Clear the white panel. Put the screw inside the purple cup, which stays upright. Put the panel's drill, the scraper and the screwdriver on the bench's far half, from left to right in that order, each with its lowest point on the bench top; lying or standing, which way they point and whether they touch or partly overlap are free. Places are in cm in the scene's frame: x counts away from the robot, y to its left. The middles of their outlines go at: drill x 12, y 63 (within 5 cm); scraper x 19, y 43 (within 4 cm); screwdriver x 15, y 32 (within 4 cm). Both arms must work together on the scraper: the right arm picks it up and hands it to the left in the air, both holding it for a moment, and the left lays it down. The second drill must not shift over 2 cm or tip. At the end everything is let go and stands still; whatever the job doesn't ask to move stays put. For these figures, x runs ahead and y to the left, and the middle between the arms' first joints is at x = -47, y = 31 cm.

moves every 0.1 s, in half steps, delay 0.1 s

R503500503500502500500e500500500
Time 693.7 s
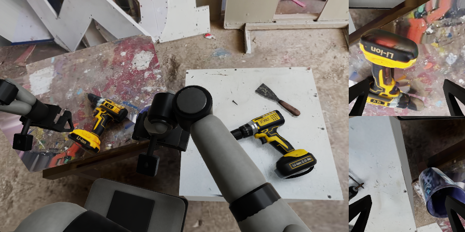C564 R481640296499600500403499526089e526577225 L393652315501600496403502523089e320591274

R510500514502510500500e500500502
R519502528500522502500e499502504
R530506540499534504500e500502506
R541506550501544506500e498502509
R549506558501550506500e498502509
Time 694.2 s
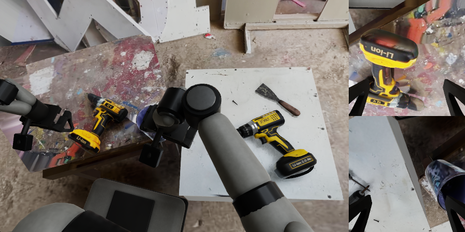C564 R489643304496600499415497552089e526578226 L393652315501600496403502523089e320591274

R561512561500558506500e497504513
R574516564501564504500e498504515
R585518561500568502500e496504516
R596522555499572502500e496504517
R607526548498574500500e497504519
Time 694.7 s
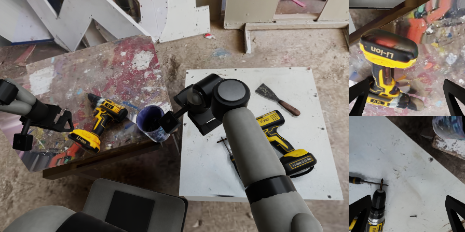C564 R508649316493600499455498589089e525579229 L393652315501600496403502523089e320591274

R614528538499576496500e495502520
R617528524499576494500e495502520
R618528510498574492500e495500520
R618526495496572491500e493500522
R614524484495568489500e493500522
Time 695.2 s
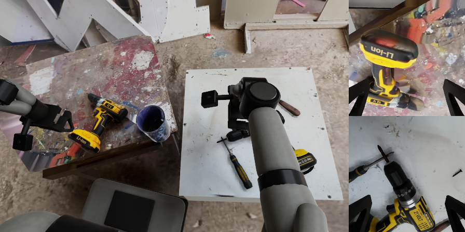C564 R542660317499600496529504596089e523580234 L393652315501600496403502523089e320591274

R607518475495564487500e493498522
R597514468494560485500e493498520
R585510462494554485500e494498518
R573504461494548485500e494496516
R559500465497540486500e496496516
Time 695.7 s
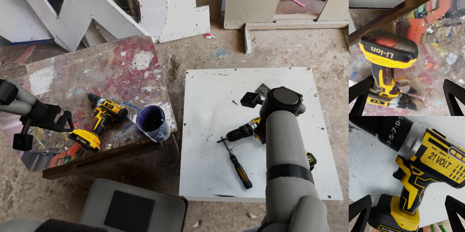C564 R563665306507599487570504571089e522580238 L393652315501600496403502523089e320591274

R547496472497530488500e495496512
R534494481498522492500e497496511
R520494491499512494500e498498507
R507492502e499498502
R502492508
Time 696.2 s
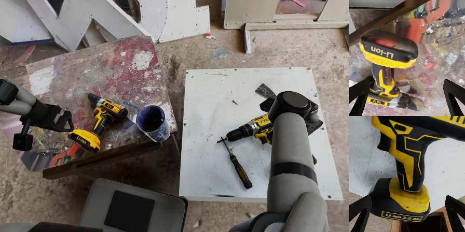C564 R571666300510598483582502558089e521580240 L393652315501600496403502523089e320591274

R502494508
R502492508
R502492508
R502492508
R501494506
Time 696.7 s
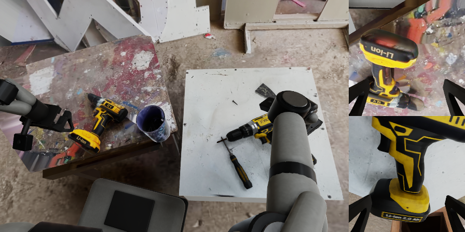C564 R571665301510598483582501558089e521580241 L393652315501600496403502523089e320591274

R501496504
hold
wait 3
R503518505502498500485
R509536510502496500485
R504562507500496502479
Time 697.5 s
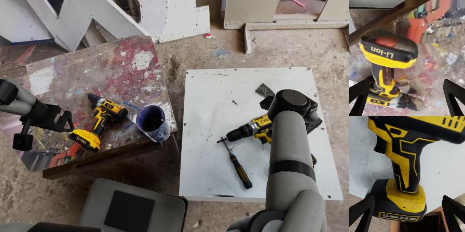C564 R572668303512598485581499559070e520583242 L393652315501600496403502523089e320591274

R495578497499498502487
R491576496499498502493
R493556498
R496530501
R498514500
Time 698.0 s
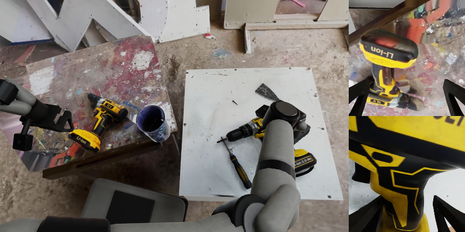C564 R571681302511598484581501559060e518590246 L393652315501600496403502523089e320591274

R500506502
R502506500
R502506500500498500460
R500504500500498502460
R502502500502498500460
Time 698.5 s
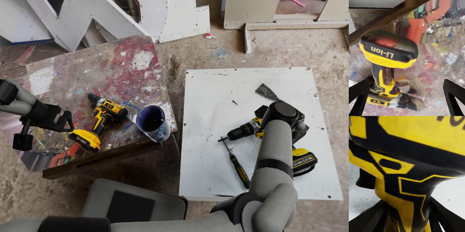C564 R571681302511598484581501559043e517591247 L393652315501600496403502523089e320591274

R502502500500498500460
R501502498500498500460
R500502500500498500460
R509472504
R518442508
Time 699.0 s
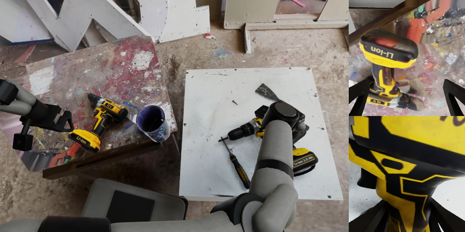C564 R571681302510598483580502560043e518590246 L393652315501600496403502523089e320591274

R520446505
R520454514
R517460518507502496490
R513466519505500497490
R514472513
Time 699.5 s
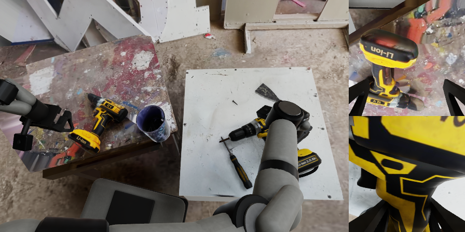C564 R572677302509598483580503560043e518588246 L393652315501600496403502523089e320591274

R512482505
R506492500
hold
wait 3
R506494509504504499490e499500502
R520478530515514494490e495498514
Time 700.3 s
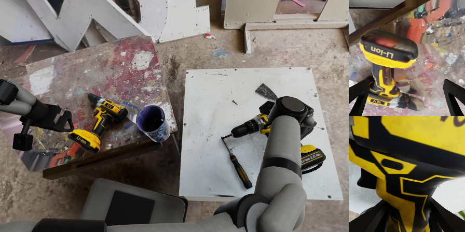C564 R574674304511598486581499558043e517587249 L393652315501600496403502523089e320591274

R535456559528528487490e489494532
R546434579537542485490e481488548
R544418588544552485490e472480563
R528422582543560489490e465472568
R498442568536564497490e457470575
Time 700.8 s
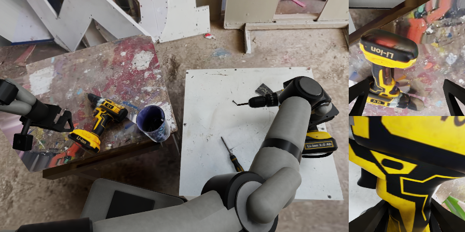C564 R586660317521598507596478518043e513583258 L393652315501600496403502523089e320591274

R461472551526562504490e450464574
R418500537515556513490e445458569
R380516532505548521490e443454561
R355518530498538525490e440456556
R344516528489526523490e442456547
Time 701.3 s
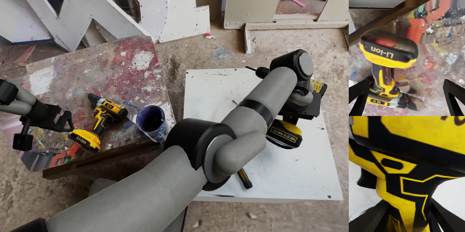C564 R566661321513599506593490465043e502574273 L393652315501600496403502523089e320591274

R349510523487518522490e449464537
R379504518487506515490e459472527
R429496512492500508490e473480517
R480490509e489492507
R504490507
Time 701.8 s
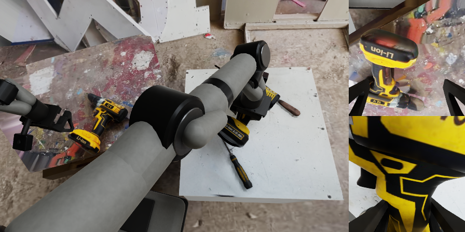C564 R540663323497600497590502456043e493568279 L393652315501600496403502523089e320591274

R505492505
R505492505
R503492505
R503492505
R501494506
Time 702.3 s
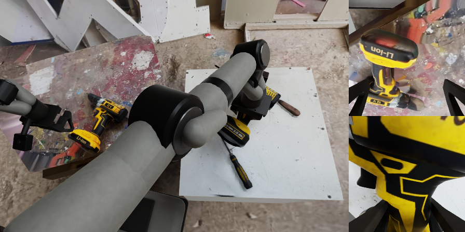C564 R541663323498600497590500456043e493568279 L393652315501600496403502523089e320591274

R501496506
R499500504
hold
hold
hold
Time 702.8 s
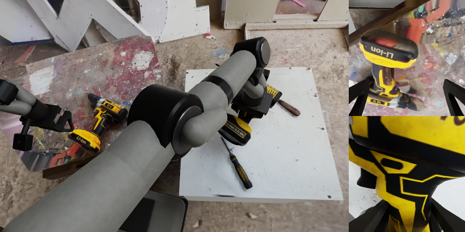C564 R541662324499600497590500457043e493567280 L393652315501600496403502523089e320591274

hold
hold
R487508499498500500490e497504503
R456530498493502504490e488514509
R416556492483502508490e479530515
R385572485479500515490e474542519
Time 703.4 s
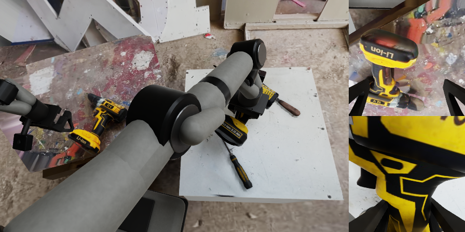C564 R531668323496599490590499456043e491570281 L393652315501600496403502523089e320591274

R387566483479498515490e473538517
R424540486486500510490e482524511
R473514492494500501490e493510504
R503498495
R507498494
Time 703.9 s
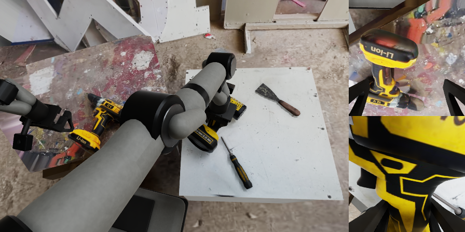C564 R518675322491598482590501457043e487575283 L393652315501600496403502523089e320591274

R505500497
R503500497
R503500497
hold
hold
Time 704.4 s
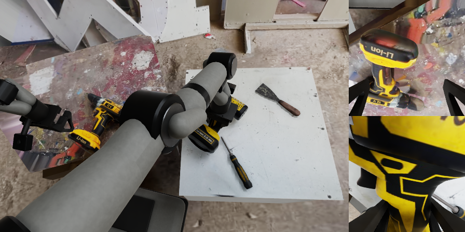C564 R518675321491598482590500456043e487576283 L393652315501600496403502523089e320591274

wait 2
R500512498
R500522498
R500526498
R498522499
R499516502
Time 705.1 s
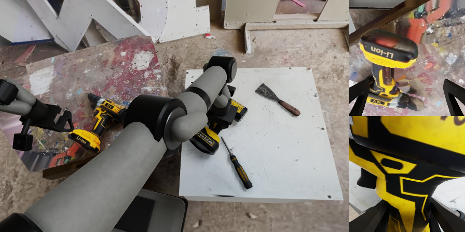C564 R518679320491598482590500457043e488578283 L393652315501600496403502523089e320591274

R499512504
R499508504500500502515
R499504502500500502515
R498502499498500500514
R491514488
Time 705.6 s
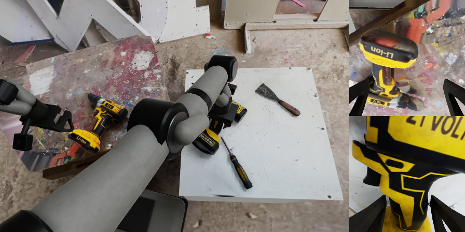C564 R520677324493599485590500457056e488580282 L393652315501600496403502523089e320591274

R486526479493500506500
R484526477493502506500
R488520484
R497466495
R498422499
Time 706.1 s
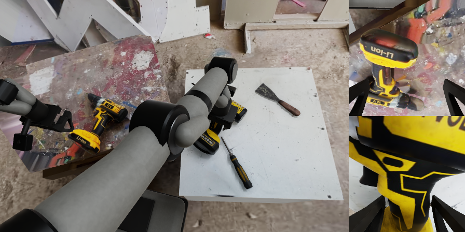C564 R518679320490598481590500456056e488578282 L393652315501600496403502523089e320591274

R501410514
R503424520506498499500
R498464507
R496496493
R496508493
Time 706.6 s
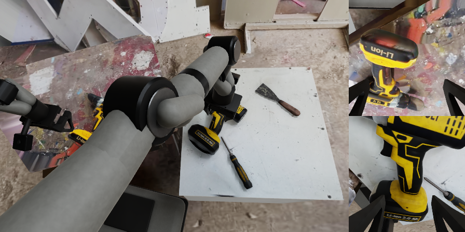C564 R519664323491598484590501456056e485566284 L393652315501600496403502523089e320591274

R497506495
R497506495
R497504497
R497502497
hold
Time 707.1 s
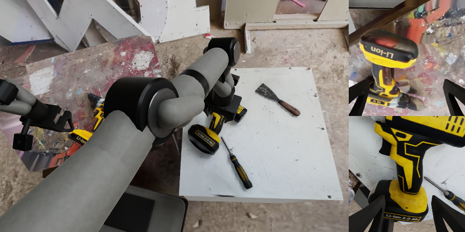C564 R519664322491598483590501456056e485566283 L393652315501600496403502523089e320591274

hold
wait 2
R519500503503500495500e505500497
R575502510513500486500e520506491
R647498519527498475500e542514479
R715484513534498461500e563520464
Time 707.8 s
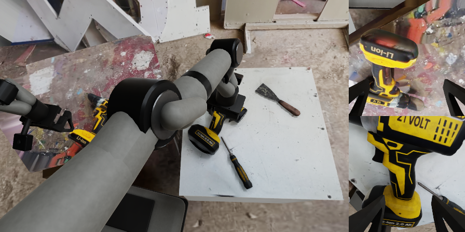C564 R531665325499600492590497457056e489568281 L393652315501600496403502523089e320591274

R747464499534494454500e571520456
R746446488532486453500e571520447
R727432477527482452500e567516444
R690428469518480456500e557510447
R639436472513484468500e543506456
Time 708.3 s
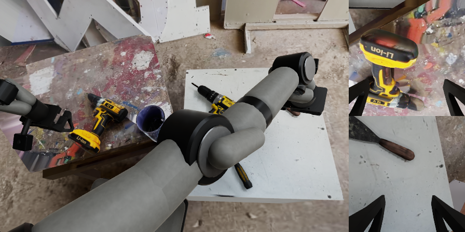C564 R588652322538591519589470466056e503572271 L393652315501600496403502523089e320591274

R582456484507488480500e526502473
R532482496504494493500e510502489
R505496505
R500498508
R500498508
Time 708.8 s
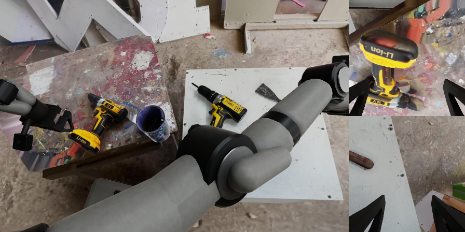C564 R598647320544587523588463470056e508572267 L393652315501600496403502523089e320591274

R501498506
R501498506
R501496504
R501498504
hold
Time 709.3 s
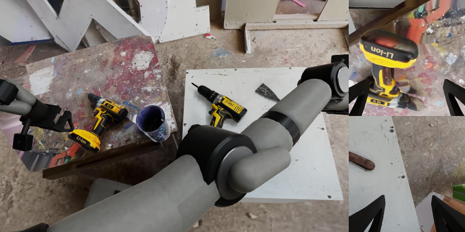C564 R598646320544587524588464470056e508573266 L393652315501600496403502523089e320591274

R508496498501498498500e501500498
R527488491500494492500e510504489
R556472486502488483500e521512476
R583458475502482475500e530518462
R593450467497476470500e535520452
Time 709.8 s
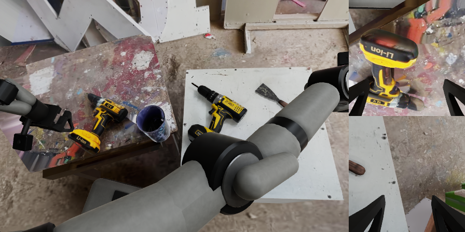C564 R607641320550581531586455477056e512574262 L393652315501600496403502523089e320591274

R592442463491468465500e539522441
R582436465487458464500e540518430
R564436466480450462500e540512422
R539444468472444462500e537506417
R507460471463438466500e533498416
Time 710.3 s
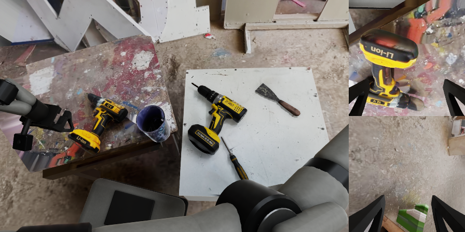C564 R624625315558567545568429518056e521578246 L393652315501600496403502523089e320591274

R477484473453432470500e527490417
R452512471445430477500e520482423
R430540460437432480500e514476433
R413562449435432487500e509468438
R404578435432434492500e504464450
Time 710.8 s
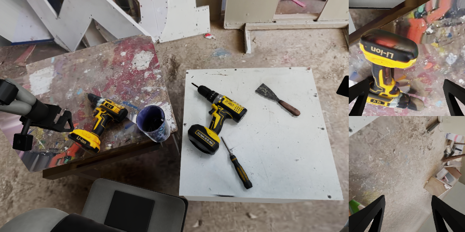C564 R609627311542579545521443580056e526573228 L393652315501600496403502523089e320591274

R409580417433442496500e501462461
R410576413436448501500e499464469
R423566412443456502500e497466478
R437552419453464503500e497470486
R453538435464474503500e498478490
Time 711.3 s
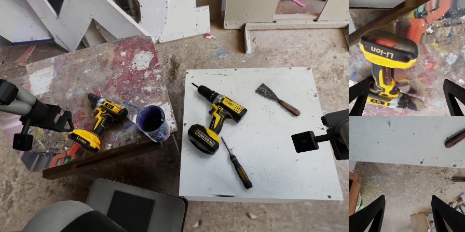C564 R586645292526595515479490597056e526566220 L393652315501600496403502523089e320591274

R477518458480486501500e499486494
R491508482492494500500e499492496
R500500492
hold
hold
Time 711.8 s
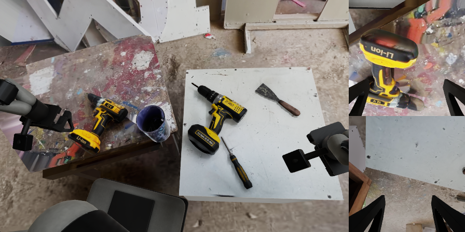C564 R584647286525596507473500596056e525563219 L393652315501600496403502523089e320591274

hold
hold
L506500500500498498500e502502501
L526500504493490489500e505510505
L555498507488480478500e515522511
L586492514484472467500e523532517
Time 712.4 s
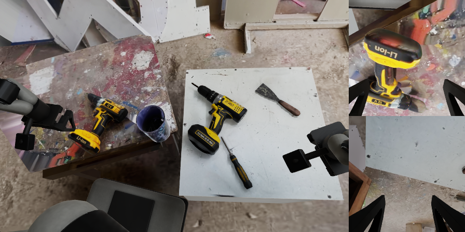C564 R584647286525596507473500596056e525563219 L397653315508599492402509515089e322593275

L612486520478468460500e533538525
L634480525472462455500e546540534
L653470526470460454500e556540542
L665466525467462457500e567538547
L674466521466464461500e581532554
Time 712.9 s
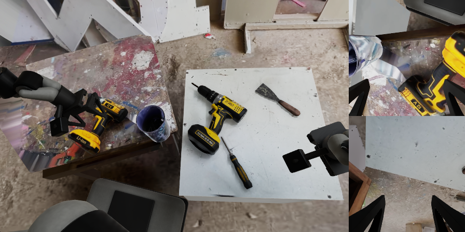C564 R584647286525596507473500596056e525563219 L431649320547585477413542476089e333601283

L678468513465466467500e590522556
L678474501467470475500e599512558
L671486491474474486500e604502555
L662498478480478495500e610490551
L647506468486480503500e610480545
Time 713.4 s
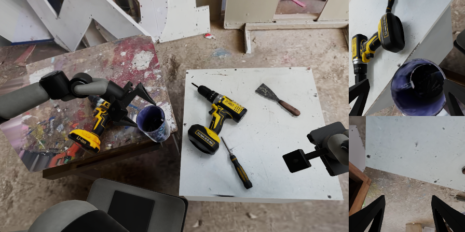C564 R584647286525596507473500596056e525563219 L473648319567568471432543441089e356604295

L623516465493482512500e606474536
L602522464501486514500e599468527
L579528470508488517500e589466519
L558528475510492516500e577468512
L542522486512492514500e564472507
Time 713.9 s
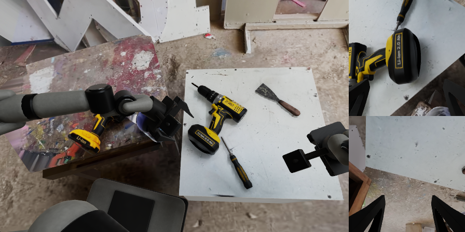C564 R584647286525596507473500596056e525563219 L496657310560577479434533432089e378598302

L527516493513494511500e546476503
L517508496508498506500e529484501
L508500500e513494501
L501500504
L499500504
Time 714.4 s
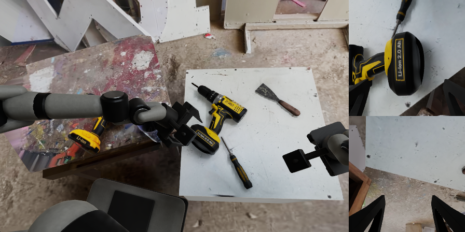C564 R584647286525596507473500596056e525563219 L499659309557581485434533433089e387595302

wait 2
L510522506
L518542508
L522554505
L523554501
L522556505
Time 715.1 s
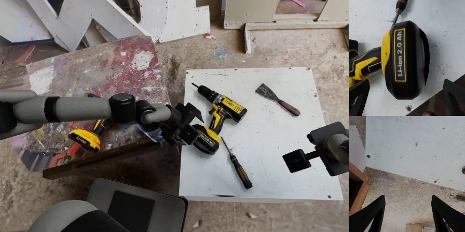C564 R584647286525596507473500596056e525563219 L502669312555582486434533432089e391599300

L522558507
L521538503500500498488
L518522498499500496488
L517508496501502496491
L512508499
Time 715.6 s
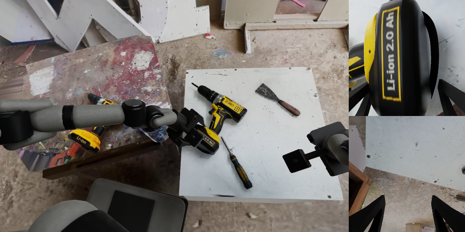C564 R584647286525596507473500596056e525563219 L504680314555582487434533432075e397604297

L508504498
L507502496
L507498496499500496460
L505498497500500498460
L505498495498502499460
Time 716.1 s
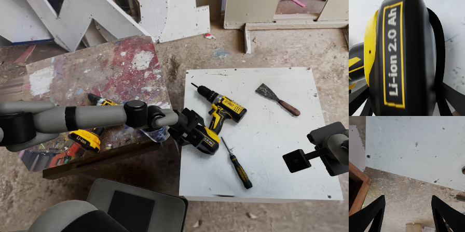C564 R584647286525596507473500596056e525563219 L505680314556582487435534432068e398604297

L505498495498502499460
L505498495500502498460
L505456495
L503414495
L507380502
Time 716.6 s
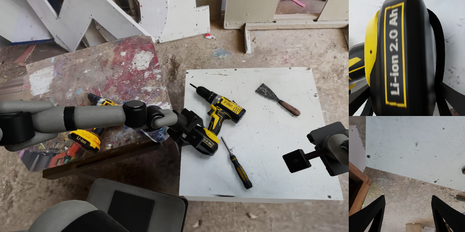C564 R584647286525596507473500596056e525563219 L502678312552584484433528431066e396602298

L525356517506502490490
L532386515507502488490
L529432509507502488490
L517468504504500493490
L516474504502500493490
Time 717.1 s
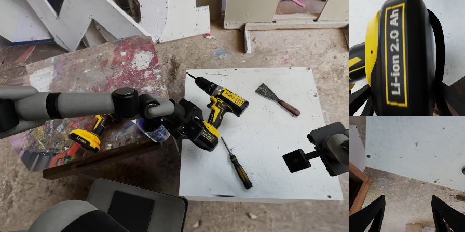C564 R584647286525596507473500596056e525563219 L502664313553584485433529431066e392596301

L522466505504500491490
L526462504504502491490
L524464504504502491490
L519470501504502493490
L512484497
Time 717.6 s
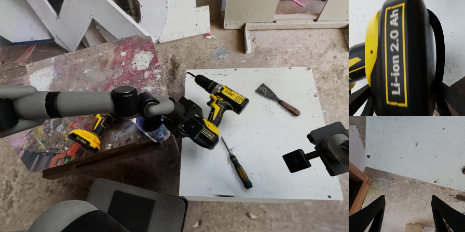C564 R584647286525596507473500596056e525563219 L504660314556582486435533432066e392595302

L505496495
hold
hold
hold
L501498512500494498490e498502500
L505486546498480492490e496508499
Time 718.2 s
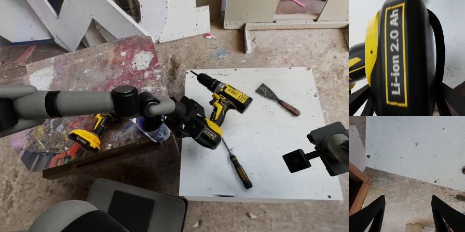C564 R584647286525596507473500596056e525563219 L505660314556582486435534432066e392596302

L502472600496458484490e490516500
L488464660497434478490e484522500
L451472702497416478490e477528499
L401496722494406483490e470534497
L348522725491398488490e466538496
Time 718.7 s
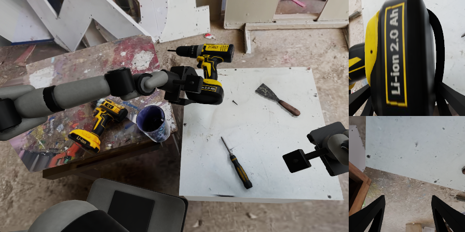C564 R584647286525596507473500596056e525563219 L500648353570568521491538408066e389601301

L299546711488394495490e463542493
L258566680486394503490e462542489
L235586636482400511490e462542487
L229596586480408517490e464538486
L239596538478418520490e465536484
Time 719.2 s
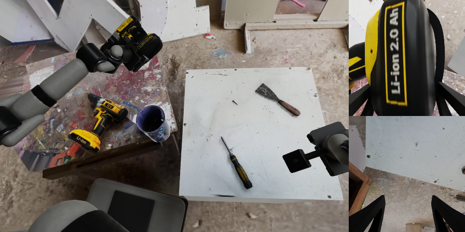C564 R584647286525596507473500596056e525563219 L440663396527574561571528435066e382611299

L266584502481432521490e465532484
L306568484482446521490e470524487
L355548478484462518490e479514491
L414522484491480513490e486506495
L464500497498494509490e492500500
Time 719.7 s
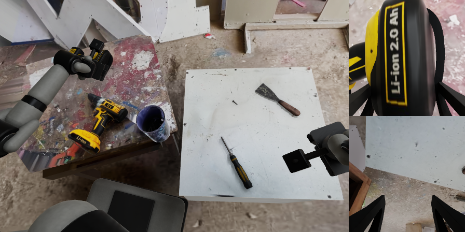C564 R584647286525596507473500596056e525563219 L397681392490585552590530468066e377617295

L487490505501500506490
L490486509503502505490
L490486509504502507490
L488486509504502507490
L487486507502502508490
L492486508501502506490
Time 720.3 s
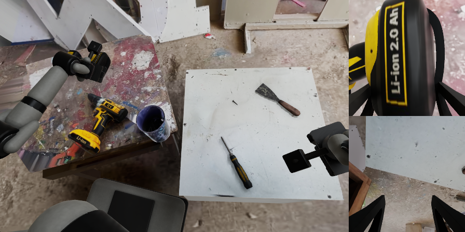C564 R584647286525596507473500596056e525563219 L397681392490585552590530468066e376618295

L493490506
L492496502
L493504498
L497506497
L500504498
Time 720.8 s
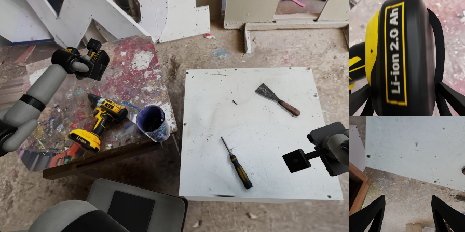C564 R584647286525596507473500596056e525563219 L397679393489584553589532468066e376617295

L500504498
hold
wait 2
L500512500
L500522500
L504522499
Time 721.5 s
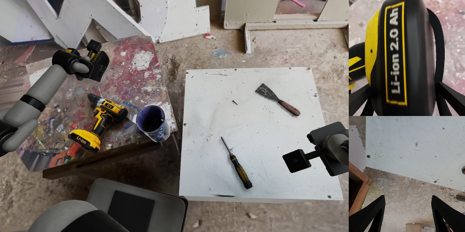C564 R584647286525596507473500596056e525563219 L395682393487585552589533468066e377617295

L509514502e518516489
L514508505e522518488
L516510500
L516508498501502496514
L512508497501500496511
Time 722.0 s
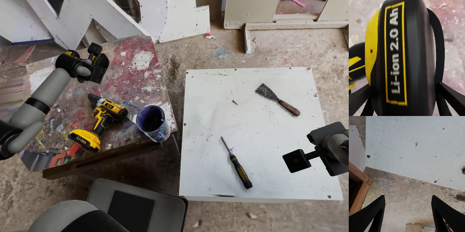C564 R584647286525596507473500596056e525563219 L395682395487583554588535468071e379618295

L507508496500500498510
L509532477490500494500
L509546469488500495500
L508552465488500495500
L519502469491500496500
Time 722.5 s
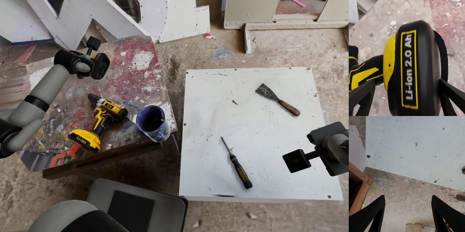C564 R584647286525596507473500596056e525563219 L395680396487582556588535469076e379618295

L531446476493500498500
L529422493
L520434499e513508495
L509476494e513510493
L510506489
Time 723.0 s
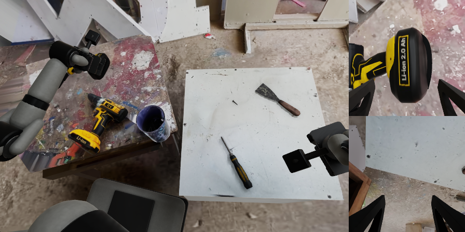C564 R584647286525596507473500596056e525563219 L401667394488582555589534469076e380620294

L501514489
L498512492
L498510492
L498510492
L499508494
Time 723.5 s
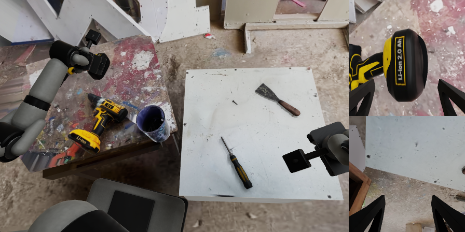C564 R584647286525596507473500596056e525563219 L401668393488583554589533468076e380620293

L499504496
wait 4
R501502506502502500500e500506502
R505508521506508500500e503518503
R511514545515518501500e504536509
R515520562523528502500e506550515
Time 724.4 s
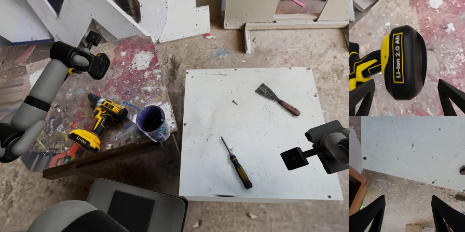C564 R584650290525596510477496597056e526567221 L401669392488584554589533468076e380620293

R513522577526536506500e503560522
R505528587527544510500e499570531
R491536597529548516500e494576543
R476546601528550522500e486580553
R460552603524552529500e479578563
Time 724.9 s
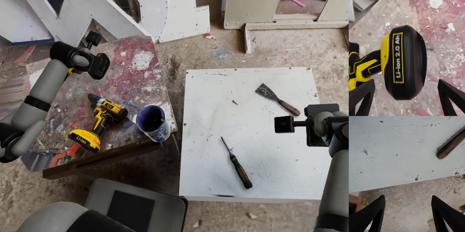C564 R585658310524595522517474595056e524583229 L401669392488584554589533468076e380620293

R437556604519550536500e471574573
R413554606515548544500e463566577
R394552603510544547500e458556579
R378548598505538546500e453544578
R369540588503532545500e452534572
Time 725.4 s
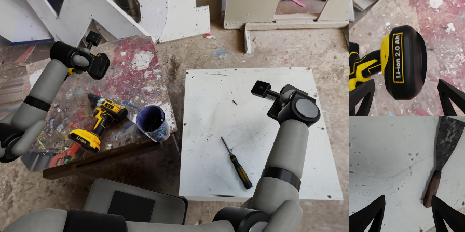C564 R561673336497596526565482574056e515599247 L401669392488584554589533468076e380620293

R373528577500526541500e454524563
R390518562497520536500e460516555
R413510546497514528500e467508543
R445504528498508517500e482504525
R478502510500504508500e492500510
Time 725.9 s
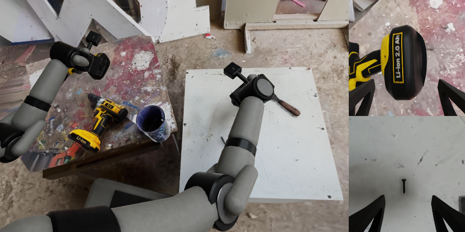C564 R539677348479594527576499565056e508603258 L401669392488584554589533468076e380620293

hold
R503502495
R505502495
R503502495
hold
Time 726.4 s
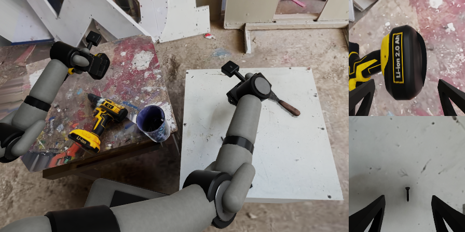C564 R539677348478594527576500565056e507603258 L401669392488584554589533468076e380620293

hold
hold
hold
R500522500498496500460
R500540500500494500460
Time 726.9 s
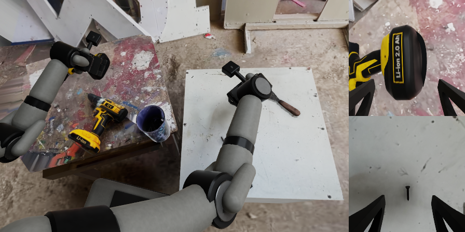C564 R540679347478594526576501565032e505603261 L401669392488584554589533468076e380620293

R491542506500492500475
R486528512502492500500
R485510514502494500500
R485506514
R489506507
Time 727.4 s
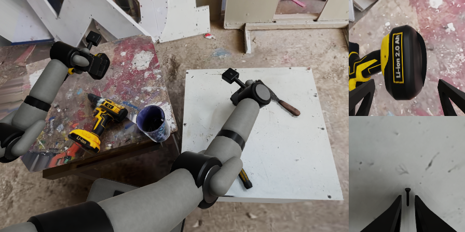C564 R539685347477594525575500567016e501602266 L401669392488584554589533468076e380620293

R495506503
R495504503502498500484
R491504504500496502484
R495502503
R492504500
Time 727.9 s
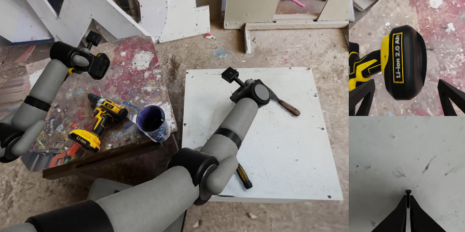C564 R541684348478594526575499566004e500602267 L401669392488584554589533468076e380620293

R488506501
R496502501
R502480500
R500462498
R517466496e535490467
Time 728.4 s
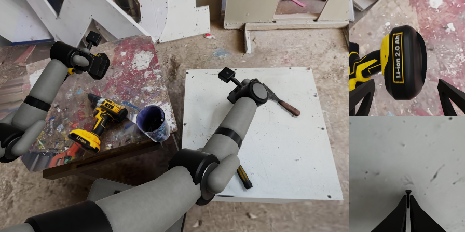C564 R534685348473594523572503569004e501601266 L401669392488584554589533468076e380620293

R536474497502506493497e518502479
R520490497
hold
R501496504
R501492506
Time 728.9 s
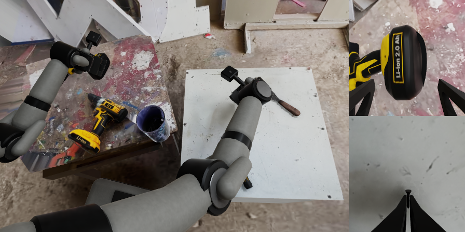C564 R539681347477594524574501568004e505600263 L401669392488584554589533468076e380620293

R501494506
R501494504
hold
R503500497
hold
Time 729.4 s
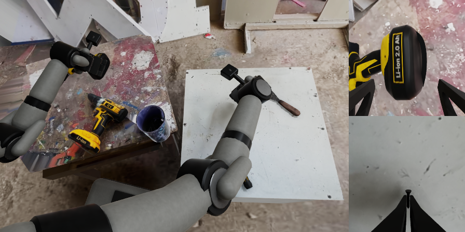C564 R539680348477594525574500567004e505600263 L401669392488584554589533468076e380620293

hold
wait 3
R498494507501496498497e499498502
R487472524504482493497e502492501
R469442549510462483497e506482500
R445412567514444474497e512472499
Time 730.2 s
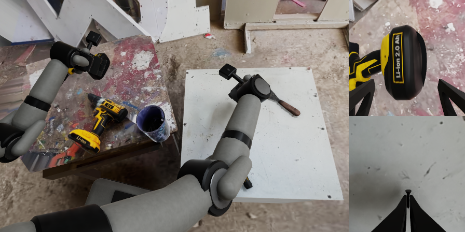C564 R536677351479595524565495575004e506598263 L401669392488584554589533468076e380620293

R419394572515430469497e514462497
R394396555512418466497e516458496
R373414527508410465497e517456492
R354434493504406466497e517456487
R350456459498404467497e518454483
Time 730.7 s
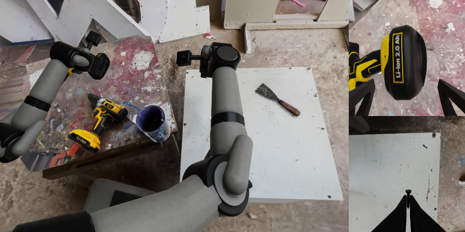C564 R505655362487597522493477597004e509590261 L401669392488584554589533468076e380620293

R356476425493406471497e516454482
R372492400489412474497e516456480
R395502384488420478497e513460478
R419506382487432483497e511464479
R443502395488444484497e510468483
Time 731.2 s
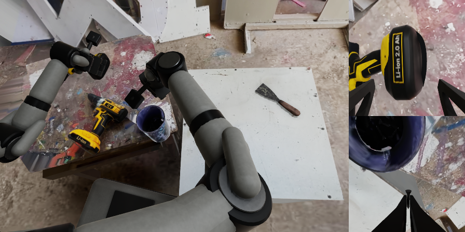C564 R470655335494600505424493565004e513581256 L401669392488584554589533468076e380620293

R463500418491458488497e507476486
R483498455496474493497e504484491
R501496485501490496497e503492495
R508496500
R507496502
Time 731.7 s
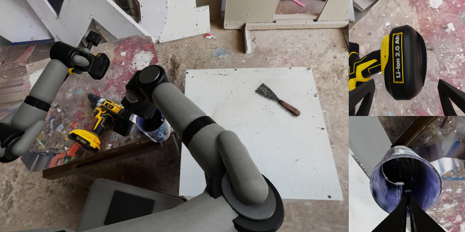C564 R464656323498600500413499549004e514577254 L401669392488584554589533468076e380620293

R505496505
R503498503
R503498503
hold
hold
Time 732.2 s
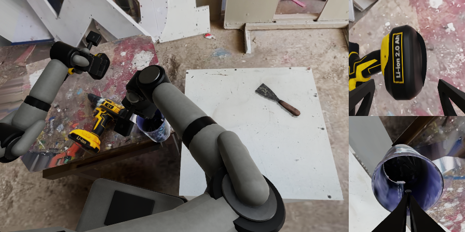C564 R465656323499600500413499549004e514577254 L401669392488584554589533468076e380620293

hold
hold
R501526498
R501552496
R497572495
R496582491
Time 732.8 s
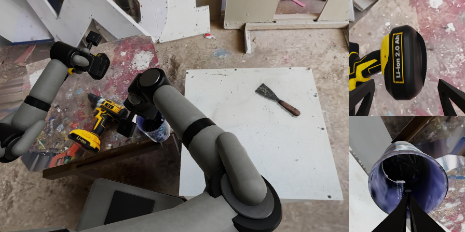C564 R465662324500600502412500548004e513580254 L401669392488584554589533468076e380620293

R495580495
R493550496
R492522494497500503514
R496504499498500500509
R499500502500500500506
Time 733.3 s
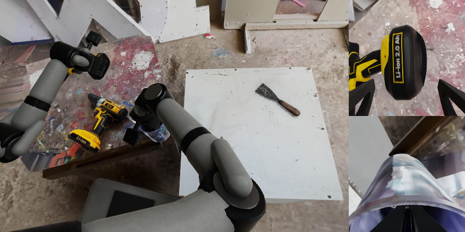C564 R465673322500600500412500548013e512586255 L401669392488584554589533468076e380620293

hold
hold
hold
R500454500
R500406500
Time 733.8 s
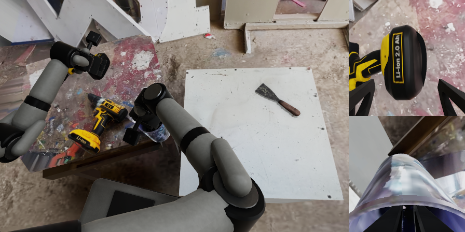C564 R465672322500600499412500548013e512584255 L401669392488584554589533468076e380620293

R501384506502500500526
R506392507502502500526
R506404499500502500514
R503406497
R504442499
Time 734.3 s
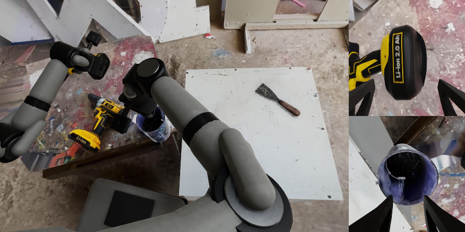C564 R465643324499600500413499549037e515572253 L401669392488584554589533468076e380620293

R502478500
R500504492
R498508490
R498506492
R499504494
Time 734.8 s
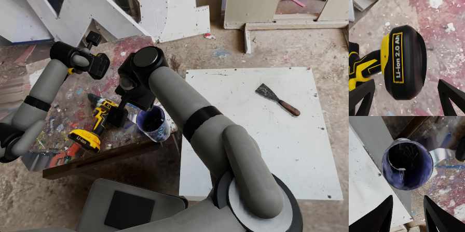C564 R465642324499600501413499549037e515569252 L401669392488584554589533468076e380620293

R499500496
hold
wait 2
R499502496498502500500e501500498
R501510487496508507500e504500491
R505518478490518519500e510500481
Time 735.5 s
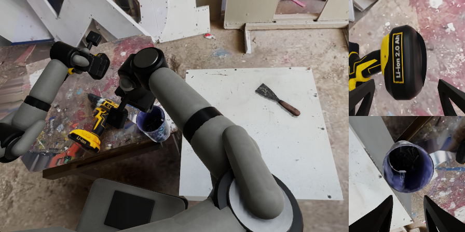C564 R464643321495600498414497551037e516569250 L401669392488584554589533468076e380620293

R511528470486530528500e515500469
R518530467483542533500e518500463
R529534466480554536500e519498454
R539534468481562538500e518496448
R549534471481570538500e517492444
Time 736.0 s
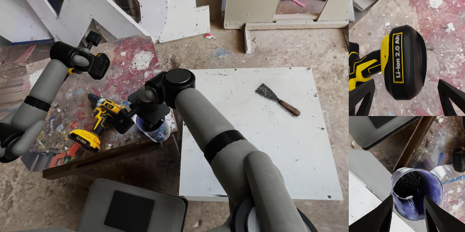C564 R467649312460591492445483582037e520568240 L401669392488584554589533468076e380620293

R566532477480580536500e516488440
R586534481482586529500e514484439
R606536480483590523500e509480438
R623540474484594518500e506476441
R640542467484594512500e503474444
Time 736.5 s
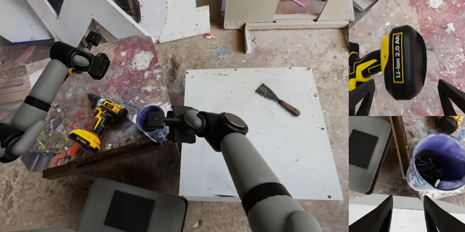C564 R485656307440578517514490599037e522565227 L401669392488584554589533468076e380620293

R653542454483592504500e497472447
R657540443483588498500e495470454
R653538429484580494500e494470458
R644532423483572490500e491472465
R627524421485562487500e491474471
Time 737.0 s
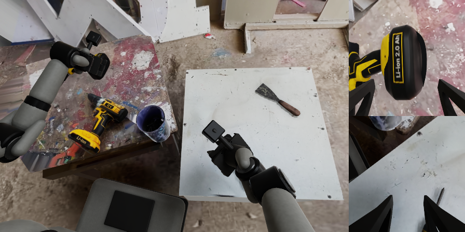C564 R520665293462581544577502564037e521558216 L401669392488584554589533468076e380620293

R604516429487550489500e492478477
R580510441489538490500e494484485
R552508460492522494500e496490493
R527504483497510495500e499496496
R513504495
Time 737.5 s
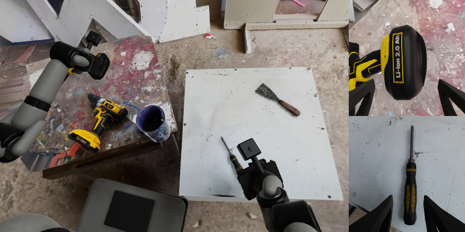C564 R536666281479586547591501541037e520554212 L401669392488584554589533468076e380620293

R509502496
R508500498
R508500498
R506500500
R504500501
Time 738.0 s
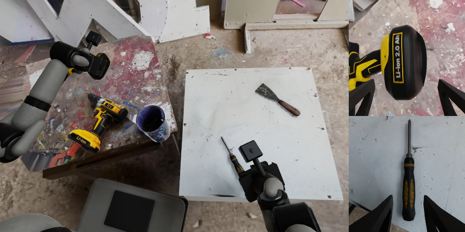C564 R537667280480587546592500540037e520556213 L401669392488584554589533468076e380620293

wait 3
R500530500
R500560500
R493556498
R487556499
R497562505
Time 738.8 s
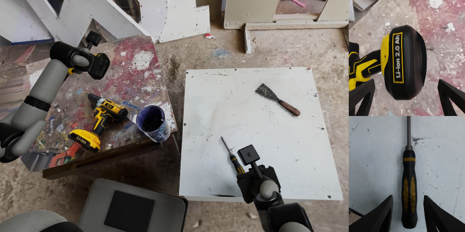C564 R537677280481587546592500539037e522561215 L401669392488584554589533468076e380620293

R499552502
R487530497
R492510502
R499504502
R500504502
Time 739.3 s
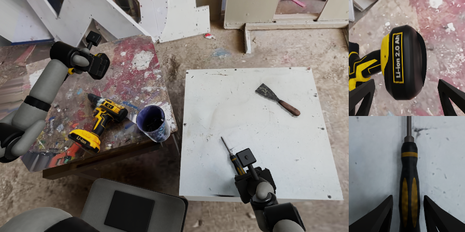C564 R537684280481587545592500539037e523567217 L401669392488584554589533468076e380620293

R499502504502498501463
R499502502502498501463
R496502501500498500478
R496502501500498500481
R496502501500498502481
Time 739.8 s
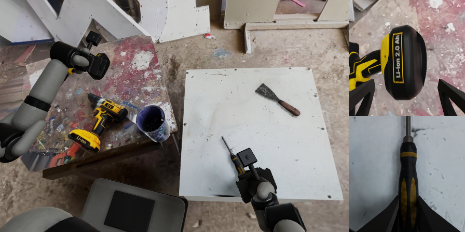C564 R537684280481587546592500539020e523566217 L401669392488584554589533468076e380620293

R496502501500500502481
R496464501
R496428501
R505398503
R519394501
R514434499
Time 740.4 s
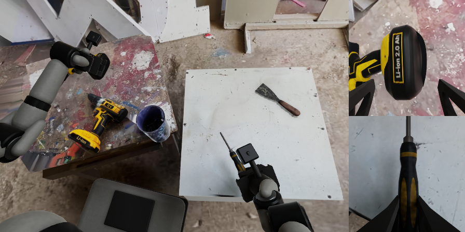C564 R537668281480586547592500540020e521558214 L401669392488584554589533468076e380620293

R507478494
R498504492
R497502495
hold
hold
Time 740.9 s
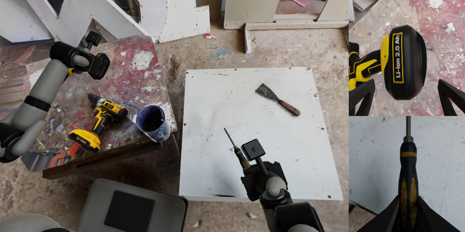C564 R537666281481586547592500539020e520554212 L401669392488584554589533468076e380620293

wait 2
R502500500500498498490e500500500
R505502505499494496490e503504503
R512506514498488492490e504510509
R520508522497480486490e507516513
R528510530496476483490e509522518
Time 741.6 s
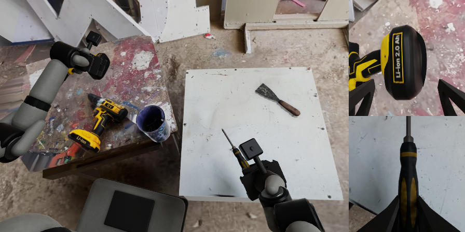C564 R539667283481589542588496548020e521556214 L401669392488584554589533468076e380620293

R538506538497474478490e508524523
R542508543496472476490e509526527
R548504554495470472490e510528531
R557500562494470468490e509532535
R564496567494472467490e507532537
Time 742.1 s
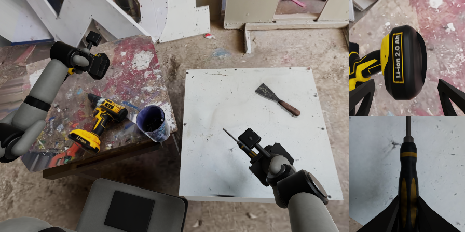C564 R549669292491594533572483567020e522562220 L401669392488584554589533468076e380620293

R570492567493474465490e504532542
R573484570492476461490e503532545
R577476576492480459490e501532545
R577468578494484460490e497530548
R577466571492488461490e494528551
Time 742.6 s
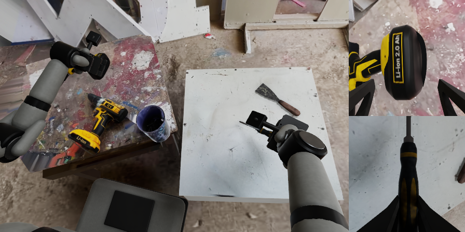C564 R569666308517595526549469582020e523569230 L401669392488584554589533468076e380620293

R576460566490492461490e492528551
R568452568493494463490e490526550
R563448563495496462490e487522548
R558450552493500465490e487520547
R550450545494504468490e484518545
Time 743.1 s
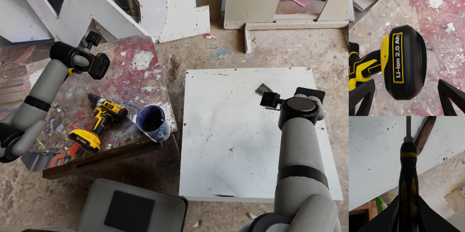C564 R587655321547586519533463587020e521576242 L401669392488584554589533468076e380620293

R543450541495504472490e484514543
R535456535496504476490e485512539
R530460528497506478490e486510534
R524464521495506481490e486508528
R517470518497504486490e489506523
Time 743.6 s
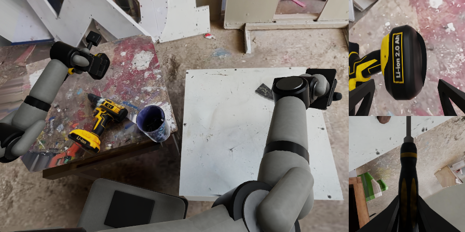C564 R596645329566575512529461587020e517579250 L401669392488584554589533468076e380620293

R512476514500504490490e492502516
R510484506500502492490e494500510
R505490503e497500505
R506492500
R504492501
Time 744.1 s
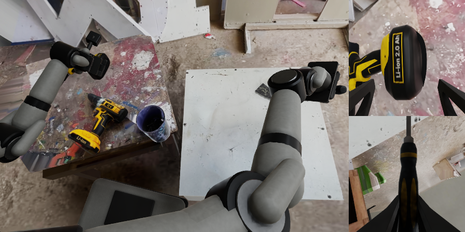C564 R597643330568572511528460587020e516579253 L401669392488584554589533468076e380620293

R504494501
R504494501
R504494501
R502496501
hold
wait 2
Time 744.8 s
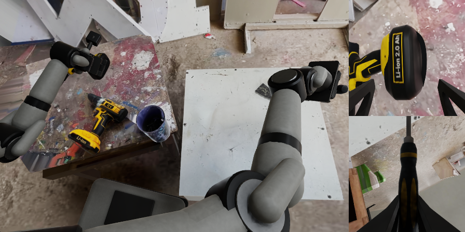C564 R597642330569572511528460587020e516580253 L401669392488584554589533468076e380620293

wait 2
R500524500
R500550500
R498568500
R491582498
R488556501
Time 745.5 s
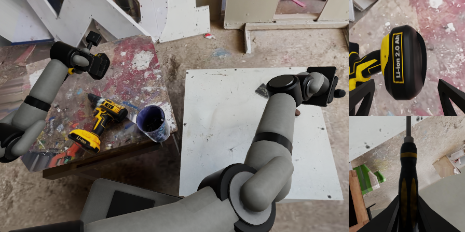C564 R599651329570571510529459587020e514584256 L401669392488584554589533468076e380620293

R486532501
R489510499
R488504495
R472502472
R461502450
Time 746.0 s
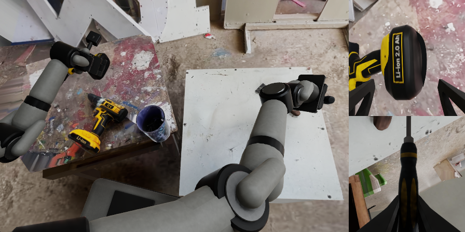C564 R594655328569571511528459587020e514585254 L401669392488584554589533468076e380620293

R477500458
R482498453
R465502449
R468506463
R492476483
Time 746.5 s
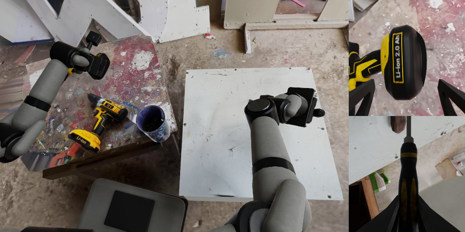C564 R585656319569571511527460587020e520578242 L401669392488584554589533468076e380620293

R500452492
R503430497
R502428501
R502458500
R499490496
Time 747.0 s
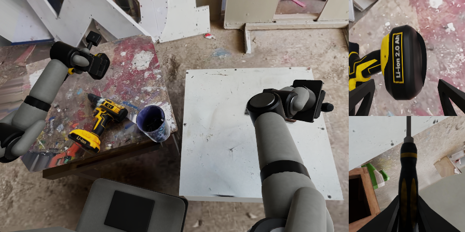C564 R587641319571570511528458586020e521572238 L401669392488584554589533468076e380620293

R492510494
R492512494
R493510496
R497506497
R498504499
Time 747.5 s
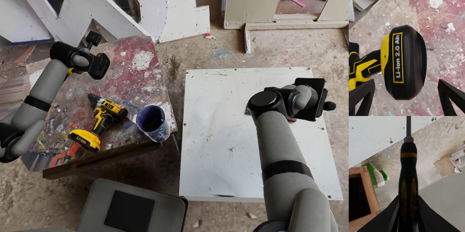C564 R586642318570571511528459587020e521571238 L401669392488584554589533468076e380620293

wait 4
R494506508503500503490e499504504
R475520531508500508490e498514515
R446538565518498516490e491530531
R412554602531496523490e485546547
R389564618538500528490e477558557
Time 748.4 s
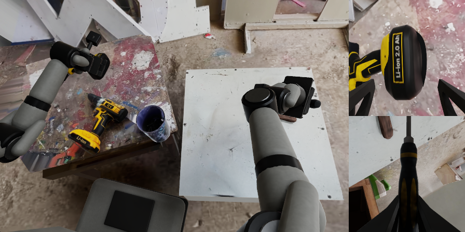C564 R575649329561577520532453583020e519576243 L401669392488584554589533468076e380620293

R368572625542506535490e469568565
R343578630542510543490e458576570
R323576624541514548490e446578573
R308572614539520550490e433576572
R298568598531526552490e422574569
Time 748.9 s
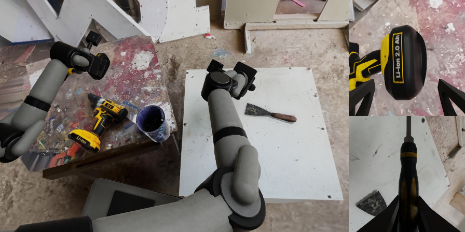C564 R536667359533583545560444558020e508592259 L401669392488584554589533468076e380620293

R291562581524530554490e415570564
R287554563518532555490e409562558
R291546546509532553490e408550552
R303538526500530549490e410540543
R318526512495526547490e416530535
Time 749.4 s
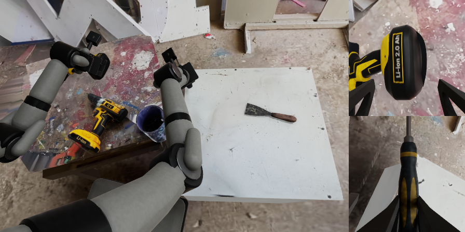C564 R485680374507586551592475529020e489606272 L401669392488584554589533468076e380620293

R337516506492522541490e426522527
R368510498489516532490e437514522
R400506494491512523490e454508515
R439502495495508514490e473504509
R478502495497504505490e488502503
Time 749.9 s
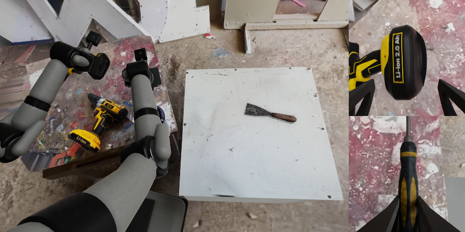C564 R454681375490588547598501518020e475610277 L401669392488584554589533468076e380620293

R501506496
R505504497
R505502497
R503502497
R505504497
R503502497
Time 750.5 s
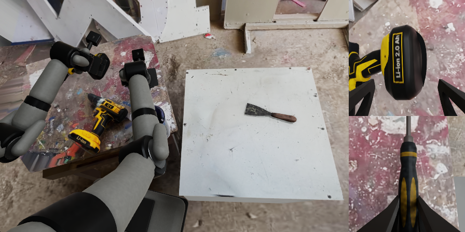C564 R454682374490588546599502517020e474611277 L401669392488584554589533468076e380620293

hold
hold
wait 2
R500518500
R500536500
R499532502
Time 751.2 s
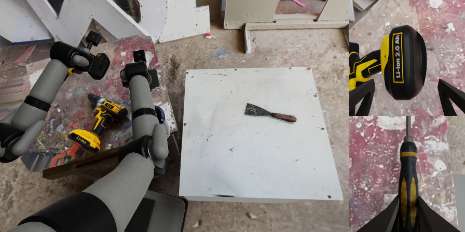C564 R455686373492589545599501516020e473610278 L401669392488584554589533468076e380620293

R493512506
R493504504500498502515
R494502501500498502515
R496502501500498500513
R497500503
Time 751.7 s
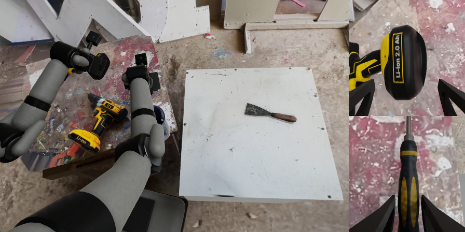C564 R455688373491589545599501516033e472610278 L401669392488584554589533468076e380620293

R497500503
R495498503
R497498503e499508496
R499476502
R498454499
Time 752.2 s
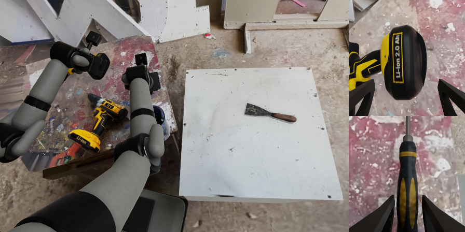C564 R454686374491589545599502517033e472610278 L401669392488584554589533468076e380620293

R502428500500500500509
R510416500501502498509
R510446500501502498505
R506482500
R509504496
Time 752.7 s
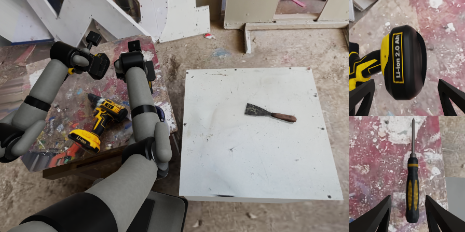C564 R453671375490588547598502517041e475611277 L401669392488584554589533468076e380620293

R509508494
R507506494
R507506494
R507504496
R505502497
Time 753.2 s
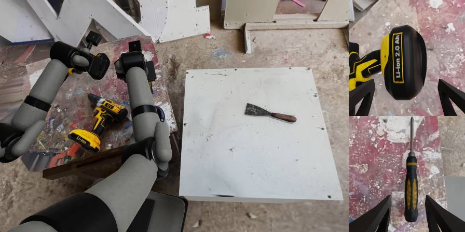C564 R454672374491588546599502517041e476611276 L401669392488584554589533468076e380620293

R502500500
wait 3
R503498503e500498500
R510498508504500499500e502498500
R520498514506500499500e506500499
R532498523512500497500e507502496
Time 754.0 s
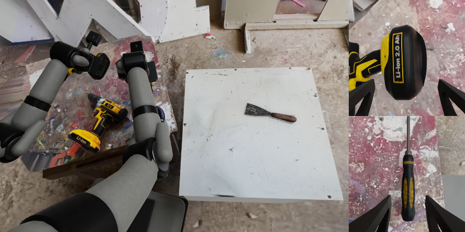C564 R457672376492587548599500517041e476611276 L401669392488584554589533468076e380620293

R547496530516502496500e509502496
R557496531515500494500e513504493
R564496534517498492500e513504493
R570492534520496491500e517504492
R576492531520494489500e518506489
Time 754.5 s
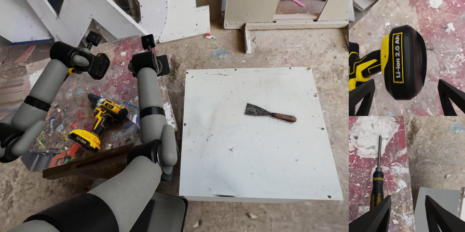C564 R470670383496580559598492517041e479612275 L401669392488584554589533468076e380620293

R583490529519490485500e517506487
R583484527518486481500e518506489
R581484521516482480500e519504487
R586488514511480477500e521504486
R586490505508478473500e521504486
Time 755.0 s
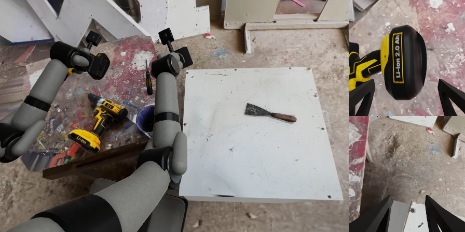C564 R492666390501571570593473526041e484613272 L401669392488584554589533468076e380620293

R583494496503474470500e523506484
R579504485495472470500e520506483
R581510476488472468500e521504485
R579512468484470467500e521502485
R580520456477470466500e522504482
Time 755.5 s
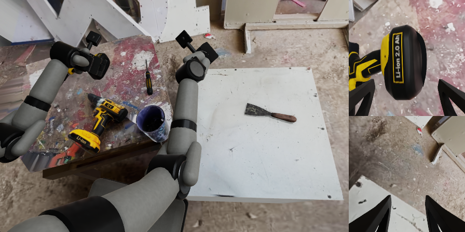C564 R516666385505575566570450552041e489614268 L401669392488584554589533468076e380620293

R585530442469474466500e522504482
R583532434465476467500e520502483
R581530428461478468500e519502485
R585532419457480469500e518502483
R585530411456484472500e517502484
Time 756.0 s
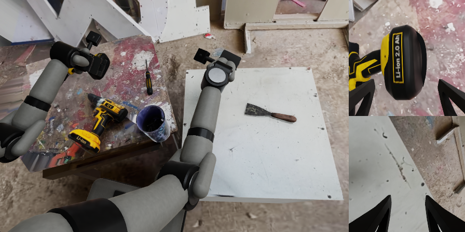C564 R536672370516588544546454576041e494615264 L401669392488584554589533468076e380620293

R584526407454488474500e517502484
R580520406454492474500e515500486
R574510409455494478500e514498488
R567506413458496481500e512500489
R561502421463498482500e512500489
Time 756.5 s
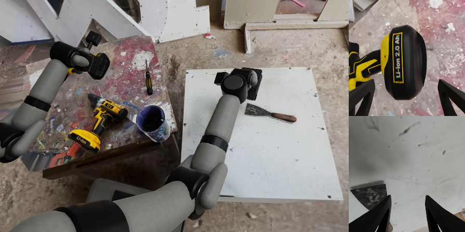C564 R556675347534593510533478592041e497615261 L401669392488584554589533468076e380620293

R549502430468498485500e510500489
R539502441473500490500e506502492
R530500453480500493500e504502493
R516500473488500495500e503502495
R503502489493498498500e501502498
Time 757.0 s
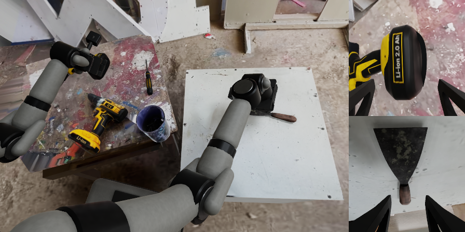C564 R566676334542590492532494594041e499614260 L401669392488584554589533468076e380620293

R499502496
hold
hold
hold
R500522500 L500500500500500500476
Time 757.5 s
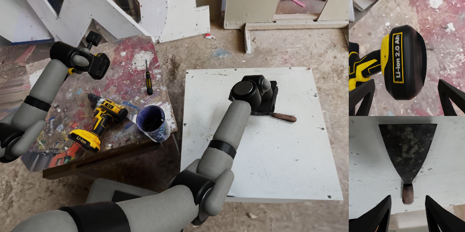C564 R566676333543590491532495595041e499614260 L401669392488584554589533468076e380620293

R500542502 L500500500500500500476
R495548505 L500500500500500500488
R492532510
R497510511
R500500500500500500500
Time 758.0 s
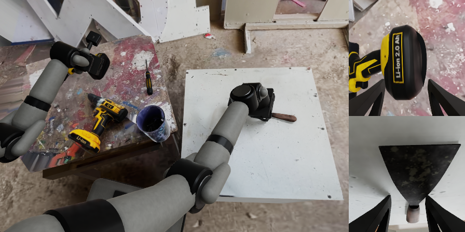C564 R566684332542590489532497595041e497610264 L401669392488584554589533468051e380620293

R500500500500500500500
R499498504
hold
R497466505504500499500
R496430509
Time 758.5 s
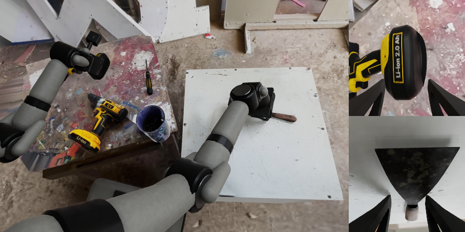C564 R565680333543590490532496595041e498611263 L401669392488584554589533468051e380620293

R501450506
R504488499
R496512493
R497512495
R498506499
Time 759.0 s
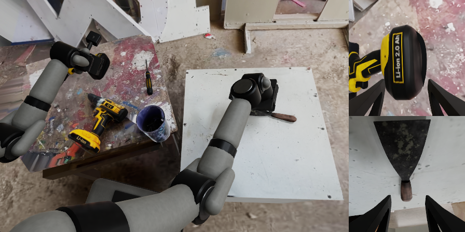C564 R566675334544589490532495595041e499614260 L401669392488584554589533468051e380620293

hold
hold
hold
hold
R500520500502500501505
R500538500502498501505
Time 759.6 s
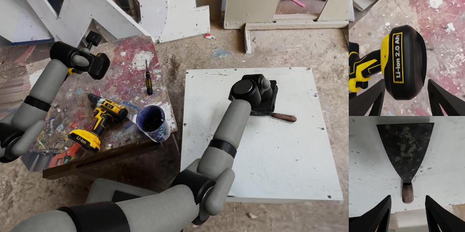C564 R566676334543590491531494595043e499614260 L401669392488584554589533468051e380620293

R496530499
R495520503
R498514509
R498512509
R497510505
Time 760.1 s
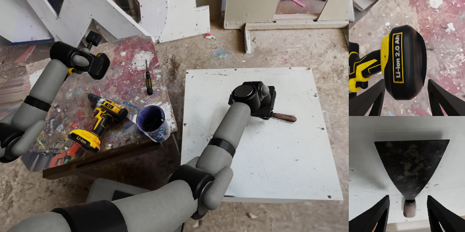C564 R566683333542591491531495595045e498612262 L401669392488584554589533468051e380620293

R499506504
R500502506
R500500506
R500500506
R501498504501500498460
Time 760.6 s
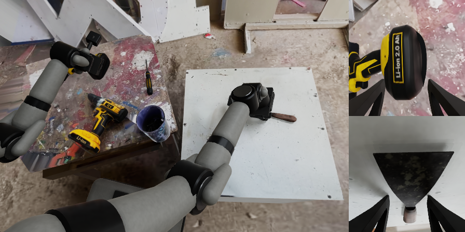C564 R566685333542591491530495595038e498611264 L401669392488584554589533468051e380620293

R500498502500502498460
R500498502500502498469
R500498502500500498473
R499498504502500500473
R500500500500500500473
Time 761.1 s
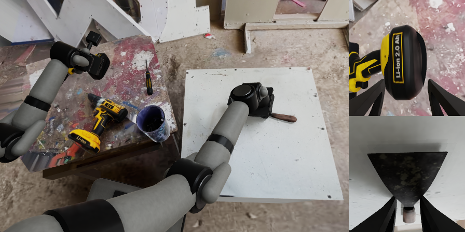C564 R566685333542590491531495595028e498611264 L401669392488584554589533468051e380620293

R500476502
R500456502
R504466499
R506490492
R500502494
R499506494
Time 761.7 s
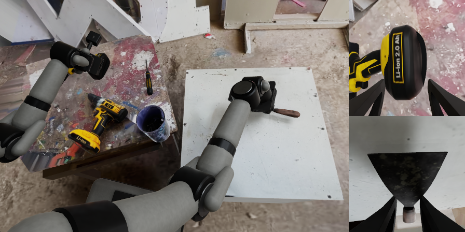C564 R566679334543590491531494595028e499613261 L401669392488584554589533468051e380620293

hold
hold
hold
hold
hold
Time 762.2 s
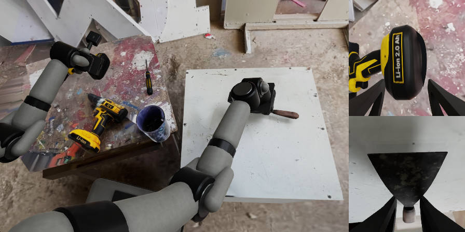C564 R566679334542590491530495595028e499613261 L401669392488584554589533468051e380620293

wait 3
R495502503500500498490e498504499
R483500516499496494490e493502504
R466498537497492488490e487498514
R448492558498486482490e479494524
R431480581500480475490e473490531
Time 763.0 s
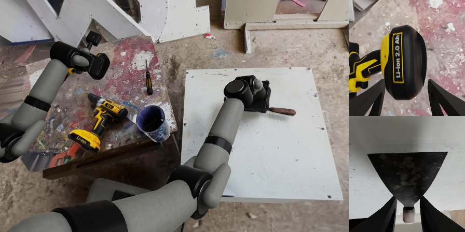C564 R558679341551585492523496597028e496612264 L401669392488584554589533468051e380620293

R422470593502476468490e468486537
R410454603505474464490e463480542
R400440611510470458490e459476541
R387422619516464455490e455474542
R375408620519460452490e454474538
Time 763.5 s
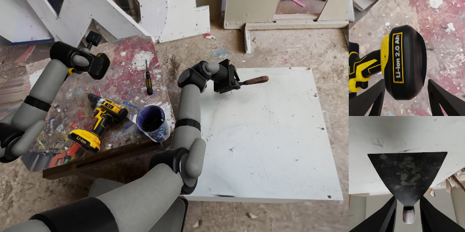C564 R537668364575565510496490599028e488608272 L401669392488584554589533468051e380620293

R365396614525456451490e453472534
R355390604529454452490e456472530
R350388593530454453490e455474528
R350388578531456457490e456474523
R350394562532456463490e462474520
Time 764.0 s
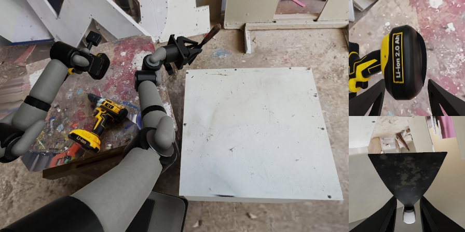C564 R501643388582523552451481585028e478602279 L401669392488584554589533468051e380620293

R361408545529460468490e468478514
R384424531524466473490e474482511
R412444518520474483490e481486507
R445462510514482490490e489492505
R474482504507492496490e494496501
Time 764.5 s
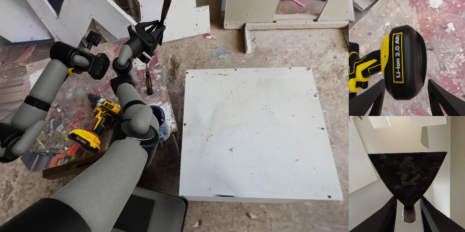C564 R476627395568496573428480566028e472598282 L401669392488584554589533468051e380620293

R488490503
R492494502
R490492502
R490494502
R492496502
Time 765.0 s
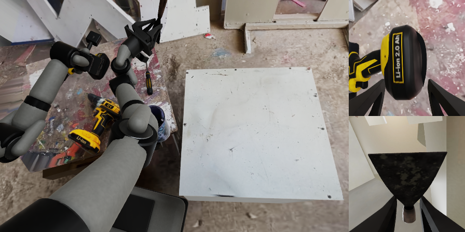C564 R475626395567495574427479565028e472597282 L401669392488584554589533468051e380620293

R496498501
hold
hold
L521462518504502491500e506490509
L570362557517506467500e524460529
L625232590530516439500e543426549
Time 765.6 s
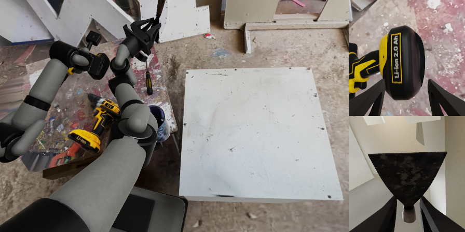C564 R474626395567495574426479564028e471597282 L408656397502583556592521467051e383616296

L602276571528514456500e537438540
L607252548530518455500e540430535
L604268513522524449500e542432529
L582278506524520457500e534438522
L551362500518512481500e522460513
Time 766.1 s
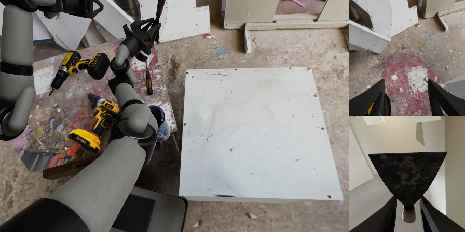C564 R474626395567494574426479564028e471597282 L429598408538559571590496456051e390604303

L521478493501506496500
L497530497492500502500
L494518500
L496504501
hold
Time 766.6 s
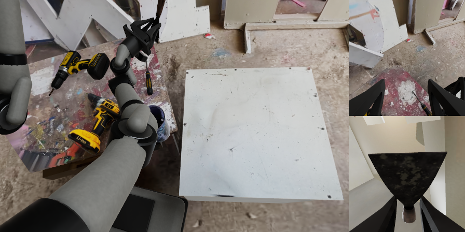C564 R474626395567494574426479564028e471597282 L433596406541558570588494453051e392600304

hold
hold
L528504495501504504500e506498499
L599516484505516511500e524492498
L677528464511532520500e546482495
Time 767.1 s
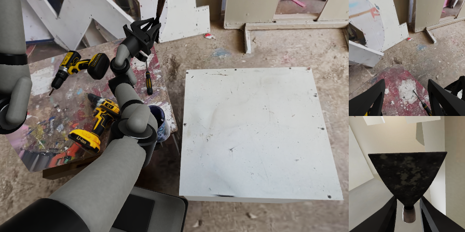C564 R474626395567494574426479564028e471597282 L438599406540560569587499451051e394599304

L720530439515540521500e560476491
L694520435517534520500e557474490
L623510455514520513500e539480492
L550498484507506504500e517490496
L508492500
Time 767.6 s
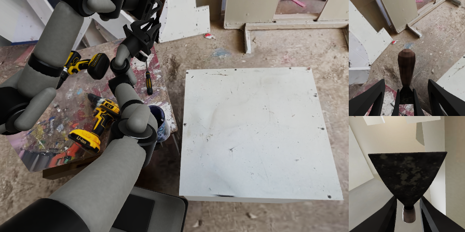C564 R474626395567494574426479564028e471597282 L477605393547561564571517432051e404595302

L500494502
L502494501
L502494501
L502494501
L502496501
L502496501
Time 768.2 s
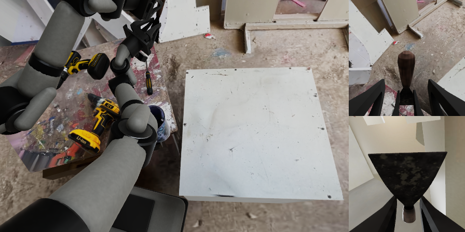C564 R474626395567494574426479564028e471597282 L477605393547560565572517432051e404594302

hold
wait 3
L509510510500500502495
L517518518499500502495
L520516516
L521506511
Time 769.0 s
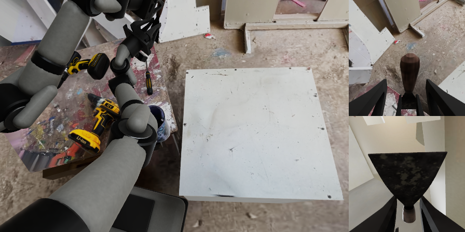C564 R474626395567494574426479564028e471597282 L478609397545561565572517433046e406591302

L520504507
L516508506
L512506505
L511502503
L511502503
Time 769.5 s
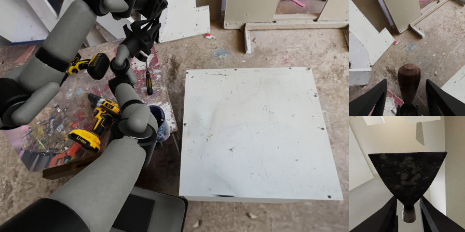C564 R474626395567494574426479564028e471597282 L480610400545561565572517433046e409587302

L513504503
L511502501
L510500500
L510500500
L508500498500502500460
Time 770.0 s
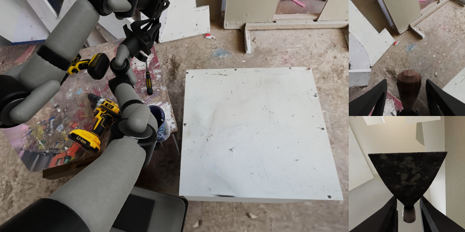C564 R474626395567494574426479564028e471597282 L481611401545561565572517433046e410585302

L507500496500504500460
L505498497500502500469
L504498499500502502477
L504500499500502502477
L504498499500502500477
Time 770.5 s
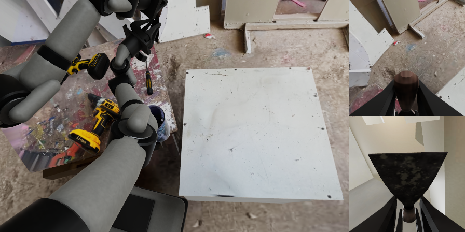C564 R474626395566494575426479564027e471597282 L482612401546561565572518433024e411584302

hold
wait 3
R500500500500500500522
R500500500500500500522
R500500500500500500519
hold
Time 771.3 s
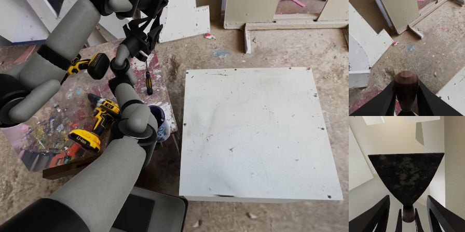C564 R474626395566494575426479564047e472597282 L482611401547561564571517432024e411584302

hold
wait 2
R489502488
R480502478
R480502476
R487500483e500478502
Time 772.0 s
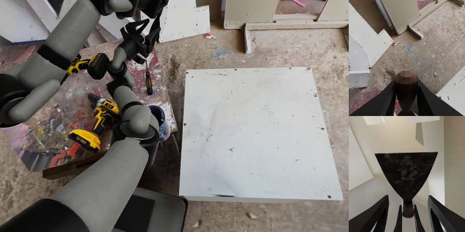C564 R471627392566495575426479564047e473597281 L482611401547561564571517432024e411584302

R495498487e495472505
R496490493
R494490493
R494498491
R494502491e493482504
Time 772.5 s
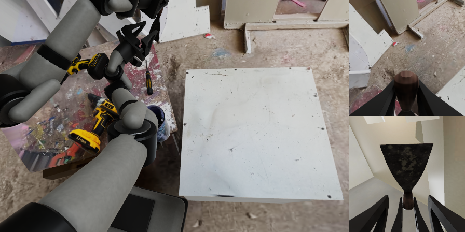C564 R469626389566494575426479564047e473594282 L482611401546561564571517432024e411584302

R498502490e489478505
R497492495
R496488499
R498496500
hold
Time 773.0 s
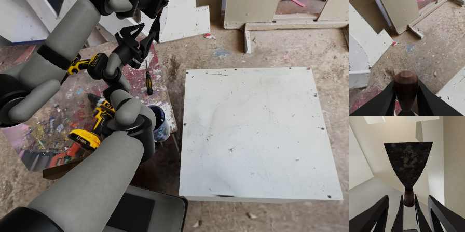C564 R468626388566494574426479564047e473591282 L482611401546561564571517432024e411584302

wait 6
R530506495497504497500e512500497
R613518480495516489500e542500486
R717526454492530477500e577500471
R793524425488542470500e602496456
R700510444493530479500e568494469
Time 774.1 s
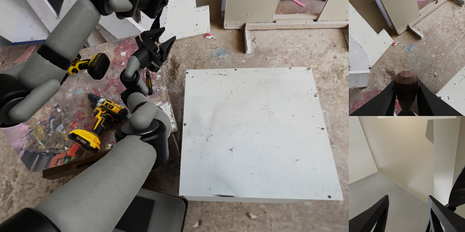C564 R501630380576489564435490576047e482591278 L482611401546561564571517432024e411584302

R682498434493526479500e562490466
R662492429493522481500e561488462
R656488430494522483500e555488464
R591490459495514489500e530492480
R515496494
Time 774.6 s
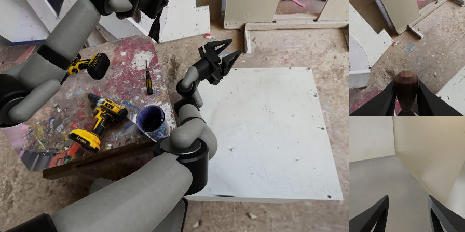C564 R539629364586480548452503588047e496589270 L482611401546561564571517432024e411584302

R483502508
R491500506
hold
hold
hold
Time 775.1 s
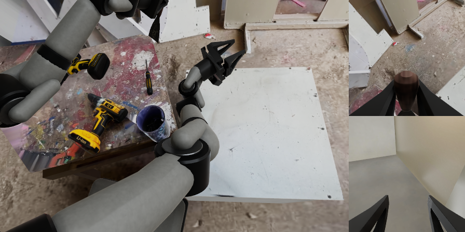C564 R537629365585481549451502587047e496589270 L482611401546561564571517432024e411584302

hold
L499502502502500501490e498504500
L493504512509504504490e494506501
L487508524516510508490e486512503
L480516534524516515490e481514505
L473528540528522522490e473520507
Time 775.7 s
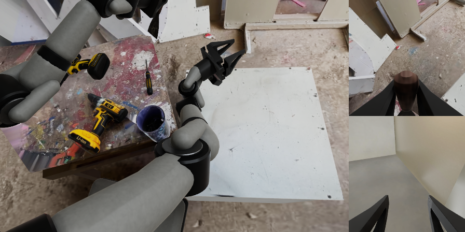C564 R537629366585481549451503587047e496589270 L481611405548555568563532430024e408586302

L473540533530530530490e471522507
L475556523530538536490e465526507
L474574511526544545490e460528506
L466596496521550552490e458528504
L460620479515554560490e453530503
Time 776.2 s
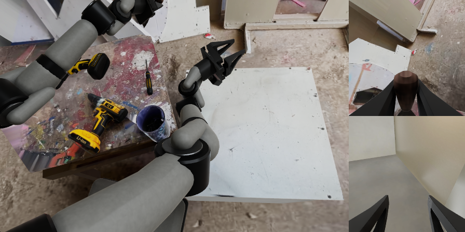C564 R537629366585481549451503587047e496589270 L477623408553556564522564426024e401591304

L444640466509556568490e455528503
L427656454501554572490e455526501
L408660445496552575490e456526498
L392656440490548575490e458524498
L381642443487542571490e462520497
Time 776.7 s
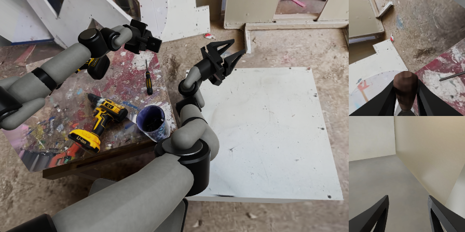C564 R537629366585481549451503587047e496589270 L460660396535584542446554435024e391596304

L379622445487536565490e466518496
L391596453488530552490e470514497
L413568464489522540490e479510497
L441542478494512526490e487508497
L477518489499506511490e494504500
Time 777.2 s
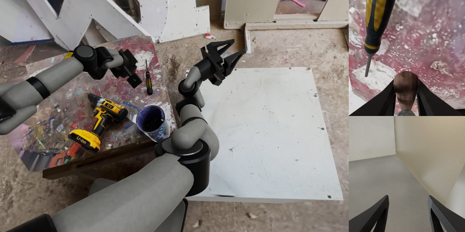C564 R537629366585481549451503587047e496589270 L436681386505596529417520448024e385600303

L495508495
hold
L501502498
L499502496
L499502496
hold
L502518500
L502534500
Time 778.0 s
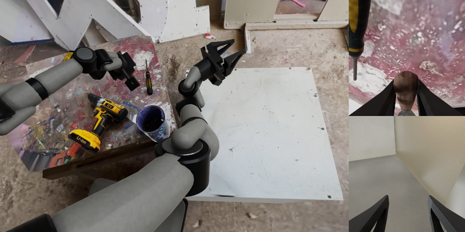C564 R537629366585481549451503587047e496589270 L434683386503596529415518450024e386600303

L505532497
L519516493
L517506494499500496514
L509504496500500498514
L504504499500500498512
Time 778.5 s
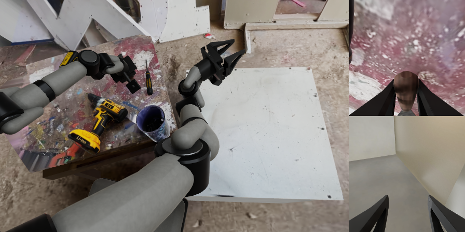C564 R537629366585481549451503587047e496589270 L435687386503596529416518449034e390600303

L502502500
L505502495
L503504497
L497500503
L496478499
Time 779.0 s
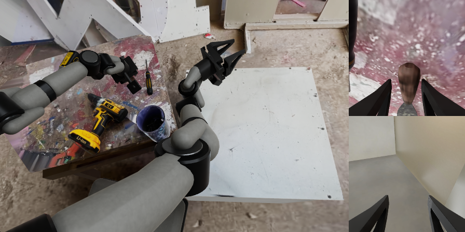C564 R537629366585481549451503587047e496589270 L435687386504596529416518449036e389599303

L494456493
L479446507503496503525
L469454516503494503525
L479480505500498502513
L492496500
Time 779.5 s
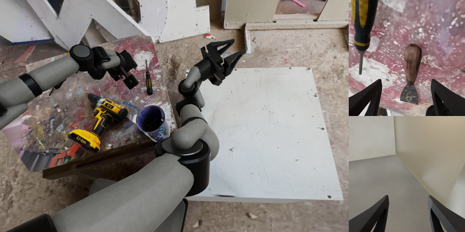C564 R537629366585481549451503587047e496589270 L435678385505596529416520450059e381597304

L496502499
L496502499
hold
L496502499
L496502499
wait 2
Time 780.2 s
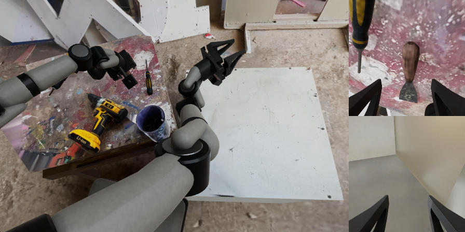C564 R537629366585481549451503587047e496589270 L434678385504596529416519449059e379596304

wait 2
L495494503e494500500
L477480508502498500500e473498500
L455462511e446494499
L429446513502496500500e422488495
L419438504e409482490
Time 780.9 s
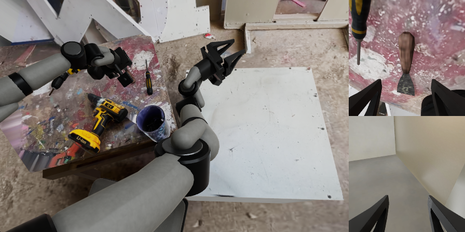C564 R537629366585481549451503587047e496589270 L426670386505595529416520449059e369595303

L420430493e403474485
L423432482e408470479
L432440474501500504500e420468479
L446456472e439472480
L466476480499502504500e464482486
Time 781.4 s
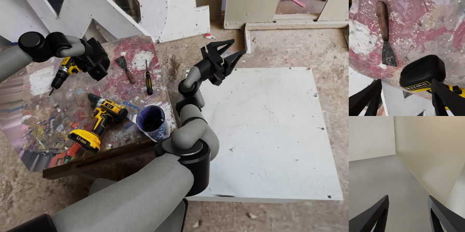C564 R537629366585481549451503587047e496589270 L412656381504595530416520449059e352590300

L486490493e486492495
L498494500
L502496501
hold
hold
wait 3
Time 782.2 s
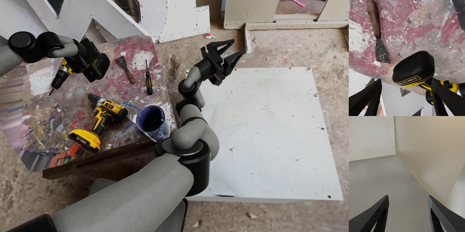C564 R537629366585481549451503587047e496589270 L410655380503596529416518449059e348588298

hold
hold
hold
hold
hold
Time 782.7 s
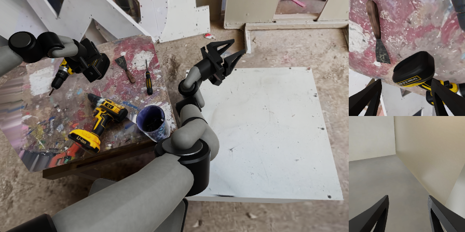C564 R537629366585481549451503587047e496589270 L410655379503596529416518449059e348588298

hold
hold
hold
hold
hold
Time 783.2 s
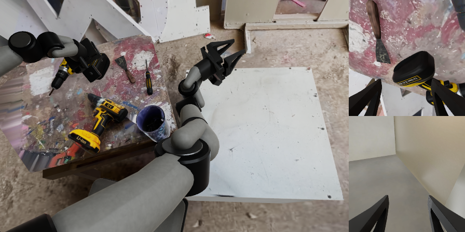C564 R537629366585481549451503587047e496589270 L410655379503596529416518449059e348588298

done
